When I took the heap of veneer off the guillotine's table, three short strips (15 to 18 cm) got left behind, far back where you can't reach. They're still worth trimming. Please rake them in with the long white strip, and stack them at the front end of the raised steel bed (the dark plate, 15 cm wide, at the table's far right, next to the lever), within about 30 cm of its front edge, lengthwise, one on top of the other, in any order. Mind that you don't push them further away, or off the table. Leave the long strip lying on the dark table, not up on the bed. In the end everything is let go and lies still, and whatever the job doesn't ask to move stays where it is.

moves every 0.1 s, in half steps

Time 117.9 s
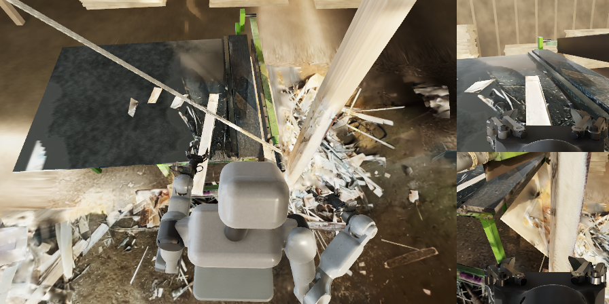C563 R610801350470558575594505534090e573780228 L452798414520528594598500480089e424793257

L498502496502502504460
L495502494503504506460
L491508483509508515472
L484510479514510521491e436470471
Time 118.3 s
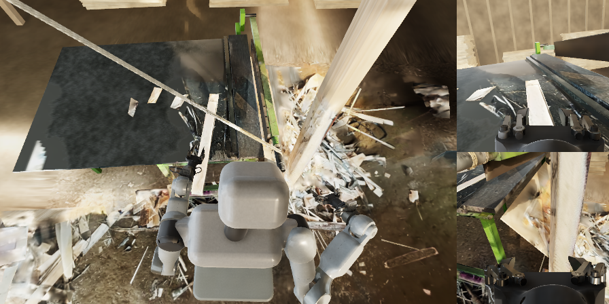C563 R610801350470558575594505534089e573780228 L450797412521524595597509476051e419791254

L481522468518514530500e423460463
L477524462519518536500
L473530458519518538500
L471526457523518538500
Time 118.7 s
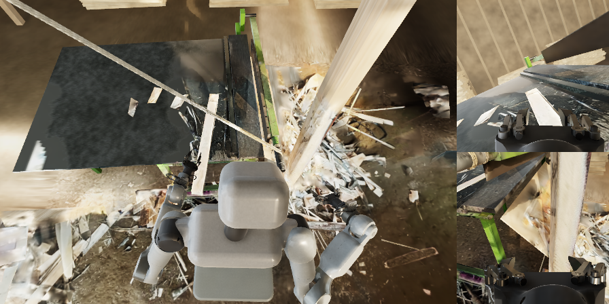C563 R610801350470558575594505534089e573780228 L446800404529514595587538468050e405782247

L470528457521518538500
L467528459521518538500
L467524461523518538500
L467528461521518538500
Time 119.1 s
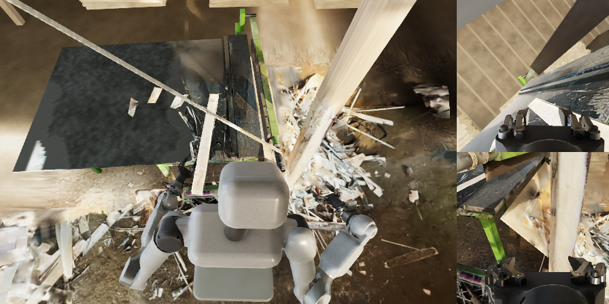C563 R610801350470558575594505534089e573780228 L441804395540506592567566467050e395774242

L465528461521518538500
L465526461523518538500
L467528463523516538500
L469528465521516538500
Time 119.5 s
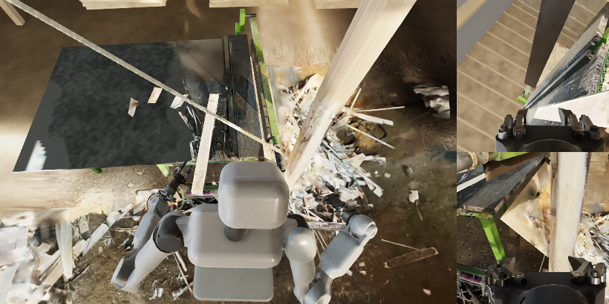C563 R610801350470558575594505534089e573780228 L436809387551503586540588474050e390768241

L472530470521518538500
L474532474523518538500e460472523
L474540476521514532500e459474529
L480550474518512528500
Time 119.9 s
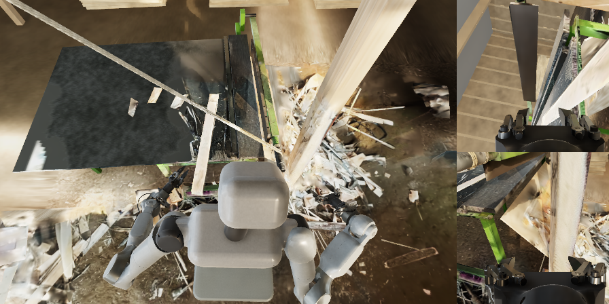C563 R610801350470558575594505534089e573780228 L431815382561502580513598487050e384765245

L484572479516506521500
L483584487517502517500e503524536
L489578491511500511500e499520538
L494562496507502509500
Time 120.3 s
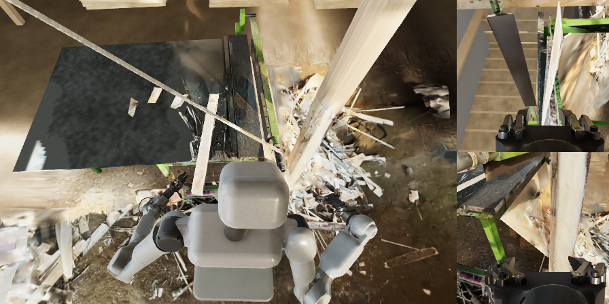C563 R610801350470558575594505534089e573780228 L429829379563500578502600499050e385768251

L496532500504500504500
L498514502
hold
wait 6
L513500507500500500490
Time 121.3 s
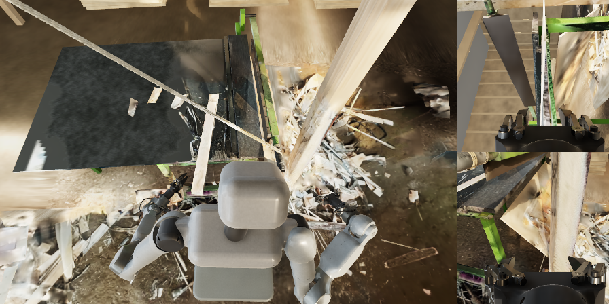C563 R610801350470558575594505534089e573780228 L429832380562500578500600499049e386771252

L527500516500500500490
L542496526500500500494
L550494530
L553492533
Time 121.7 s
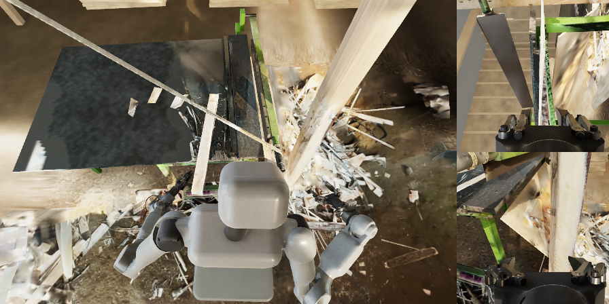C563 R610801350470558575594505534089e573780228 L437833385562501579500600498041e389774254

L551492532e510518523
L544492528e506514521
L538494521
L521496512
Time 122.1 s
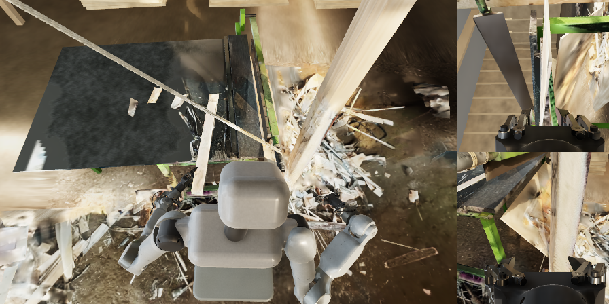C563 R610801350470558575594505534089e573780228 L445832390562501579500600499041e391777257

L510496503
hold
hold
L502498500502502500460
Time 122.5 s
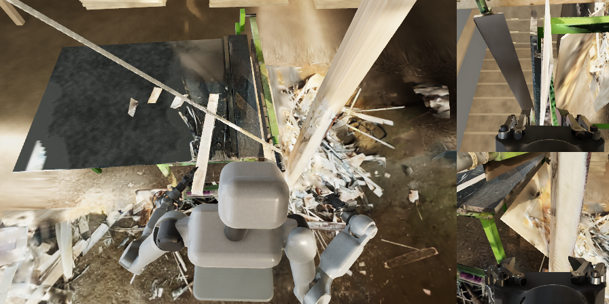C563 R610801350470558575594505534089e573780228 L445832390562501578500600499035e391777258

L502498500502502500460
L500500500500500500473
L500500500500500500493
hold
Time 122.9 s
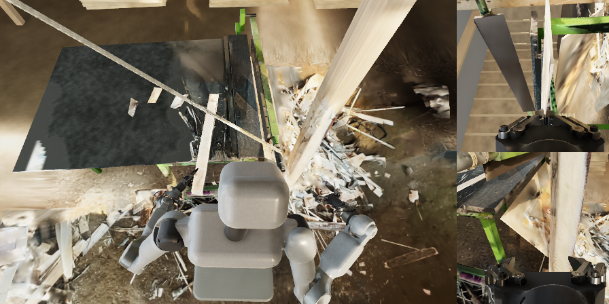C563 R610801350470558575594505534089e573780228 L445832390562500578500600499002e391777257

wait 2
L498478500
L498458500
L488426499500498500499
L480406496
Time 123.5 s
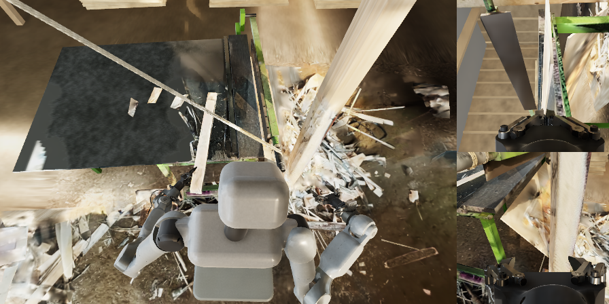C563 R610801350470558575594505534089e573780228 L443823390561502579500600498002e387772253

L487378491494494496499
L497360488487488493499
L495346488485486493499
L485342491483484493499
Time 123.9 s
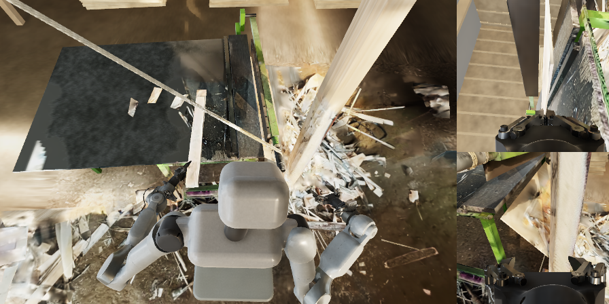C563 R610801350470558575594505534089e573780228 L438797388552510585506599485002e380758243

L478344498482484494499e467420465
L480346504484486495499e474436476
L475348514484486495499
L470350520484486495499
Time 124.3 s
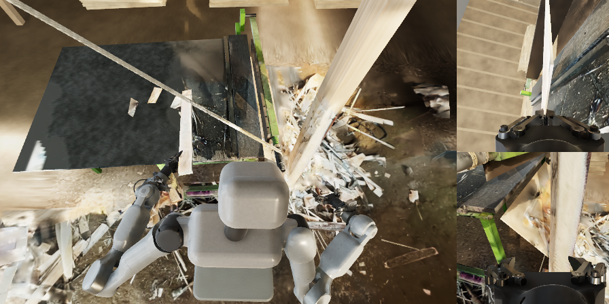C563 R610801350470558575594505534089e573780228 L431768390542521588515594470002e374747240

L466350527486486495499
L463352533486484497499
L456356542486484497499
L454358550486484495499
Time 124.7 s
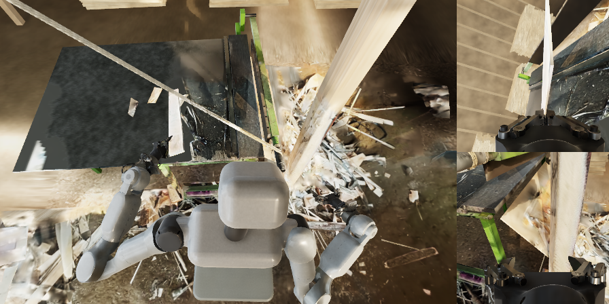C563 R610801350470558575594505534089e573780228 L423741397532532589524588459002e367741253

L439370561484482495499
L432376567484482497499
L418390573482480494499
L409400579482480494499
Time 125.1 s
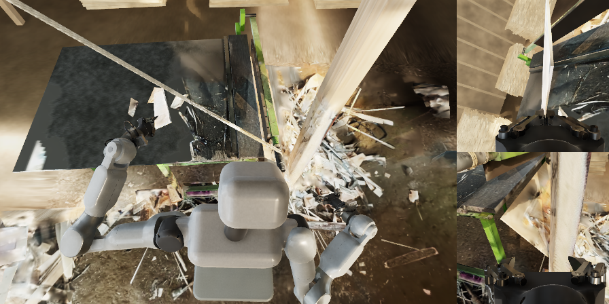C563 R610801350470558575594505534089e573780228 L410719410523544587533580450002e358722274

L399418584481478492499
L396426588481478492499
L392438591481480492499
L390446593481480492499
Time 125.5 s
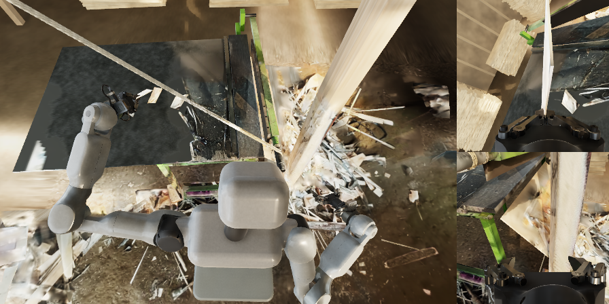C563 R610801350470558575594505534089e573780228 L391704428514556582543571444002e359698291

L384456595481478492499
L384458595481478492499e553388589
L382464594481480492499e569398604
L374466594482480494499
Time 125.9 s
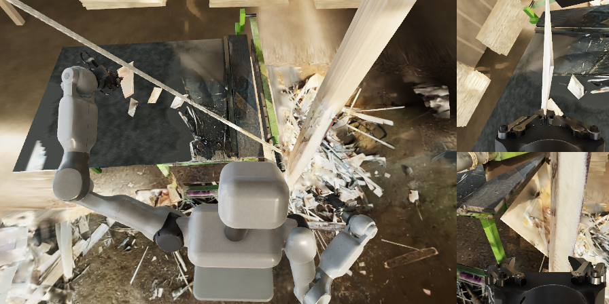C563 R610801350470558575594505534089e573780228 L371696448509567574552560440002e371677311

L387482583484480495499
L400494572488480495499
L417518537494486496499
L425538508500492498499e521526540
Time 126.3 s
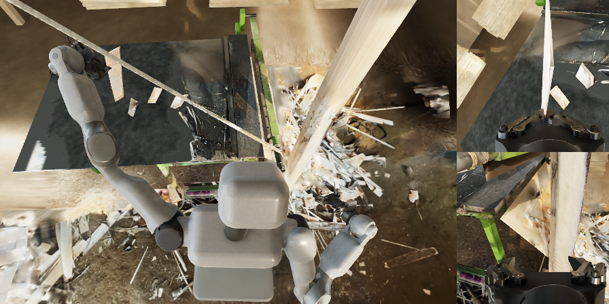C563 R610801350470558575594505534089e573780228 L354698460505572569559554440002e388674334

L440546493
L462544495
L486524499
L500508500
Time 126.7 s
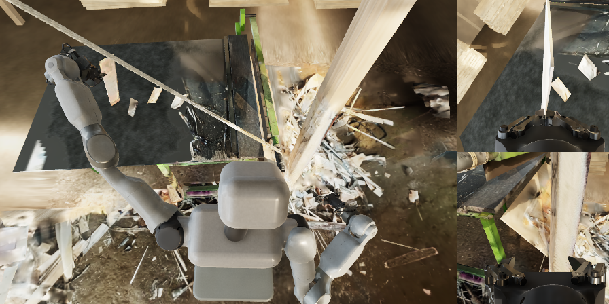C563 R610801350470558575594505534089e573780228 L347705458503572569560554441002e385677334

L504498500
L504498500
hold
hold
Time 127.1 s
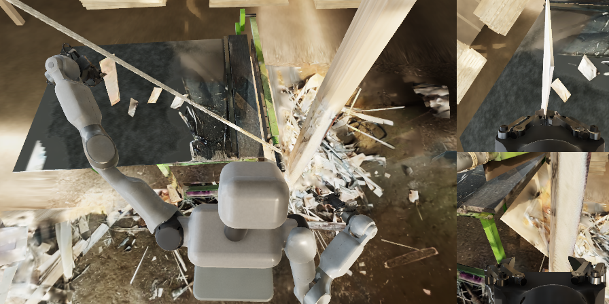C563 R610801350470558575594505534089e573780228 L347704459504572570560554441002e385677333

hold
L510510503500494498499
L518522506500490496499
L524524498
L523516490498500498499
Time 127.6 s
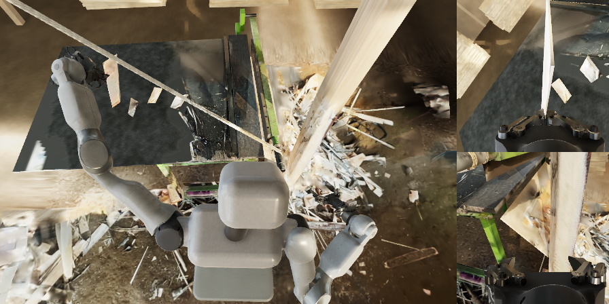C563 R610801350470558575594505534089e573780228 L349707459501571570564554445002e381677329

L521514484496500498499
L521516484494502498499
L522512482494502498498
L520508480494502496498
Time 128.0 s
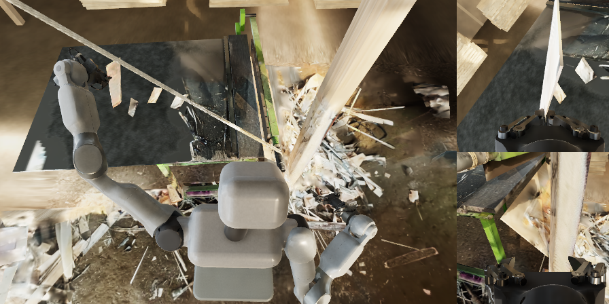C563 R610801350470558575594505534089e573780228 L353708456502572569565552444003e378677324

L522502480
L522500480
L530502472
L539506467496500498497
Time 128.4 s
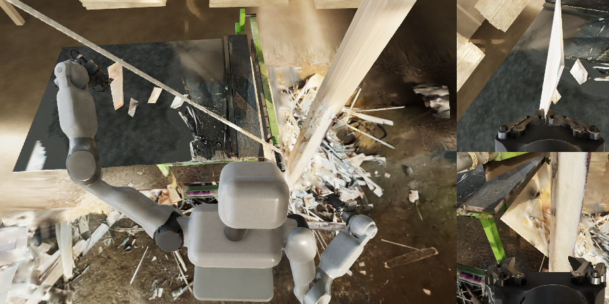C563 R610801350470558575594505534089e573780228 L357707451503573568565550444004e374676318

L550506460
L558508455
L565508449
L571508448
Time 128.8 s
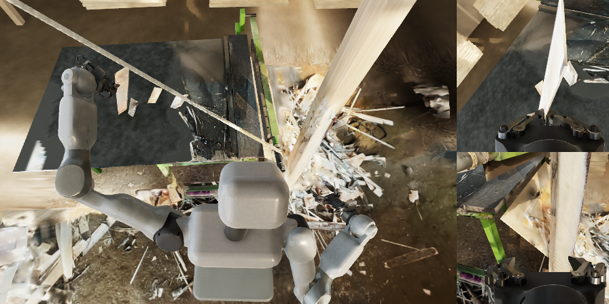C563 R610801350470558575594505534089e573780228 L367707442503573568566550444004e369677308

L570506450
L570506450e484500452
L562506455e489494459
L552508460
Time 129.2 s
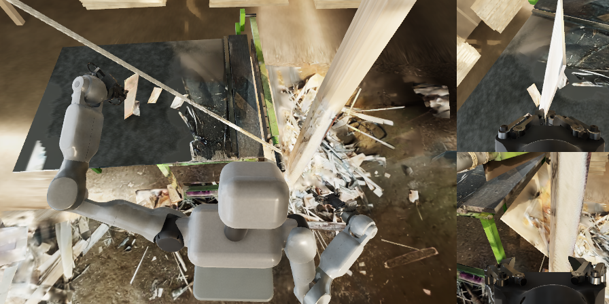C563 R610801350470558575594505534089e573780228 L378706433503573568566550443004e366678300

L528508478502504502497
L511508493504504504497
L500500500503502506498
L496492502503500506498
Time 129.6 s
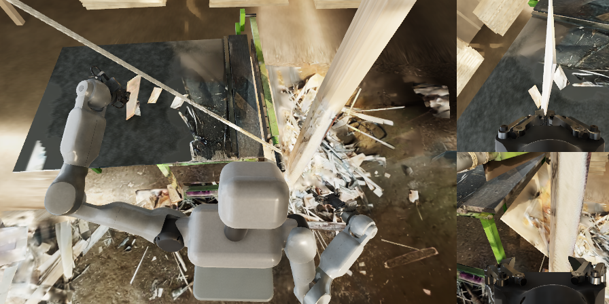C563 R610801350470558575594505534089e573780228 L380706432502571570563554444002e365678297

L495470508504500504498
L495452514504500504499e522454502
L473458516506512504499e518462500
L443476513506522504499
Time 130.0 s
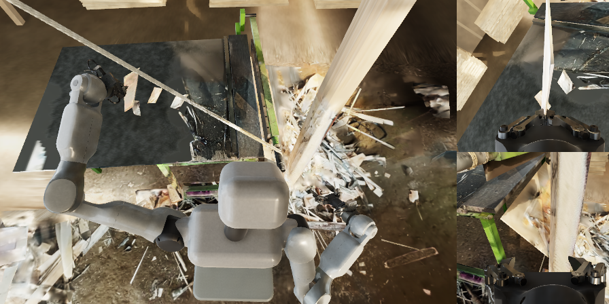C563 R610801350470558575594505534089e573780228 L378699434505569572557557441002e368673298

L412502525504528500499
L402512538504534498499
L396520543504530498499
L398518546506528499499
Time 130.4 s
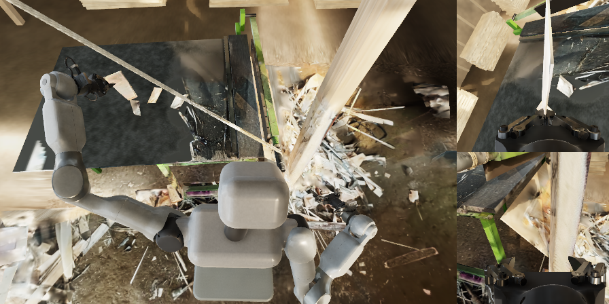C563 R610801350470558575594505534089e573780228 L362702441526566570539559430002e370675308

L430526550502516500499
L453532552
L488530545
L495530536
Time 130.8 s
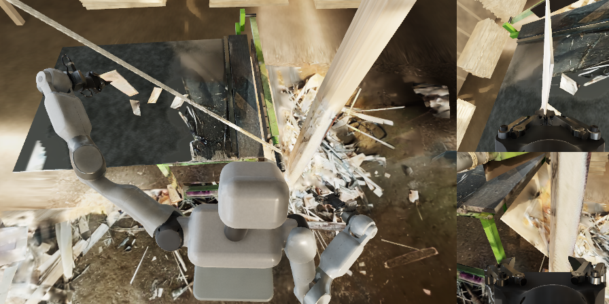C563 R610801350470558575594505534089e573780228 L355708450528566569536560428002e377678324

L496518520
L499504508
L500496502
hold
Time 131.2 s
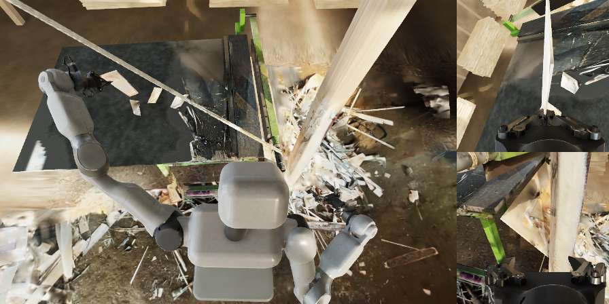C563 R610801350470558575594505534089e573780228 L354710452528566569536560428002e378679326

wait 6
L498514498502500498499
L494526496502498496499
L493528483
L500518480496498500499
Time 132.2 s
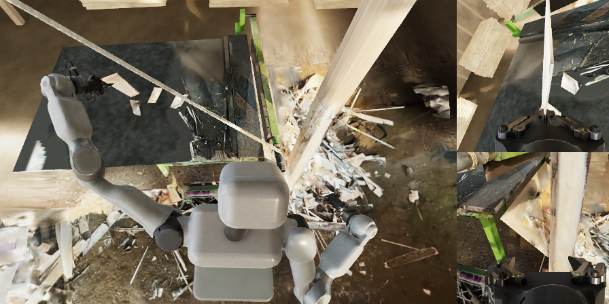C563 R610801350470558575594505534089e573780228 L354713451528565571538560430002e375680322

L506510478
L504510476494500499499
L498506472494500498499
L497502468494500498499
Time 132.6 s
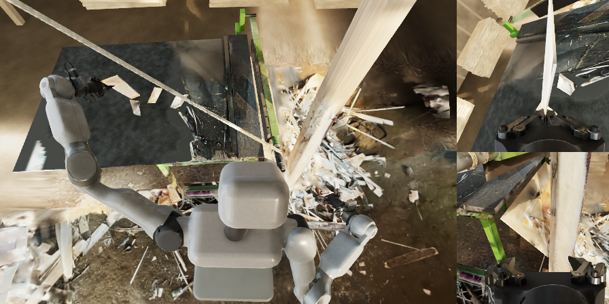C563 R610801350470558575594505534089e573780228 L355713447529566569539558429003e373679318

L493502465494502499498
L495500467494502499498
L493494467492502497498
L491490465490502497498
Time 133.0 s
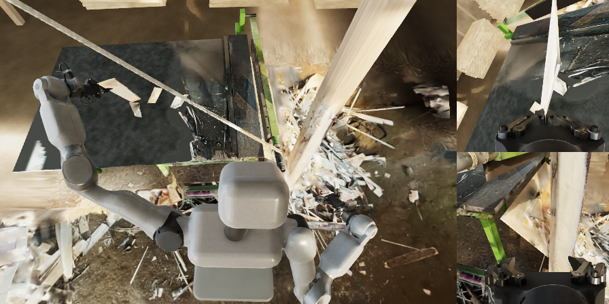C563 R610801350470558575594505534089e573780228 L355711440531568566538555426003e371679315

L492488457492502497498
L494488449494502499498
L492490447492504497498
L496490450490506497498
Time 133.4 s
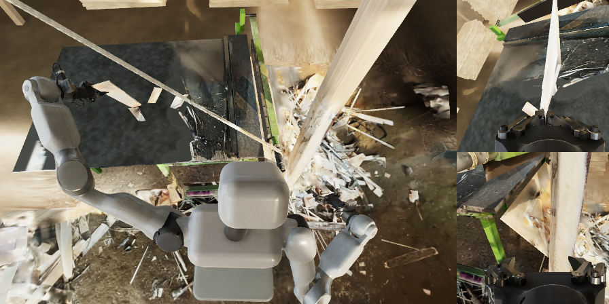C563 R610801350470558575594505534089e573780228 L355707431534570562536551422003e370677310

L495492441494506499498e491488465
L496496433496506500498e482492446
L498506424494508499498
L505508420496510502498
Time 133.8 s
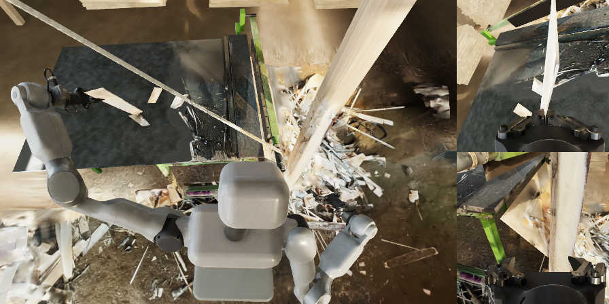C563 R610801350470558575594505534089e573780228 L354705418537572559532550419003e366678300

L505508418498508502498
L507510416498510500498
L509508418498510500498
L505506422498510500498e493502437
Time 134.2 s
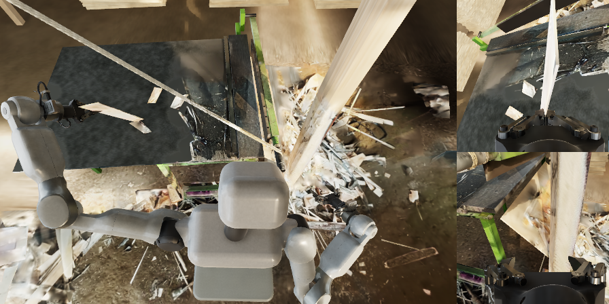C563 R610801350470558575594505534089e573780228 L355705401541572557526550418003e361684286

L505508420498510500498e504474428
L495512413496506502498
L496514425496506500498
L499514438498506500498
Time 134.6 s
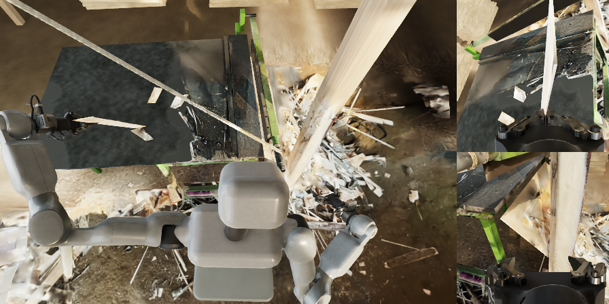C563 R610801350470558575594505534089e573780228 L356705386544571554521551416003e363679273

L497514466500502502498
L499512490504500502498e510480477
L498500502506500502498e515468485
L496492502504500502499
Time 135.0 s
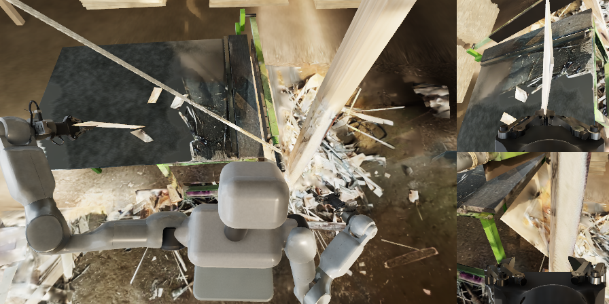C563 R610801350470558575594505534089e573780228 L355705384544570557519554418002e365675269

L501470512506500501499
L506454519506498501499
L528456549502496500499e528440526
L552468575500492500499e536428543
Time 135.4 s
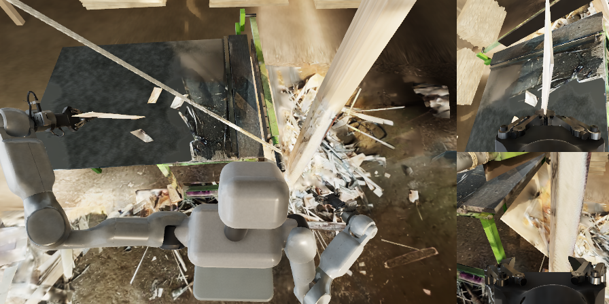C563 R610801350470558575594505534089e573780228 L360696392543568560522557421002e368668273

L568492592494490501499
L586498602494492499499
L589500606494494499499
L589498606494492499499
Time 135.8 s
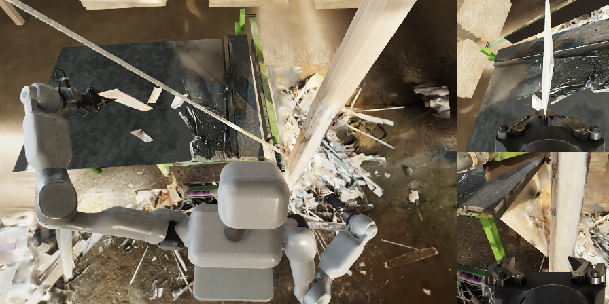C563 R610801350470558575594505534089e573780228 L377694414539569561527554421002e376657287

L585496610494490499499
L583494609496492500499
L579496611496492500499
L579496611496490500499
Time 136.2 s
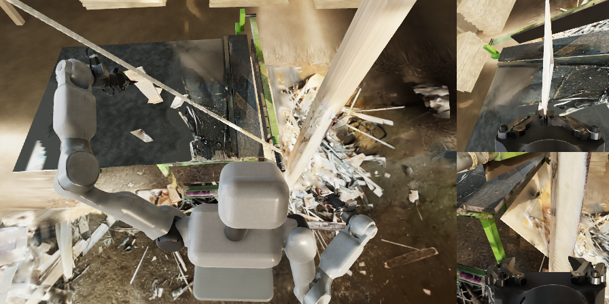C563 R610801350470558575594505534089e573780228 L396693437536571561533551421002e388650307

L579494613496490500499
L579492613496490500499e565514610
L569496606498490500499e563526606
L564496598498492498499
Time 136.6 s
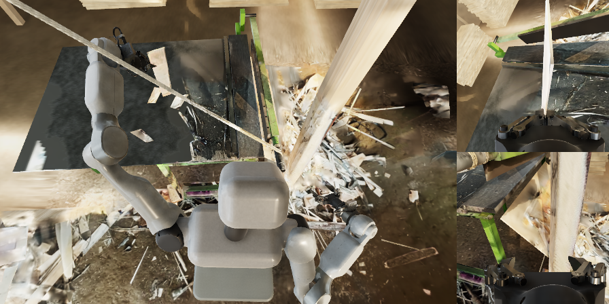C563 R610801350470558575594505534089e573780228 L413692459532573561538549422002e401653328

L548510576498494500499
L535520563
L518526544
L517530532
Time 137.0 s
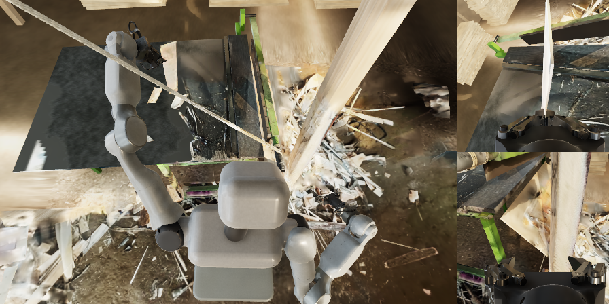C563 R610801350470558575594505534089e573780228 L421697471531573561539549422002e410659340

L507516517
L501504506
L496496502
hold
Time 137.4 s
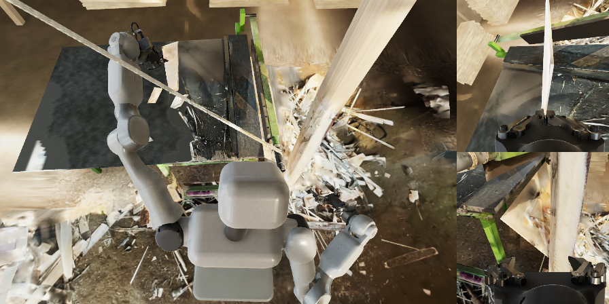C563 R610801350470558575594505534089e573780228 L421698472531573561540549422002e411660341

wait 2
L502514498500498498499
L506528497
L509534483
L512528475
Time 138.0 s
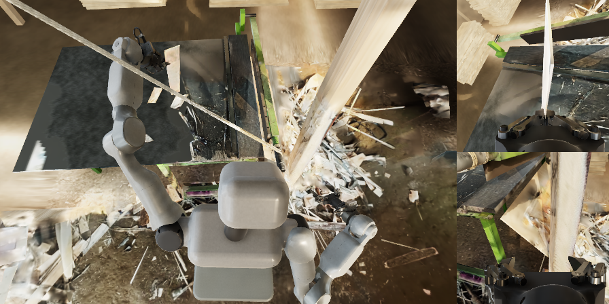C563 R610801350470558575594505534089e573780228 L423702471531572562541549423002e408657338

L511524467500498502499
L513526463
L514524459
L514522459
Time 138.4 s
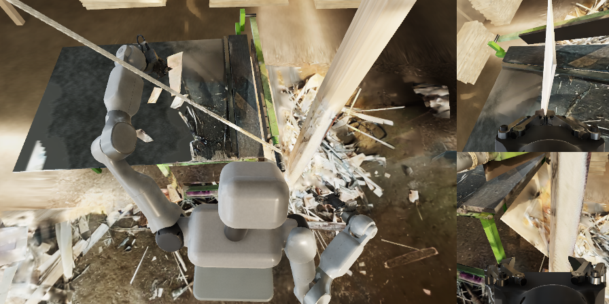C563 R610801350470558575594505534089e573780228 L426705465530571564541550424003e404652330

L514518459
L514514457
L514512455
L516512455
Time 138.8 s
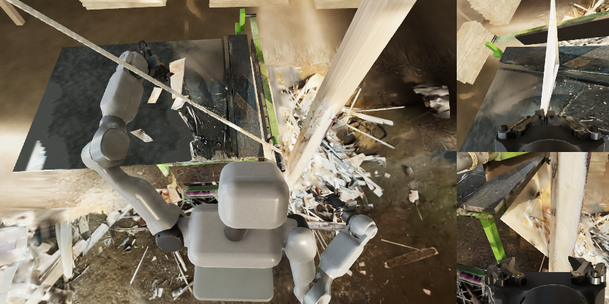C563 R610801350470558575594505534089e573780228 L429705457530571563541550424003e401648322

L520512450
L523512444
L528510434
L530512428e470492447
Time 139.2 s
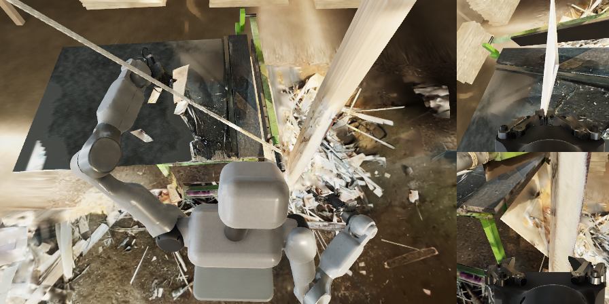C563 R610801350470558575594505534089e573780228 L433705447529571564542550424003e398645313

L534512425496502500498e470496447
L538510425496504500498
L540510425496504502498
L536510425
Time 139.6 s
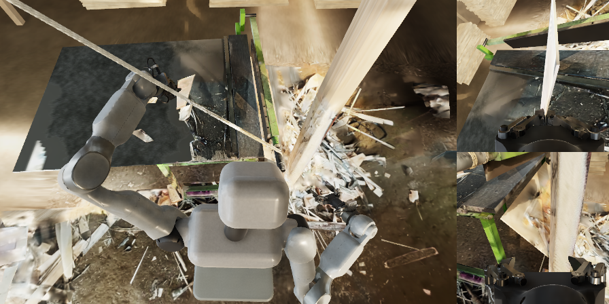C563 R610801350470558575594505534089e573780228 L440705433529572563540550424003e394643302

L534510425
L534512427
L532512434
L527512444
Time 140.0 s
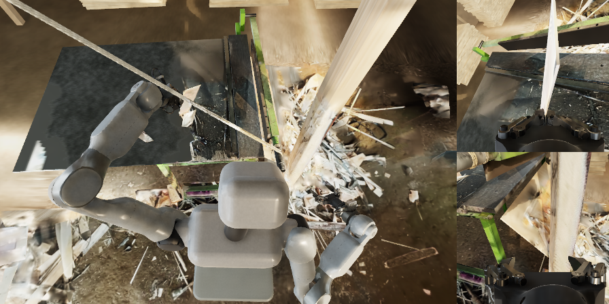C563 R610801350470558575594505534089e573780228 L447705420529572563540550423003e392642293

L513512469500502500498
L503510490504502502498
L496498500504502504498e517484487
L494488501506502504498e523480486
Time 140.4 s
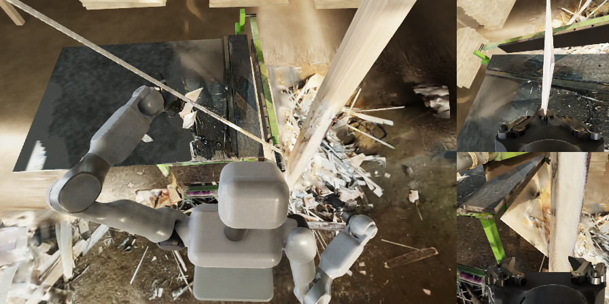C563 R610801350470558575594505534089e573780228 L448705418529571564538553424002e393641290

L483466509506500504499
L477454514506498502499
L452458544506494502499
L432474567502490500499
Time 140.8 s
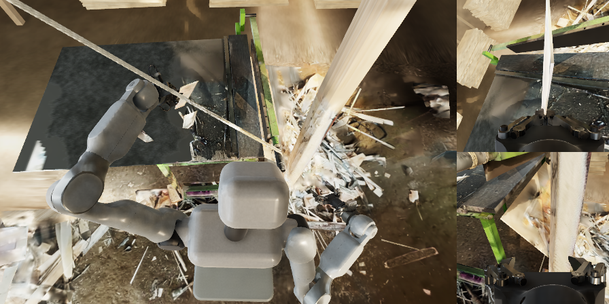C563 R610801350470558575594505534089e573780228 L442698423527569567538556427002e395640290

L411492583500486500499
L402498588500486500499
L398502590500486500499
L396500592500486502499
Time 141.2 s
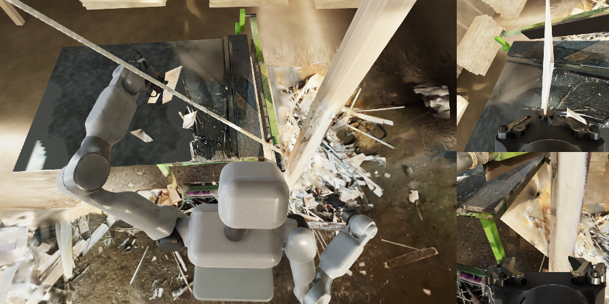C563 R610801350470558575594505534089e573780228 L423698441521570569545555430002e396642303

L396498592500486502499
L394496591502484500499e501536578
L392498593502484500499e503544585
L396498594502486500499
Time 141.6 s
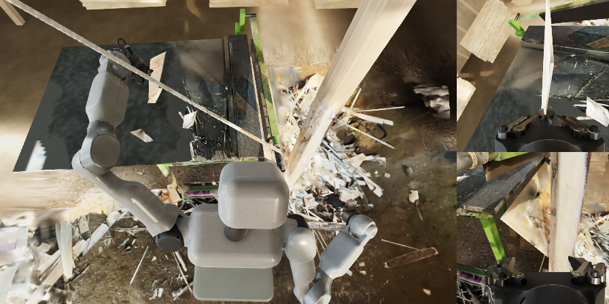C563 R610801350470558575594505534089e573780228 L403699460514570570551555434002e398649320

L400498588502488502499
L409500581502488500499
L425510562502490500499
L436520545502494502499
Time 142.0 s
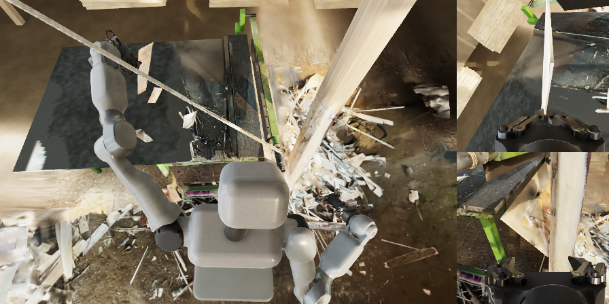C563 R610801350470558575594505534089e573780228 L387701474510570571555555438002e402661337

L449524530
L458528523
L477514510
L492502503
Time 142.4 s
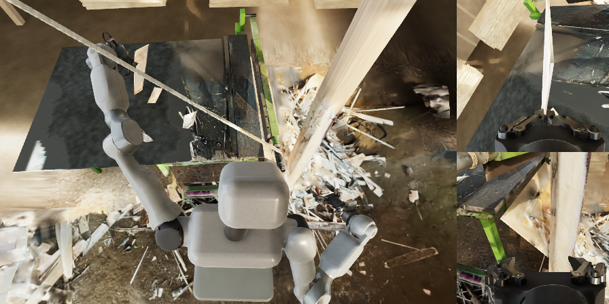C563 R610801350470558575594505534089e573780228 L381706477509570571555556438002e403668343

L498496500
hold
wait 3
L498508498
L501516494498500498499
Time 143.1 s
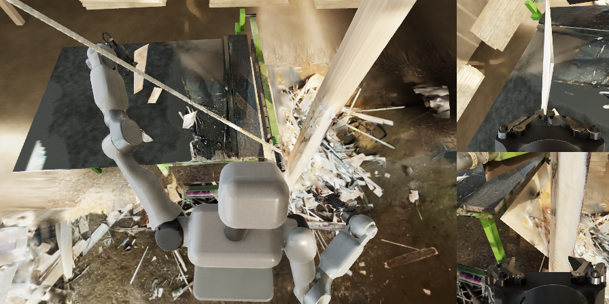C563 R610801350470558575594505534089e573780228 L381706477509570571556556439002e402668342

L505518488
L509514485496500496499
L511510483
L511510483494500498499
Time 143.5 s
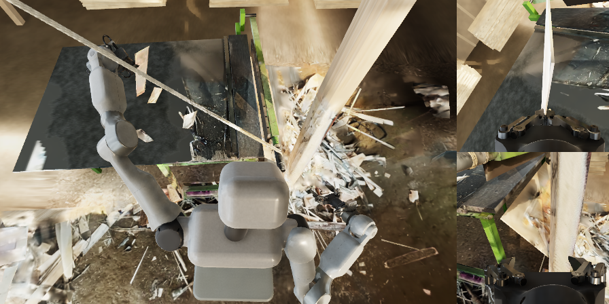C563 R610801350470558575594505534089e573780228 L382707475510570571557554438002e400665339

L512506481492500497499
L512502481494500498499
L512500481494500498498
L512498481494500496498
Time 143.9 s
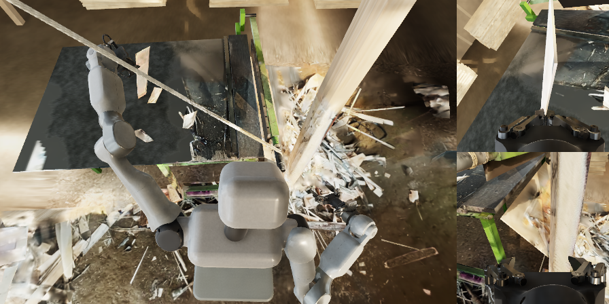C563 R610801350470558575594505534089e573780228 L385706472511572569558551437003e400662336

L520500474494500496498
L529504464
L542508453
L549512444
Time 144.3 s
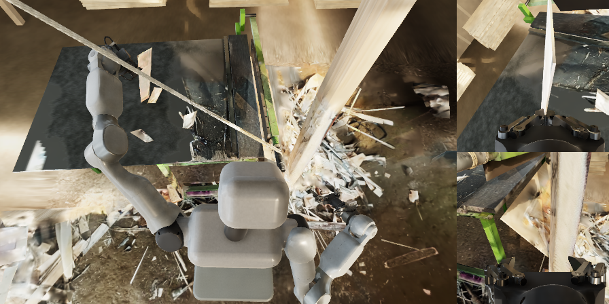C563 R610801350470558575594505534089e573780228 L390704465512572569559550437002e397656328

L555512438
L558514437
L560514437
L560514435
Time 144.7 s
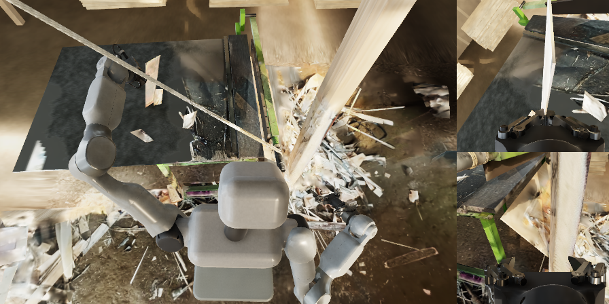C563 R610801350470558575594505534089e573780228 L401704453512572569559550437002e394649315

L553512442
L544512452
L522512474498502502499
L507512491502500504499
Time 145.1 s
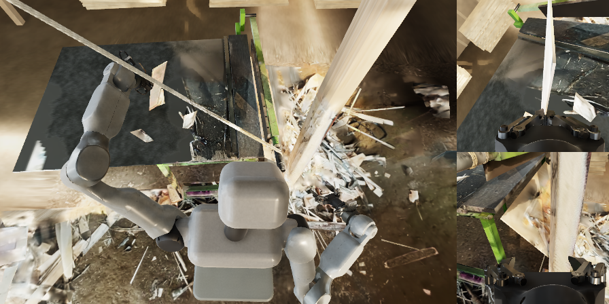C563 R610801350470558575594505534089e573780228 L407704447512572569558551437002e392647308

L496502498504500504499
L494490499503500506499
L493468509505500506499
L497454516504500504499
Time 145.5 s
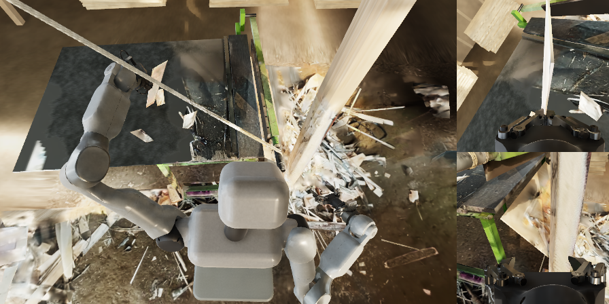C563 R610801350470558575594505534089e573780228 L407701447509570571556555438002e392646307

L474464520506512502499
L454484520508524503499e481520512
L427514528506528501499
L420524541506534501499
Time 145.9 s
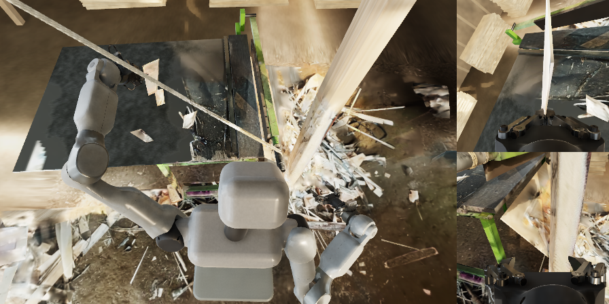C563 R610801350470558575594505534089e573780228 L399699452524567570541559430002e390651312

L414532549506532499499
L413528555508528499499
L443530557506516501499
L467532557504504500499
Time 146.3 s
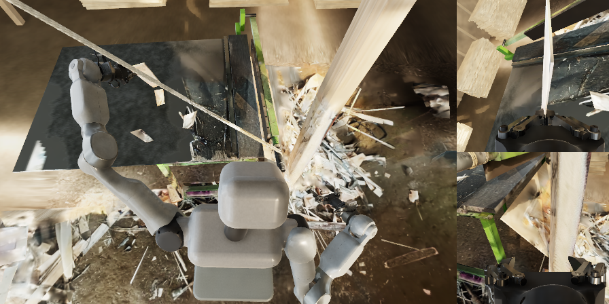C563 R610801350470558575594505534089e573780228 L386706462537564568529561426002e388665328

L500530548
L503532540
L502518520
L501504506
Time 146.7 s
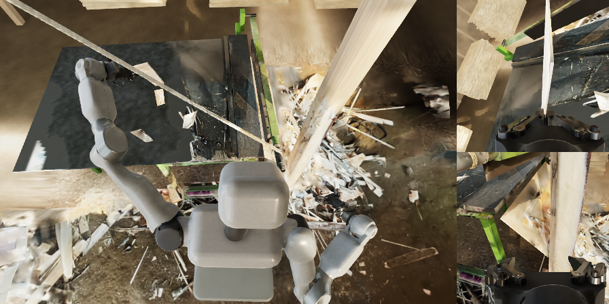C563 R610801350470558575594505534089e573780228 L387711468537564568529561426002e392671336

L500496502
hold
hold
hold
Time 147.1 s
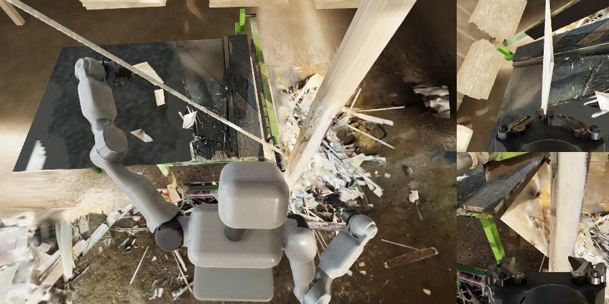C563 R610801350470558575594505534089e573780228 L386711468537564568529562427002e392671336

hold
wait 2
L502510496
L504518494498500500499
L503520488494500499499
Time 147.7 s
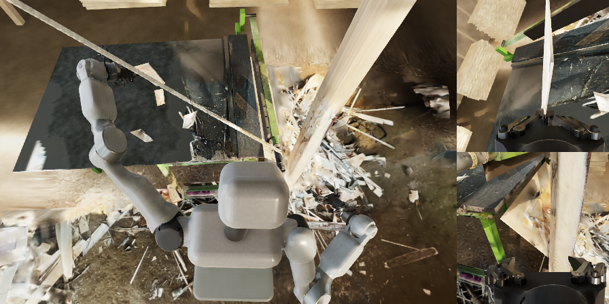C563 R610801350470558575594505534089e573780228 L388713468538564567528561426002e391671336

L499514488
L497508486494500499499
L497508484494498499499
L498502480494498499499
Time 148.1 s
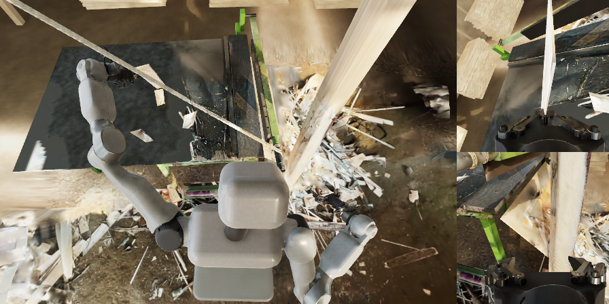C563 R610801350470558575594505534089e573780228 L388713466538565566529559425002e391670334

L498500474494500499499
L498498474494500499498
L500498474492500499499
L500494474490500499498
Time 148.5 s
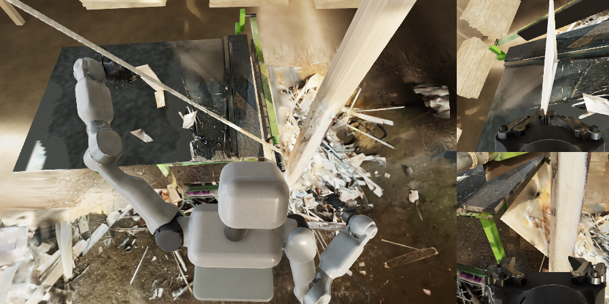C563 R610801350470558575594505534089e573780228 L389711461539567563529556422003e390667331

L500490474490500499498
L502486472490502499498
L505482468492502499498
L507484460492500499498
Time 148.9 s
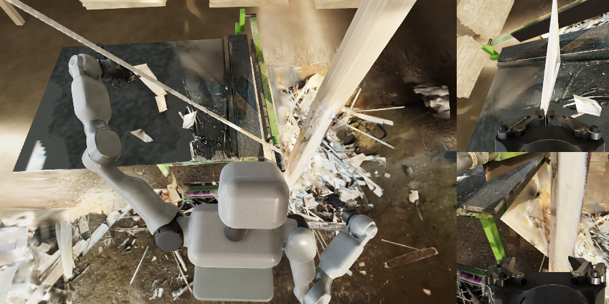C563 R610801350470558575594505534089e573780228 L390706455540570559529551419003e390664329

L510490449492500499498
L514502435
L518508427
L525510420
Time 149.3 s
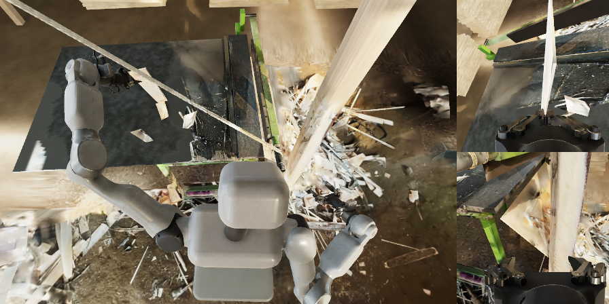C563 R610801350470558575594505534089e573780228 L393704443539571558530550419002e385658315

L527512418
L527512418
L527512418
L527512420e465514421
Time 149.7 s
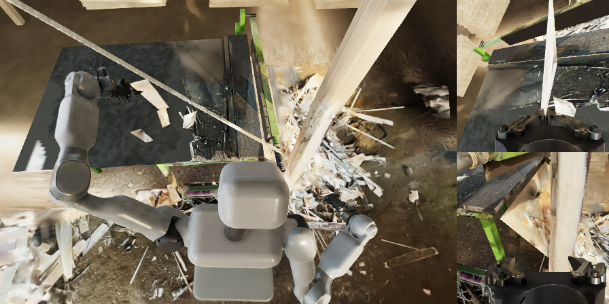C563 R610801350470558575594505534089e573780228 L397704428539571558530550418003e379656298

L527512420e464522425
L526510430
L523508442
L513510469500502500498
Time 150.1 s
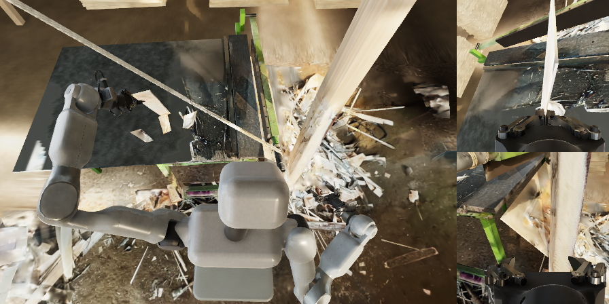C563 R610801350470558575594505534089e573780228 L401704416540571558529550418003e374659286

L505510490504502502498
L500506500506502502498
L498500502506500502499
L498474506506500502499
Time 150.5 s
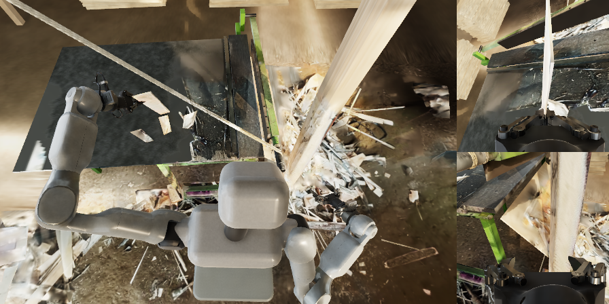C563 R610801350470558575594505534089e573780228 L401704416539570560528553420002e373660284

L499456508506500502499
L499454510
L497466508
L496484506
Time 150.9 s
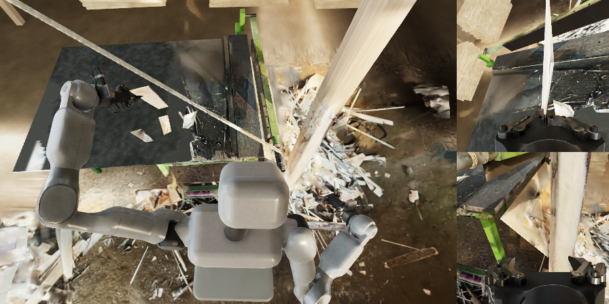C563 R610801350470558575594505534089e573780228 L401696417538569562527555421002e375658284

L498494502e496506500
Le494508498
hold
hold
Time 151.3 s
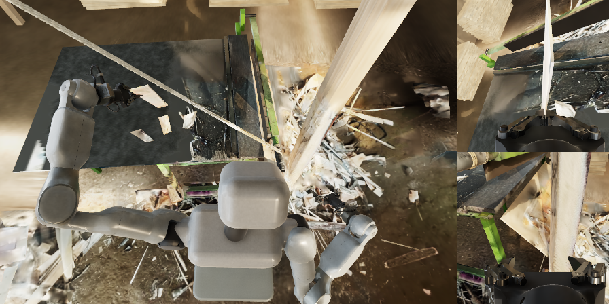C563 R610801350470558575594505534089e573780228 L401696417538569562527556421002e374658285

L500504500
L500504500
hold
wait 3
L509510491506502501499
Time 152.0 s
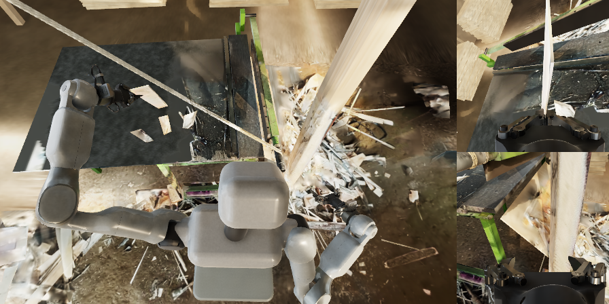C563 R610801350470558575594505534089e573780228 L401696417538568562527556422002e374660283

L518520481508502501499
L535544461512504501499
L551560448518506504499
L570586434520510504499
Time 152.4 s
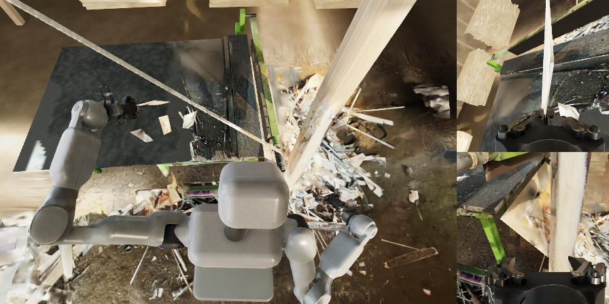C563 R610801350470558575594505534089e573780228 L407706410538561569524566429002e367670272

L580598429524512504499
L582610429526512502499e475598420
L580616431524512502499e503544420
L576622436522512504499
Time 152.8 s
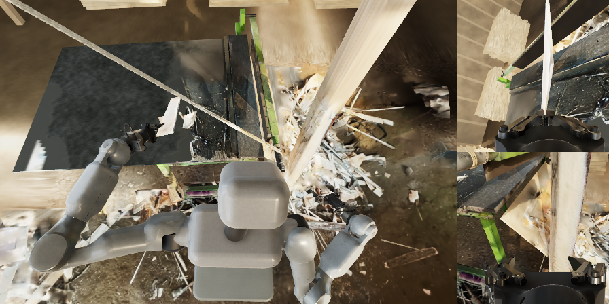C563 R610801350470558575594505534089e573780228 L421727398541547578517580443002e363685257

L565626439522510504499
L563632443522510502499
L561634447520510502499
L560638455518510502499
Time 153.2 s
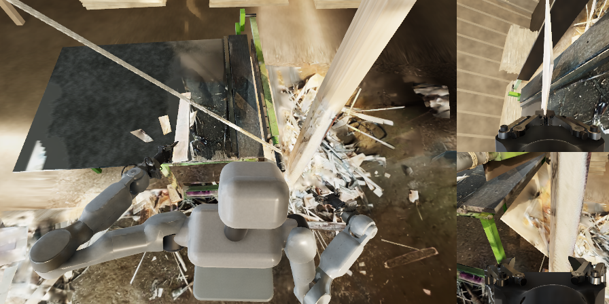C563 R610801350470558575594505534089e573780228 L433752389545532583509591459002e364685257

L557638463518508502499
L553642466518508502499
L546642474518508502499
L540646481518506502499
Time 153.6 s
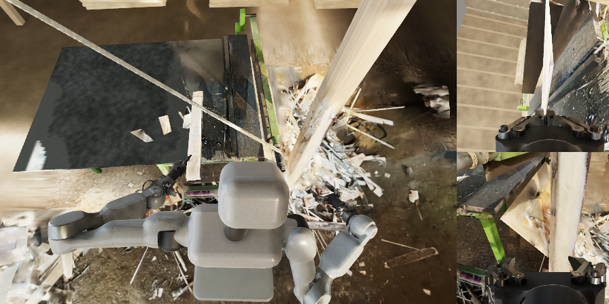C563 R610801350470558575594505534089e573780228 L445778384551518584506597475002e358704275

L535646487520506504499
L533648495520506506499
L530650503520504506499
L518640506520504506499
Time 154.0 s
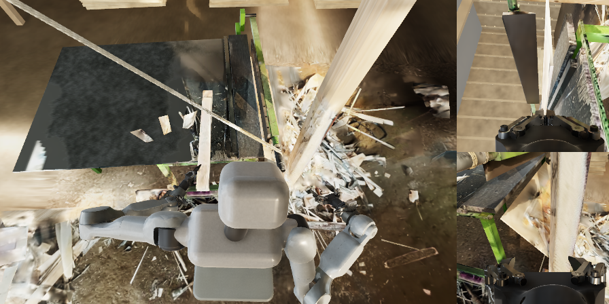C563 R610801350470558575594505534089e573780228 L454806384555505584503600492002e361734288

L507630507518504506499
L503600510510502505499e538588507
L507576509504502504499e530564501
L499556508
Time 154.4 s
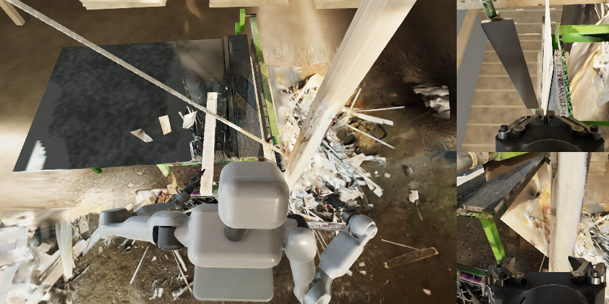C563 R610801350470558575594505534089e573780228 L457824385556500583501600499002e368752291

L498554504
L494544501
L496534498
L496518498
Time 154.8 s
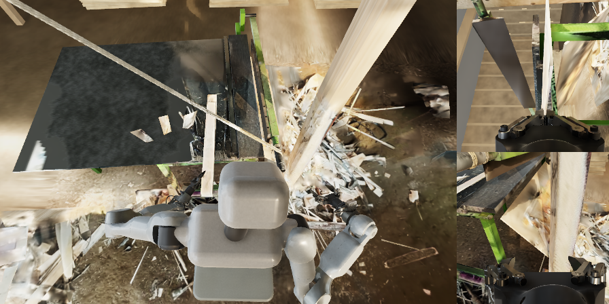C563 R610801350470558575594505534089e573780228 L457831386556500583501600499002e371757291

L498508498
hold
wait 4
L500500500500500500540
L500500500500500500540
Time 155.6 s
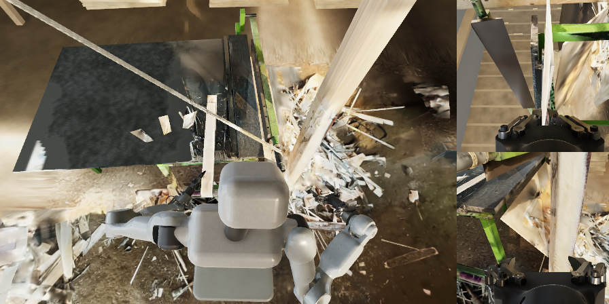C563 R610801350470558575594505534089e573780228 L457832386556500583500600499021e371757291

L500500500500500500540
L500500500500500500538
L500500500500500500525
L500500500500500500513
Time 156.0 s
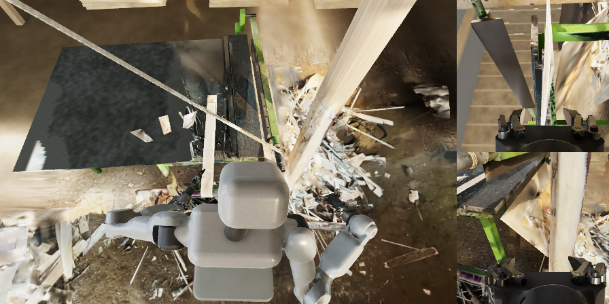C563 R610801350470558575594505534089e573780228 L457832385556500583500600499067e371757291

hold
hold
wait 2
L489500483
L479500468
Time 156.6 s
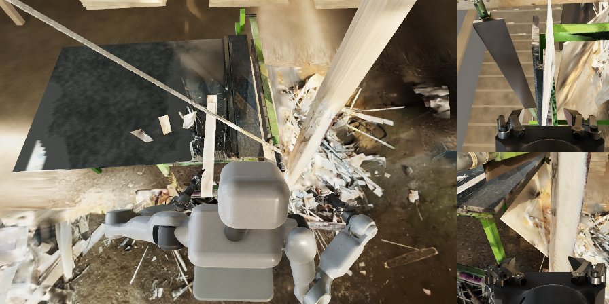C563 R610801350470558575594505534089e573780228 L455831384556500583501600500068e370756291

L461504440
L452500426
L459488436492498497500
L472468455489496491500
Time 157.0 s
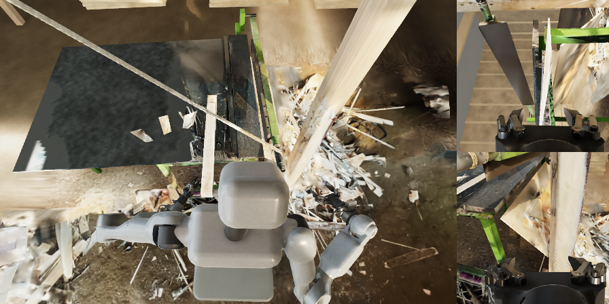C563 R610801350470558575594505534089e573780228 L446829371556501583502600497068e365748286

L488424475480494480500
L495396486470490473500
L492392503471488467500
L485408513471486465500
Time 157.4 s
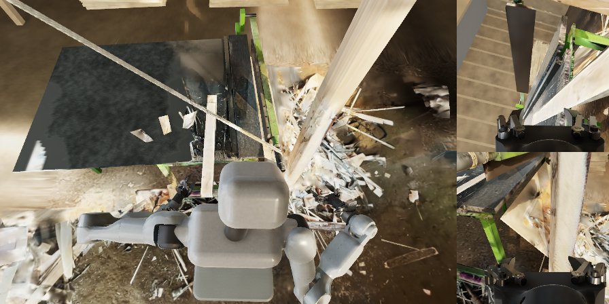C563 R610801350470558575594505534089e573780228 L442812370549509587522595477068e359731283

L467438529481476468500
L461460539491466469500
L452486548493462469500
L443498555491462469500
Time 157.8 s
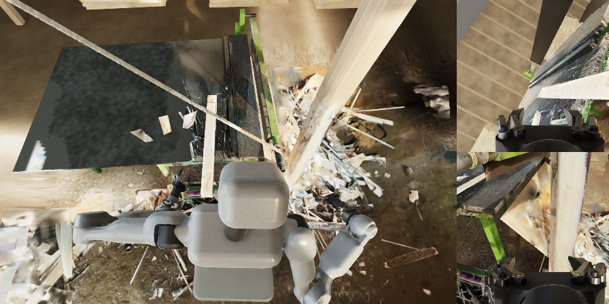C563 R610801350470558575594505534089e573780228 L432806379528509596549584478068e358728282

L437502559491462469500
L437500561493460469500
L436502563493460469500
L436502563493462469500
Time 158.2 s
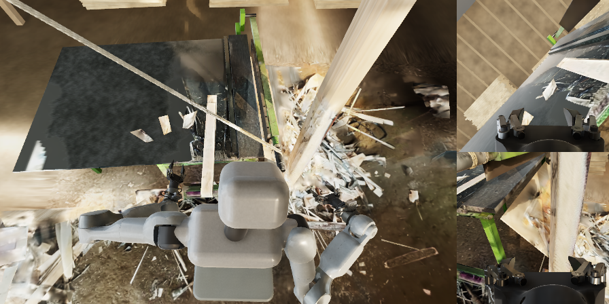C563 R610801350470558575594505534089e573780228 L417807392501514599572568490068e360733284

L432500563494462471500e510534499
L432500563494460471500e512538501
L433504561493460469500
L434500563493460469500
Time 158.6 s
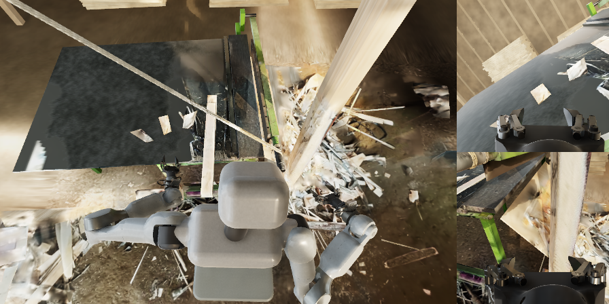C563 R610801350470558575594505534089e573780228 L403809404475523594586550510068e362740286

L432498565492460471500
L432498565492460471500
L430500564495460469500
L430498566495460469500
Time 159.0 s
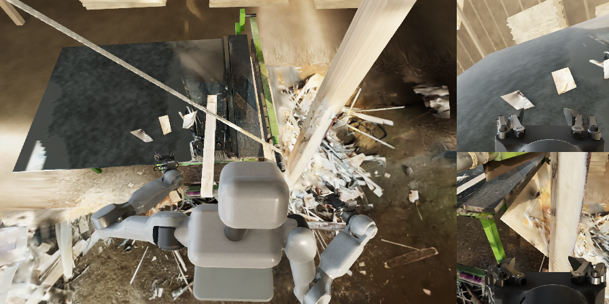C563 R610801350470558575594505534089e573780228 L389810417456537582589532533068e366748291

L426500564492460471500
L426498564492460471500e538552545
L426502562492458471500e546552552
L425502562493456469500
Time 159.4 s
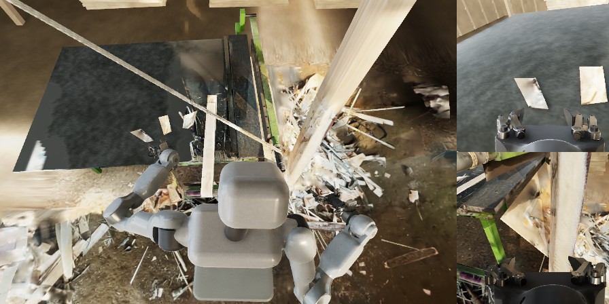C563 R610801350470558575594505534089e573780228 L374812430444554563581516557068e374758302

L427502560492460471500
L429504554494462473500
L440516545496470476500
L447520538498476480500
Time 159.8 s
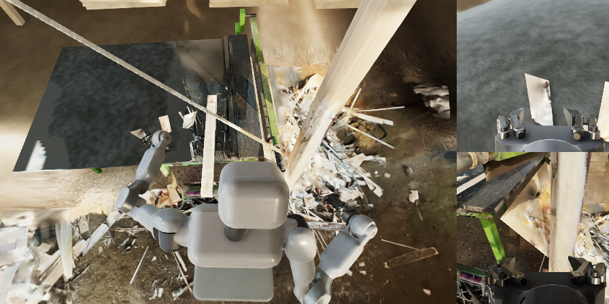C563 R610801350470558575594505534089e573780228 L361813441442567548567505574068e383761316

L453526528499482484500
L462526527503488486500
L477518512501494492500
L492506501
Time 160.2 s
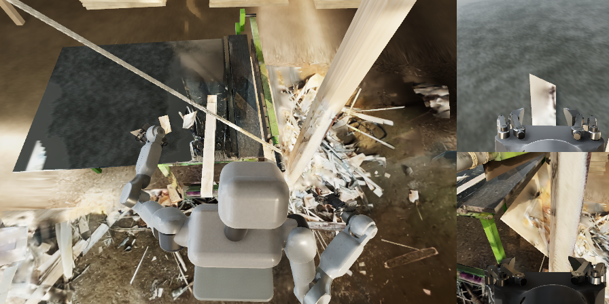C563 R610801350470558575594505534089e573780228 L354817445444570544562500579068e386760321

L504502502
L504502502
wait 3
L489508509
L476518518
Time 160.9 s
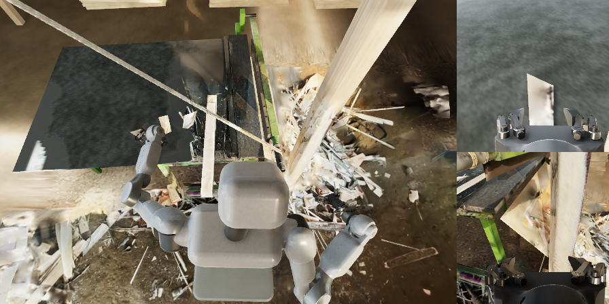C563 R610801350470558575594505534089e573780228 L354818447445571544562499578068e387760323

L460530523
L454538526
L462536517
L475530506
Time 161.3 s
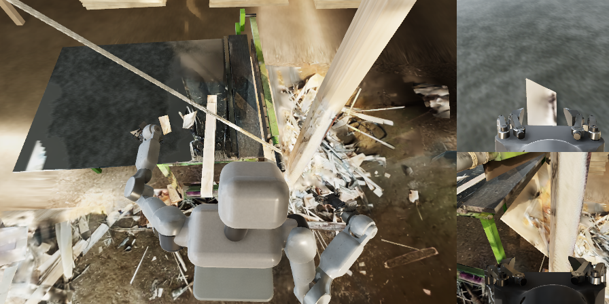C563 R610801350470558575594505534089e573780228 L347825452445571544562499579068e390759328

L488522501
L494516499
L498514500
L500514500
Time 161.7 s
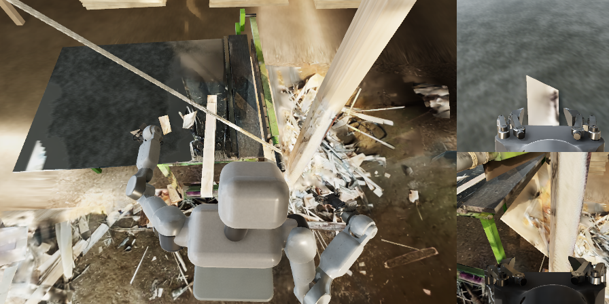C563 R610801350470558575594505534089e573780228 L346828452445571544562499579068e391759329

L498508498
L498502498
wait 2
L498504498
L498506498
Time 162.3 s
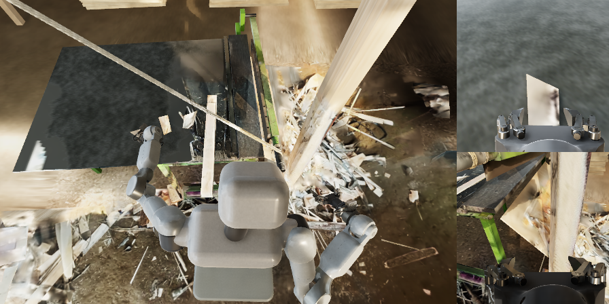C563 R610801350470558575594505534089e573780228 L346829452445571544562499579068e392759329

L498506500
hold
hold
hold
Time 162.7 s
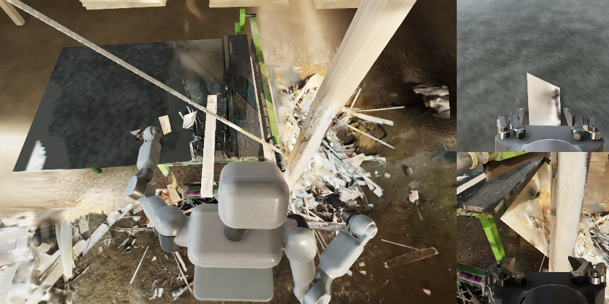C563 R610801350470558575594505534089e573780228 L346830452445571544562499579068e392759329

hold
L502502500
L500504500
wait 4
L500504498
L500506500
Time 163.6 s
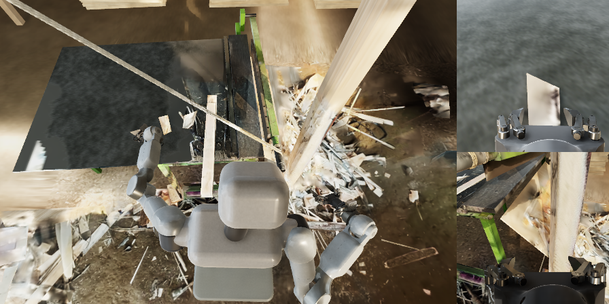C563 R610801350470558575594505534089e573780228 L346830452444571544562499579068e392759330

L500506500
L502506498
L502506496
L502506496
L502506496
L502506496
L502506498
L502506498
L502506496
L502504496
L502504498
L500506498
L500506498
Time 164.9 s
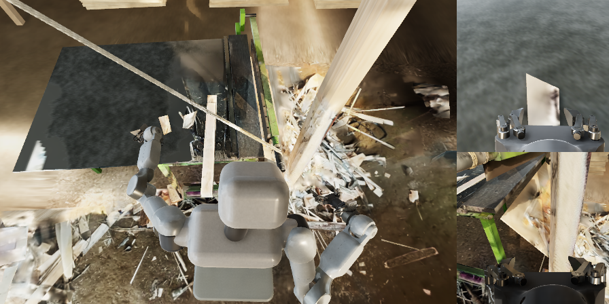C563 R610801350470558575594505534089e573780228 L346830452444570544562499579069e392759330

L500502498500500500460
L500502498500500500460
L502504496500500498460
L502504496498500498460
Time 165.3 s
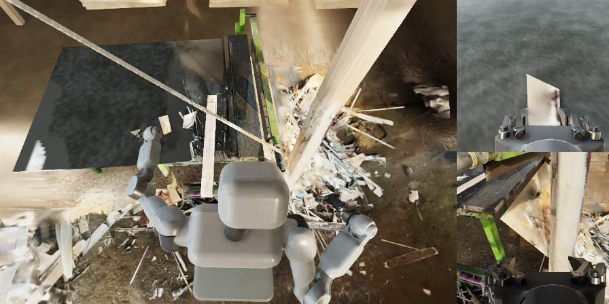C563 R610801350470558575594505534089e573780228 L346830452444570544562499579052e392759329

L502504498498500498460
L502504498500500500460
L502484498
L502466498
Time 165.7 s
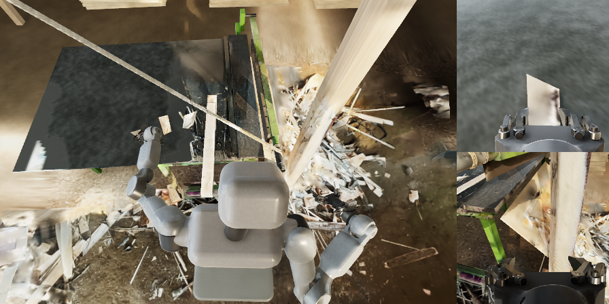C563 R610801350470558575594505534089e573780228 L347829451445571544562500579052e391759329

L508442503
L516424505
L533436509
L542452508
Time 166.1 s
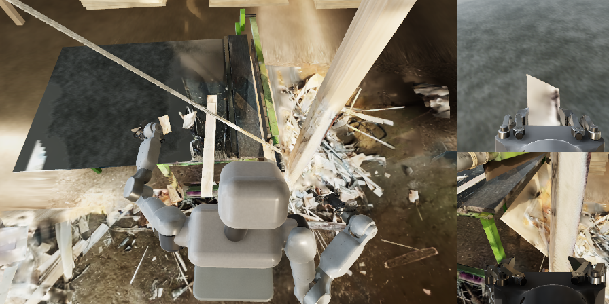C563 R610801350470558575594505534089e573780228 L351819450444571543561500579052e389759327

L528472506
L509482509
L498488504
L496488504
L496488504
L496488506
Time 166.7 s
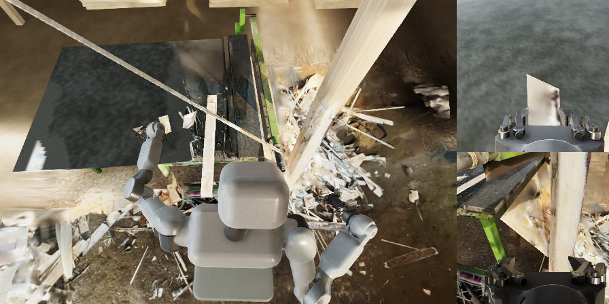C563 R610801350470558575594505534089e573780228 L354818451445571544562500579052e389759327

L496488504
L496492502
L498496502
hold
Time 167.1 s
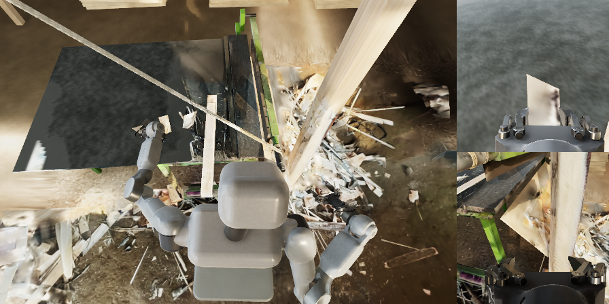C563 R610801350470558575594505534089e573780228 L354817451444570544562499579052e389759327

hold
hold
hold
L514500499498504500490
L528498498
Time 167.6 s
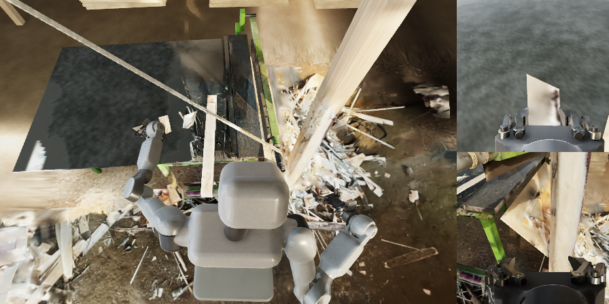C563 R610801350470558575594505534089e573780228 L355816451445570544562500578052e389759327

L563496495500510500490
L591496496500516498490
L621492496500522498490
L635488493500524500490
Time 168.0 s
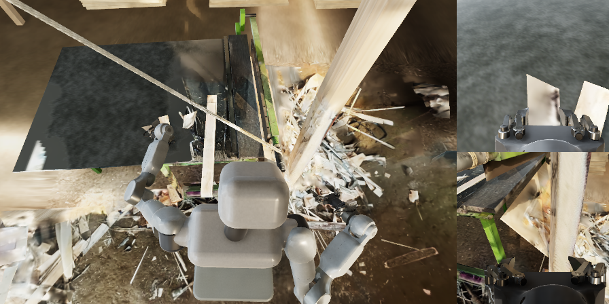C563 R610801350470558575594505534089e573780228 L373815450450571550570500571052e390762324

L649490493500526500490
L651492493500528498490
L649490493500526498490
L645490490500526500490
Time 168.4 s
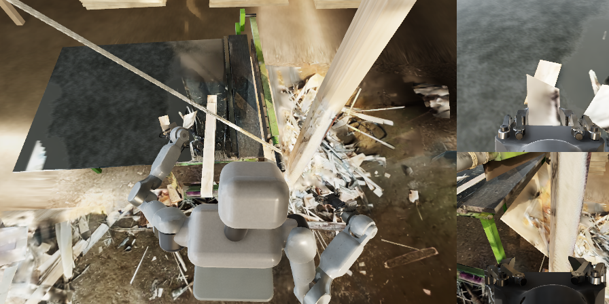C563 R610801350470558575594505534089e573780228 L403812448460571558582500558052e393766323

L651492491500526500490e519506514
L645492490500526500490e521504518
L647490492500526500490
L645492490500524500490
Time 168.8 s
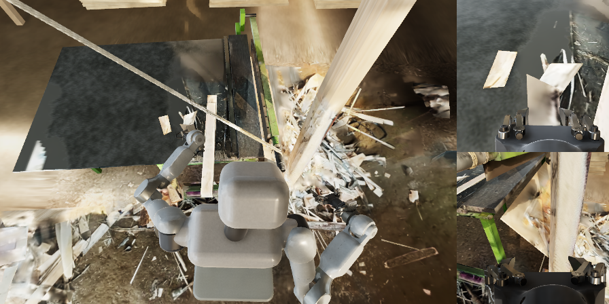C563 R610801350470558575594505534089e573780228 L432811446470571564591500542052e399768327

L645496490500522498490
L641498492500518498490
L641500490500518500490e555504537
L643502490500518500490e557500537
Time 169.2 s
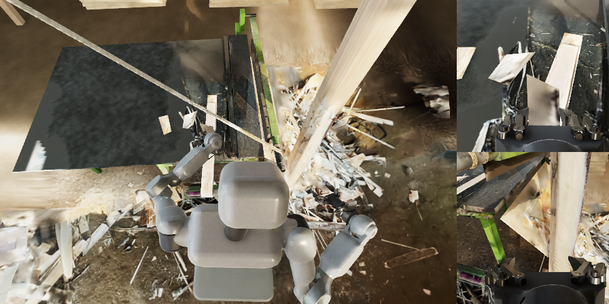C563 R610801350470558575594505534089e573780228 L462810444480571568595499530052e410770333

L637504492500516502490
L639506490500516500490
L637506490500516500490
L635506491500516502490
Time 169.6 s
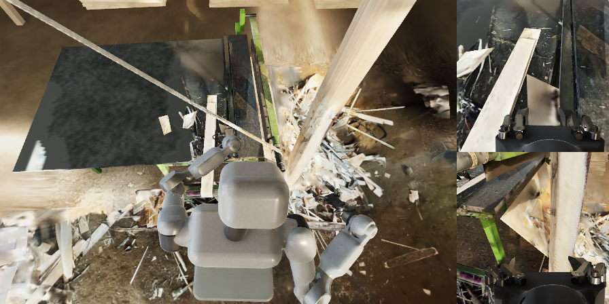C563 R610801350470558575594505534089e573780228 L491811442488570570598499519052e425771339

L637506490500516502490e573482536
L633508489500516500490e571476536
L609506493500514500490
L587510493498512502490
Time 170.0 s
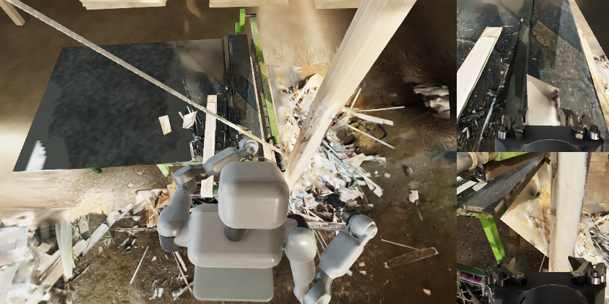C563 R610801350470558575594505534089e573780228 L517812440495571571600499508052e439768345

L552522498500506502490
L532530499e519484514
L510540497e503484512
L504534500
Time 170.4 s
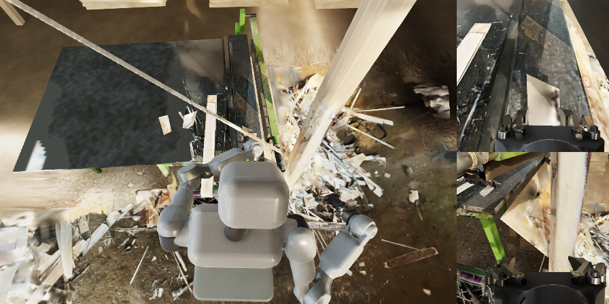C563 R610801350470558575594505534089e573780228 L523817440496570571600499506052e443766347

L500530498
L500522498
L502512498
L504506496e499494506
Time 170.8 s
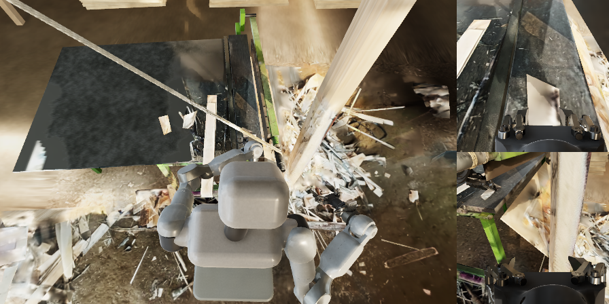C563 R610801350470558575594505534089e573780228 L523821440496570571600499507052e444766346

L504504496e498494506
hold
hold
hold
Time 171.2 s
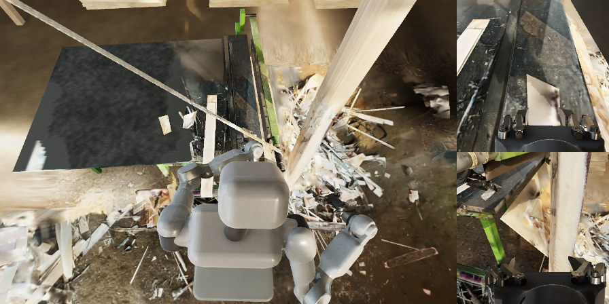C563 R610801350470558575594505534089e573780228 L523821440496570571600499506052e444765347

L500502498498500500523
L500502498498500500523
L500500500500500500519
L500498500500500500505
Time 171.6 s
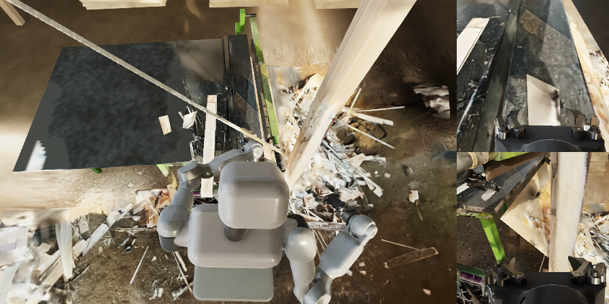C563 R610801350470558575594505534089e573780228 L523821440496571571600499506074e443765347

L500500500
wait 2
L498480500
L498462500
L486444505
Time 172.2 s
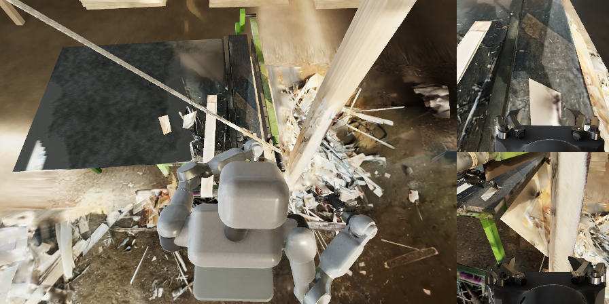C563 R610801350470558575594505534089e573780228 L522817440496571570600500506074e442764348

L471442508
L437460515502496500500
L414480515502494498500e429484504
L386496516500492500500e412484495
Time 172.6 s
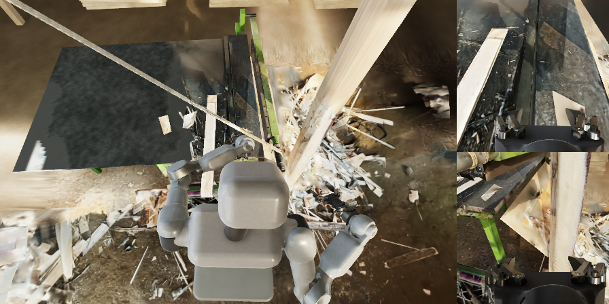C563 R610801350470558575594505534089e573780228 L506811443493571570599500510074e430761348

L376494522500492500500
L376498520500492498500
L374498519500492498500
L374502517500492500500
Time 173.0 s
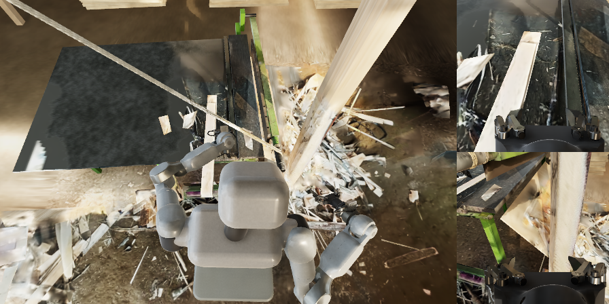C563 R610801350470558575594505534089e573780228 L479810448489571570599500516074e412759344

L372498519500492500500
L372502519500492500500
L372500521500492500500
L372502519500492500500
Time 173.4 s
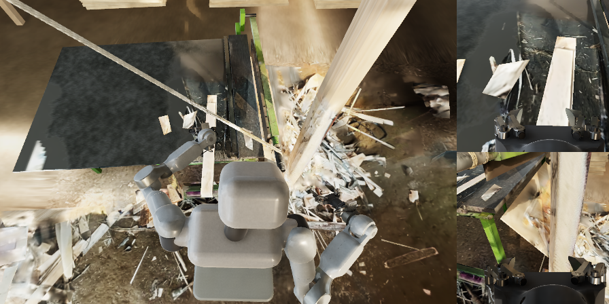C563 R610801350470558575594505534089e573780228 L452810452485571569598500522074e397755338

L368502521500490500500
L366502521500490500500
L366502521500490500500
L364500523500490500500
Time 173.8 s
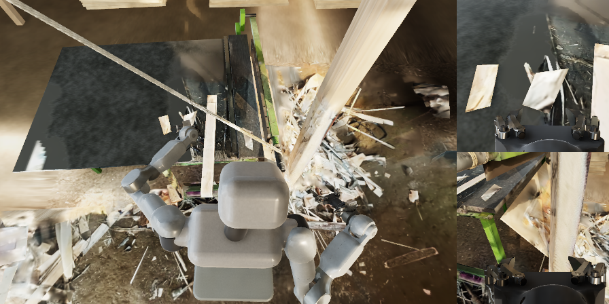C563 R610801350470558575594505534089e573780228 L425811457481571568596499528074e387750332

L364500523500490500500
L370504521500490500500
L378508520500490500500
L394518517500494502500
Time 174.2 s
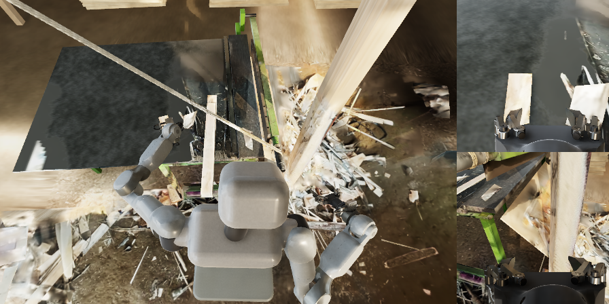C563 R610801350470558575594505534089e573780228 L400812461477571567594499533074e382746328

L406526514
L429530508
L445524505
L474512504
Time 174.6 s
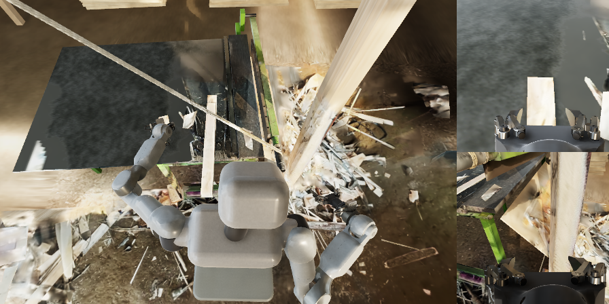C563 R610801350470558575594505534089e573780228 L387817463476571567594499534074e381746328

L490504499
L502502500
hold
L499512512
L494522524
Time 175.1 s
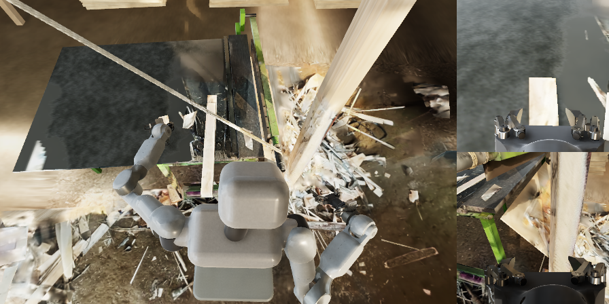C563 R610801350470558575594505534089e573780228 L386819465477571567594500533074e382746329

L487534537
L480542544
L481542535
L482538521
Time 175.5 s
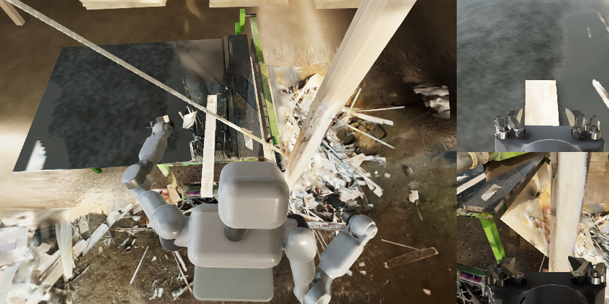C563 R610801350470558575594505534089e573780228 L384826472477571567594499533074e390748336

L487528511
L494522503
L498516502
L502514500e503494506
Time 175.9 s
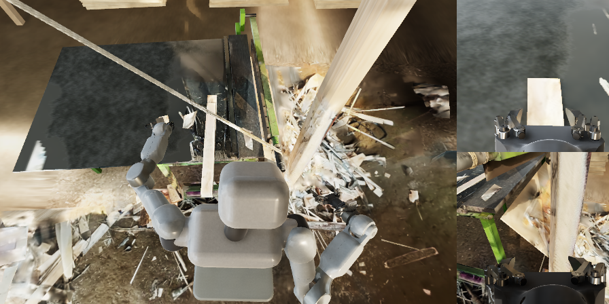C563 R610801350470558575594505534089e573780228 L382830474476570567594499534074e392748338

L502510498e501492506
L502506498
L500506498
L500506498
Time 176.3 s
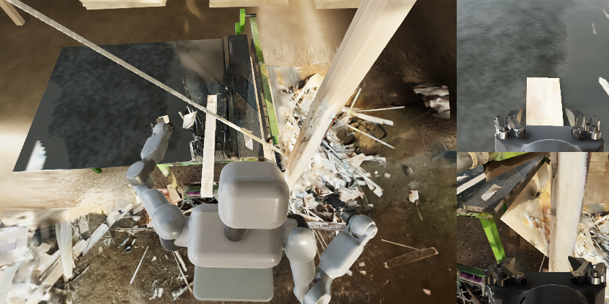C563 R610801350470558575594505534089e573780228 L383830474476570567594500534074e392747339

L500506496
L502506496
L502506496
L502504496
L502504498
L502504498
L502504498
L502504498
L502504498
L502502498500500498460
L502500498500500498460
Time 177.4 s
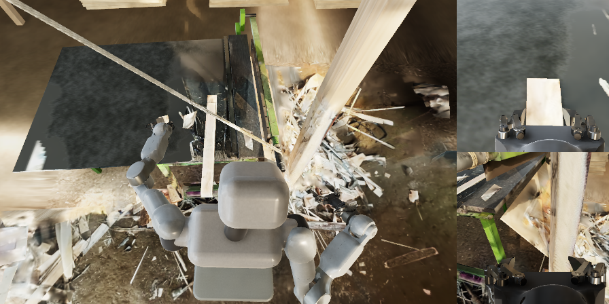C563 R610801350470558575594505534090e573780228 L383830474476570567594499534061e392747339

L500502496498500500460
L502502496498500500460
L502502498498500500460
L502502498500500500460
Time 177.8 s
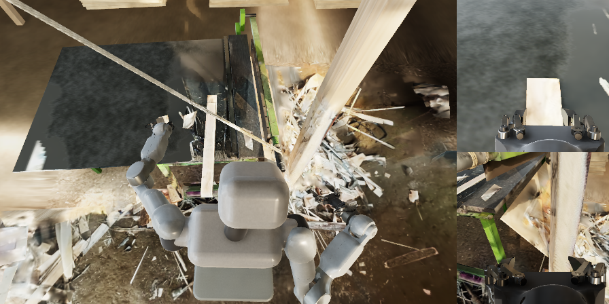C563 R610801350470558575594505534090e573780228 L383830474476570567594500534058e392747339

L502484498
L502464498
L510442503
L520424506
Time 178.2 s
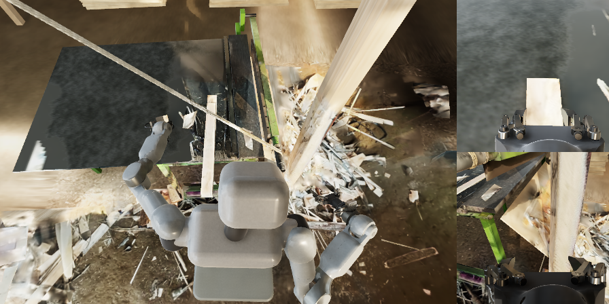C563 R610801350470558575594505534090e573780228 L384824472476572565594500535058e389746337

L538434505
L546450502
L532470503
L512484505e496488502
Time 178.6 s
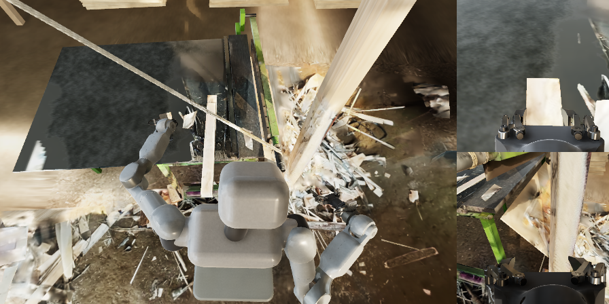C563 R610801350470558575594505534090e573780228 L391818471477571566594499534058e387744336

L494490503e496488502
L493486507
L495486508
L495486508
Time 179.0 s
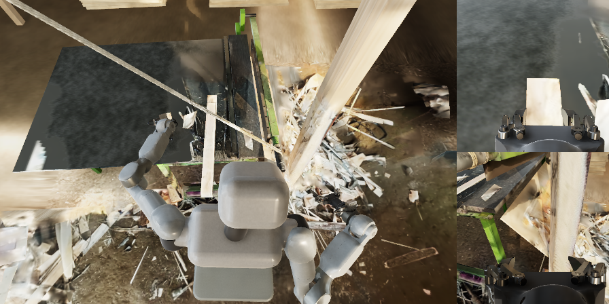C563 R610801350470558575594505534090e573780228 L391818471476571566594500534058e387743336

L496488506
L498492504
hold
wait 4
L514498497
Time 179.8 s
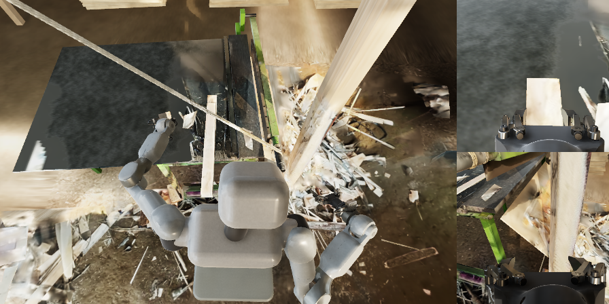C563 R610801350470558575594505534090e573780228 L390816472476570567594500534058e387743336

L529498492500502500490
L563498485498506498490
L584496479498508498490
L615490474500510498490
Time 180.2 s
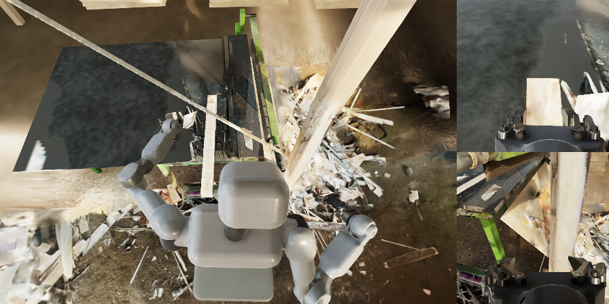C563 R610801350470558575594505534090e573780228 L403814469478570567595500531058e387744336

L633490469500510498490
L647490468500514498490
L647490468500514498490
L641492468498512498490
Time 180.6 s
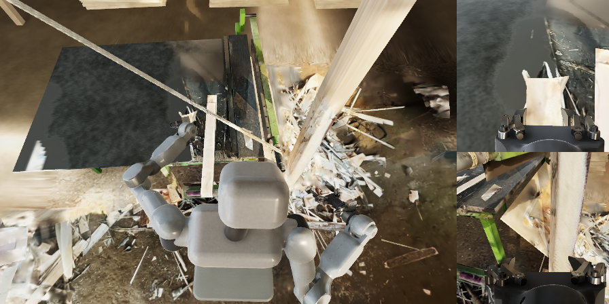C563 R610801350470558575594505534090e573780228 L430812462483570569597500525058e390747337

L641492466498512500490
L639494466500512500490
L641500466500512498490
L640504464498510498490
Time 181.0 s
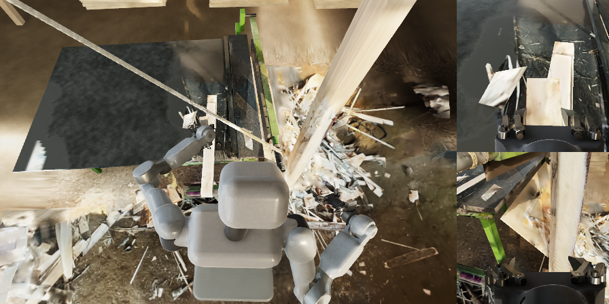C563 R610801350470558575594505534090e573780228 L458810456488570570598499518058e400751342

L638504463498508500490
L637506465498508500490
L637510465498510500490
L631510467498508500490e583532515
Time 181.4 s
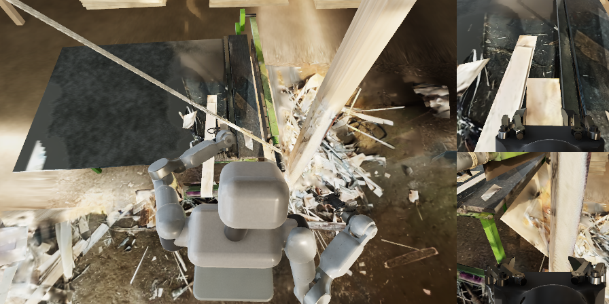C563 R610801350470558575594505534090e573780228 L487809450492570571599499512058e415755348

L629512467498506500490e589532512
L629514467498506500490
L625512470500506500490
L601516474500506500490
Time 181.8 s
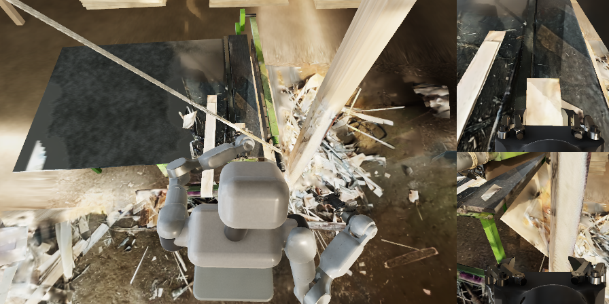C563 R610801350470558575594505534090e573780228 L513810443496570571600499507058e433759351

L580518477498506502490
L545528486
L531534491
L508542497
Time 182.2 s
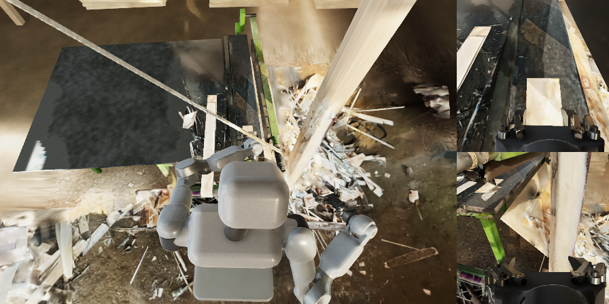C563 R610801350470558575594505534090e573780228 L523815441497570571600499505058e441760351

L502540496
L498534498e500496502
L500526498e499492506
L498512502
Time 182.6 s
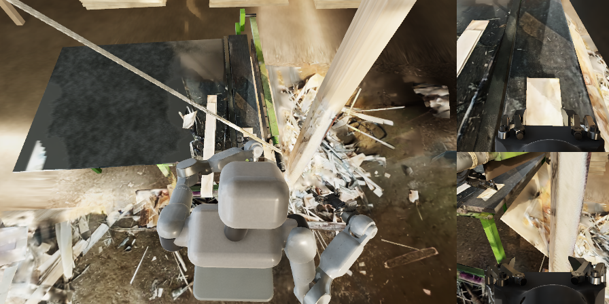C563 R610801350470558575594505534090e573780228 L523820441496571571600499506058e442760351

L500506500
L500504498
L500504498
L500504498
L502504498
hold
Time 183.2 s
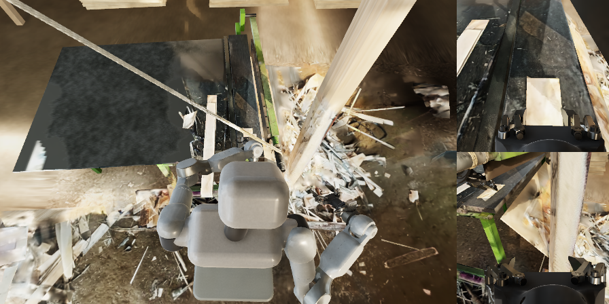C563 R610801350470558575594505534090e573780228 L523821441496571571600500506058e442760351

hold
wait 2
L500500500500500500531
L500500500500500500531
L500500500500500500526
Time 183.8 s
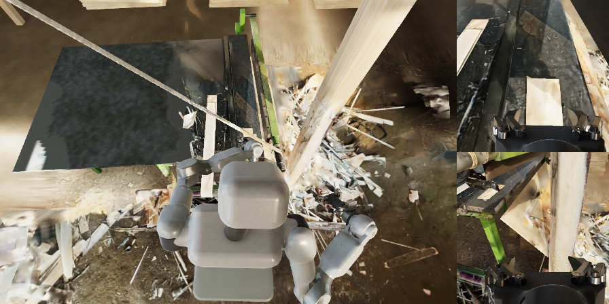C563 R610801350470558575594505534090e573780228 L523821441496571571600500505084e442760351

L500500500500500500508
hold
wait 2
L498480500
L498458500
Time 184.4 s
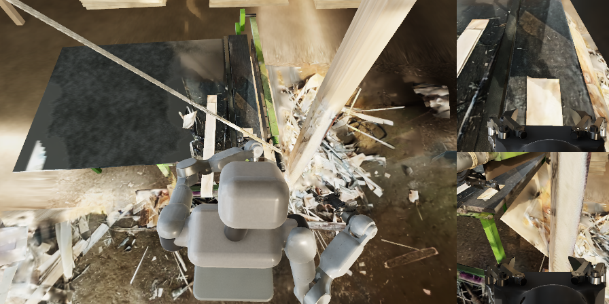C563 R610801350470558575594505534090e573780228 L523819440496571570600500505088e441759351

L479442508
L461442515
L422464525502504498500
L401482530502506498500
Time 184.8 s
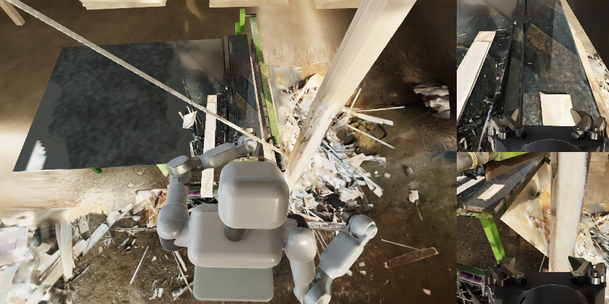C563 R610801350470558575594505534090e573780228 L512810444498571571600499503088e430756352

L371498535500504502500
L374494538500506500500
L360496540500504500500
L362496540502504500500
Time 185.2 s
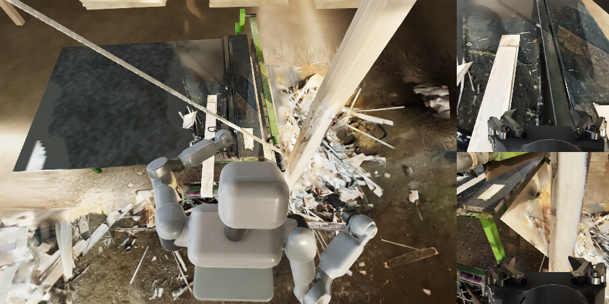C563 R610801350470558575594505534090e573780228 L485811452501571570600499499088e409751347

L362496540502506500500
L362498538500506500500
L356498542500504502500
L356500542502504502500
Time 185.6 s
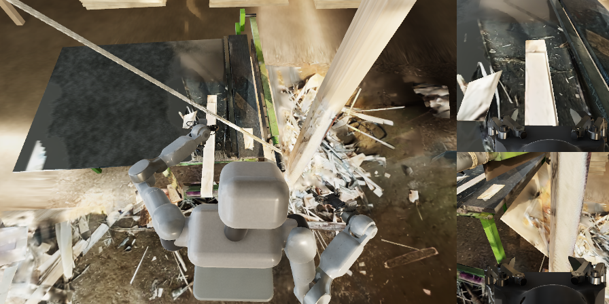C563 R610801350470558575594505534090e573780228 L458811460506571570600498493088e393745341

L356504540502502502500
L358510536500502502500
L377518534
L385528530e484476497
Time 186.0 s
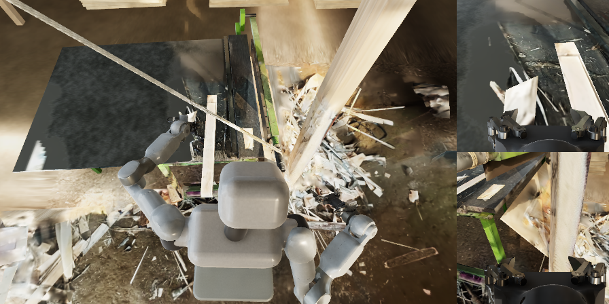C563 R610801350470558575594505534090e573780228 L433813467508570571600498491088e386740337

L418530521e494482503
L433524514
L465514507
L484504503
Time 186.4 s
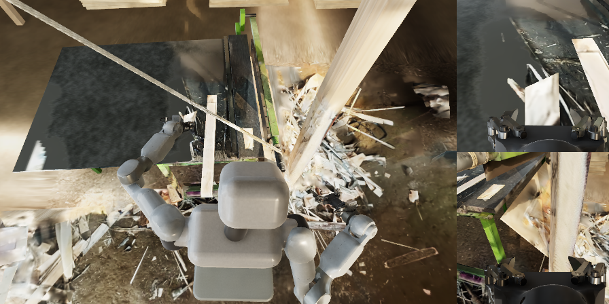C563 R610801350470558575594505534090e573780228 L423817470507571571600499492088e386738338

hold
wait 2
L499510512
L500520524
L503532540
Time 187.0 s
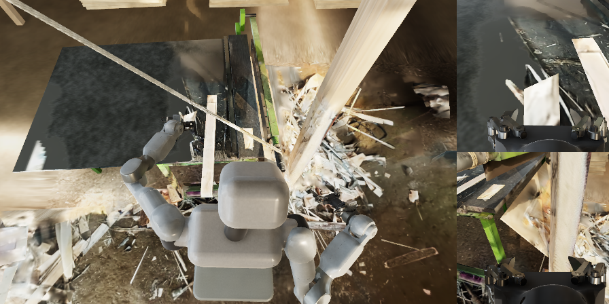C563 R610801350470558575594505534090e573780228 L424820473507570571600499491088e389739340

L500540552
L494538542
L488534527
L487528513
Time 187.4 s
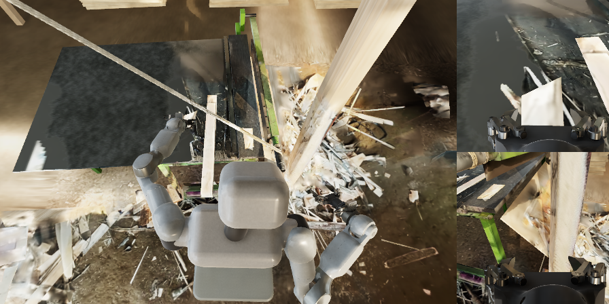C563 R610801350470558575594505534090e573780228 L424827481507570571600499491088e399742347

L494524501
L496520500
L500516500e507496507
L500510498e504494504
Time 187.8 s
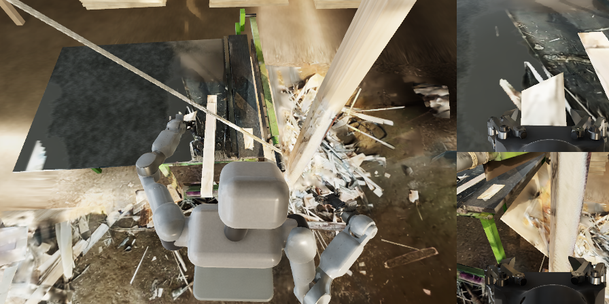C563 R610801350470558575594505534090e573780228 L424830481507571571600499492088e401743348

hold
hold
hold
hold
L500500500500502500460
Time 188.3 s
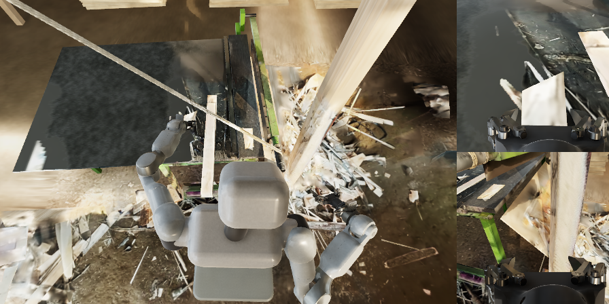C563 R610801350470558575594505534090e573780228 L424830481507571571600499491082e401742348

L500500500500502500460
L496502500500500500460
L498502498500500500460
L498502498500500500460
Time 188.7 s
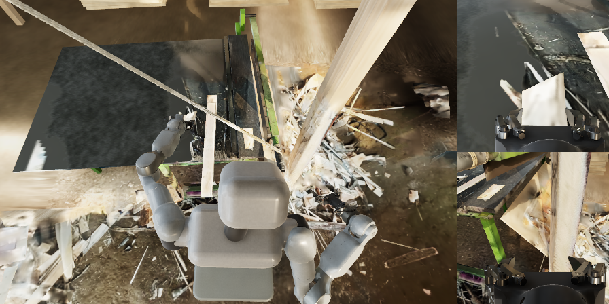C563 R610801350470558575594505534090e573780228 L424830481507570571600499491072e401742348

L500502498498500500460
hold
hold
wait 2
L502484500
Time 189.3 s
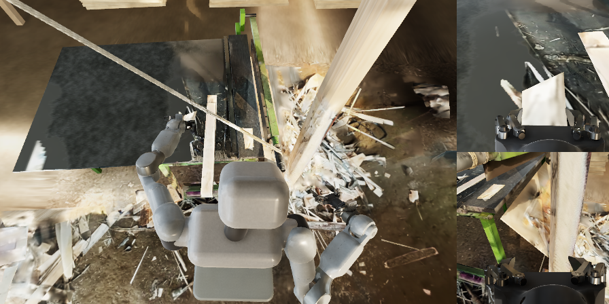C563 R610801350470558575594505534090e573780228 L424830481507571570600499491072e400742348

L502464500
L512442499
L522428498
L541442493
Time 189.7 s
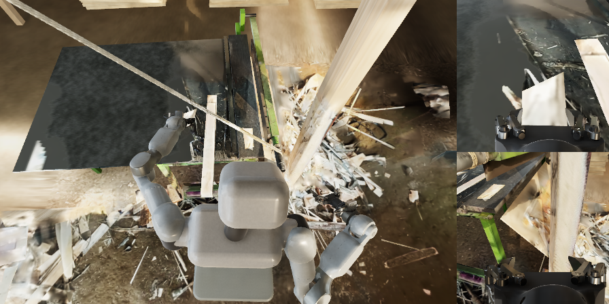C563 R610801350470558575594505534090e573780228 L425821479506572570600500492072e396738346

L549456490
L535476493
L514486499
L498492504
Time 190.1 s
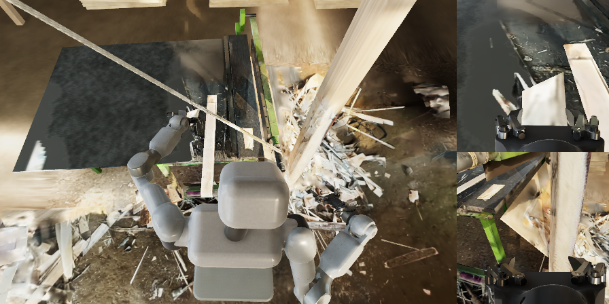C563 R610801350470558575594505534090e573780228 L431818478507571570600499491072e395737346

L498492504
L500492504
L500492504
L500494504
L500496502
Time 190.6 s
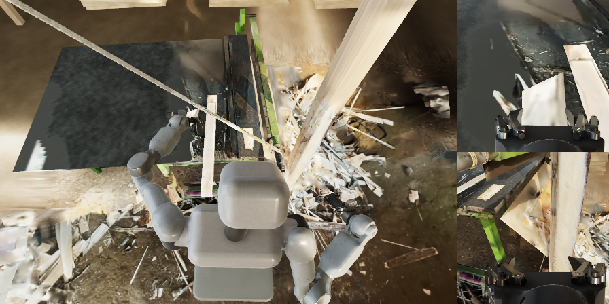C563 R610801350470558575594505534090e573780228 L431817478507571570600499491072e395737346

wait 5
L515498493
L531494487502498500490
L569492472500498500490
L594492460498498500490
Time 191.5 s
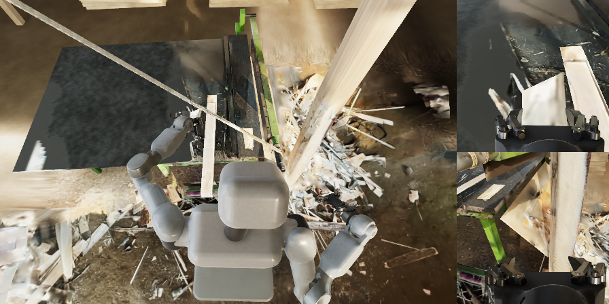C563 R610801350470558575594505534090e573780228 L438815475504571571600500495072e395738345

L624486452500498498490
L639484446500498498490
L647486442498500498490
L645486444500498498490
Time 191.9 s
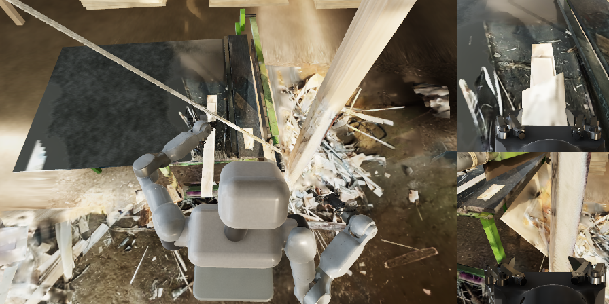C563 R610801350470558575594505534090e573780228 L463811465501571571600500499072e401743347

L641490444
L644496440498498498490
L637500443
L639502444500498498490
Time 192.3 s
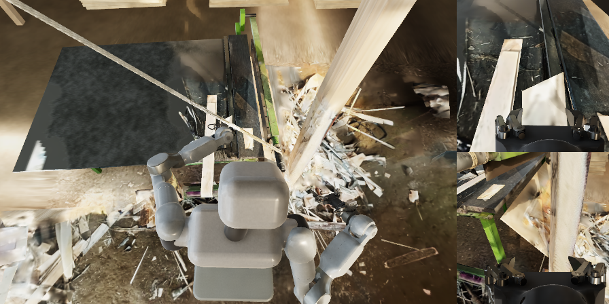C563 R610801350470558575594505534090e573780228 L491810454499570571600499502072e414748352

L633508443
L635512441498500500490
L613514451498498502490
L594516460e582528499
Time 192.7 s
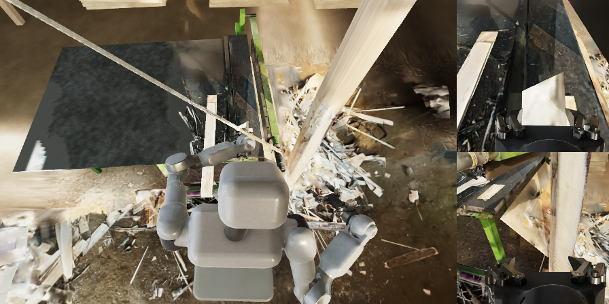C563 R610801350470558575594505534090e573780228 L516811443498571571600499504072e432753354

L556526475500498500490e555524493
L536536483
L510540495
L506540495
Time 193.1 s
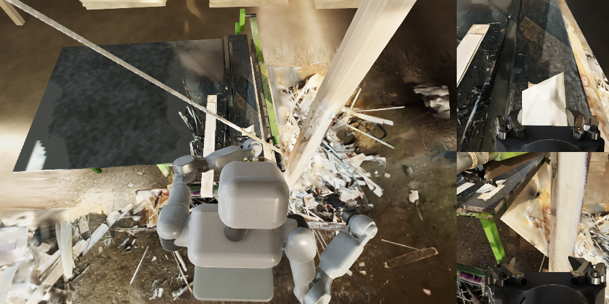C563 R610801350470558575594505534090e573780228 L522817440498571571600499505072e439756353

L500532498
L502524498
L502514498
L502508498
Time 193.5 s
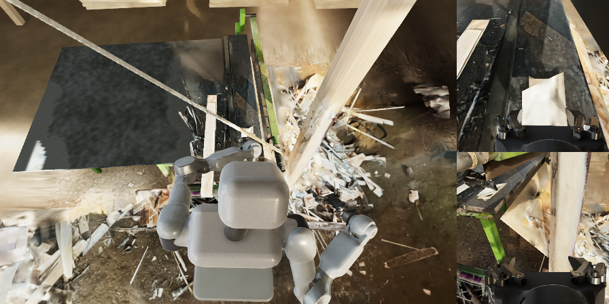C563 R610801350470558575594505534090e573780228 L522820440497571571600499505072e439757353

L504504498
L502504498
L502504498
L502504498e504494504
Le504492504
hold
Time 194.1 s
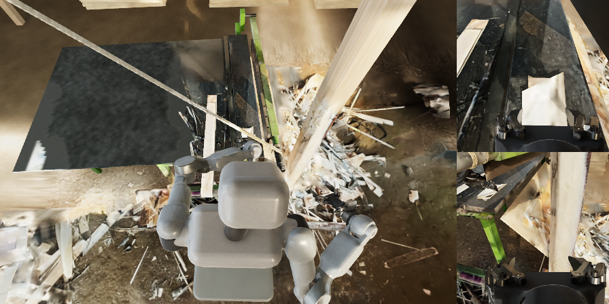C563 R610801350470558575594505534090e573780228 L522821440497571571600499505072e439757353

hold
hold
L502500500500500500518
L500500500500500500518
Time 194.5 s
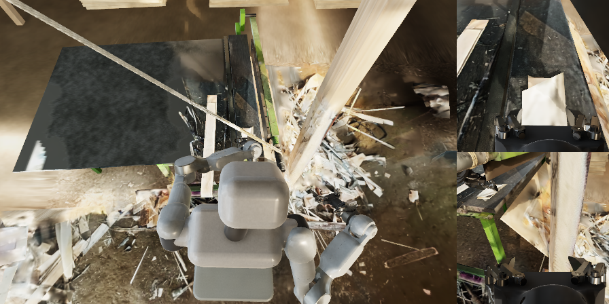C563 R610801350470558575594505534090e573780228 L522821440497571571600499505079e440757353

L500500500500500500516
L500500500500500500505
hold
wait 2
L500478500
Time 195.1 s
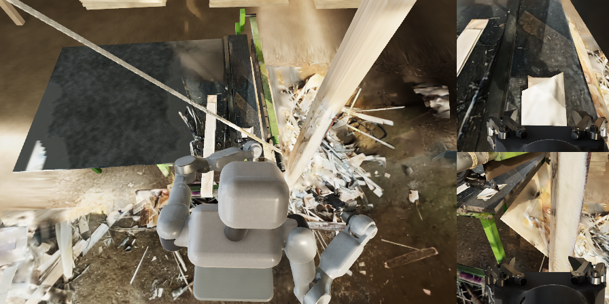C563 R610801350470558575594505534090e573780228 L522820440497571571600499505089e439756353

L498458500
L480436494
L461430487
L426440474
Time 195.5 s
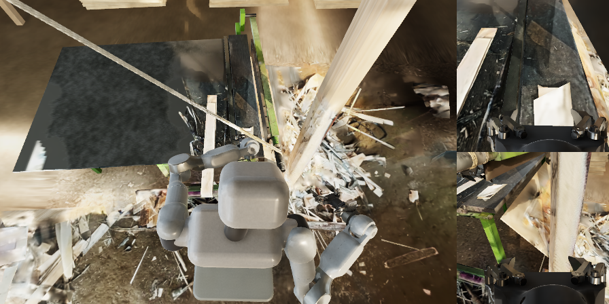C563 R610801350470558575594505534090e573780228 L515809438497571571600499505089e431753354

L403454462
L395466457
L408468454
L433474466
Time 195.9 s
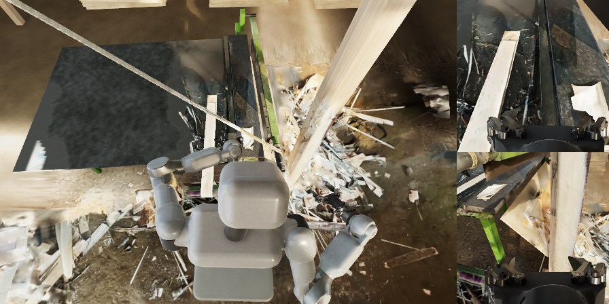C563 R610801350470558575594505534090e573780228 L495802430497571571600499505089e410751349

L456482476
L483492487
L492498495e492488501
Le499490506
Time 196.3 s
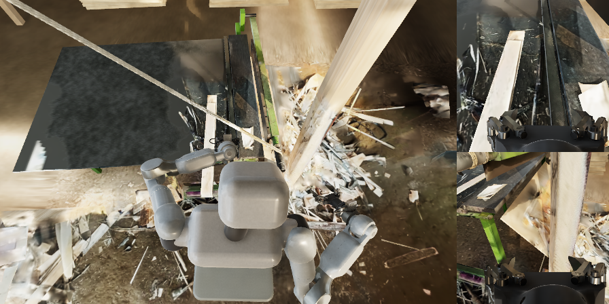C563 R610801350470558575594505534090e573780228 L491801428498571571600499505089e405749347

hold
hold
hold
hold
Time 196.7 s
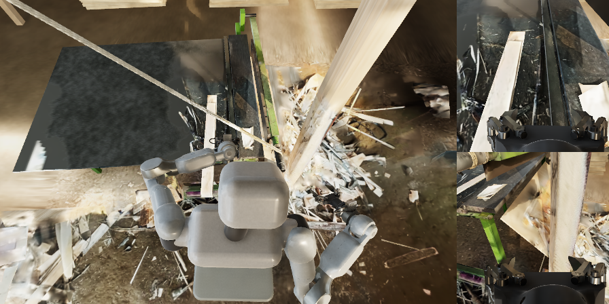C563 R610801350470558575594505534090e573780228 L491801428498571571600499505089e405749347

hold
hold
hold
hold
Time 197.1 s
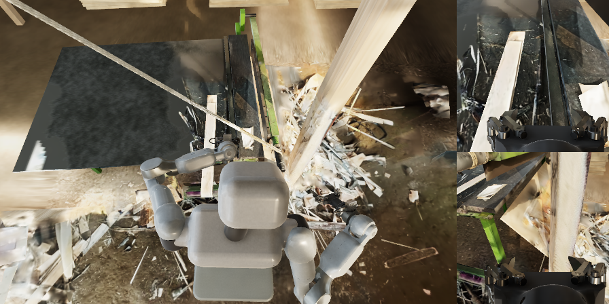C563 R610801350470558575594505534090e573780228 L491801428497571571600499505089e405749347

hold
hold
hold
hold
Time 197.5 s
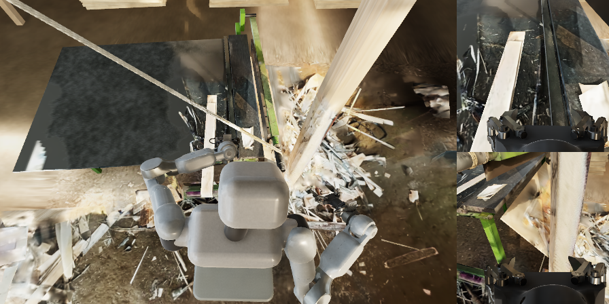C563 R610801350470558575594505534090e573780228 L491801428497571571600499505089e405749347

done
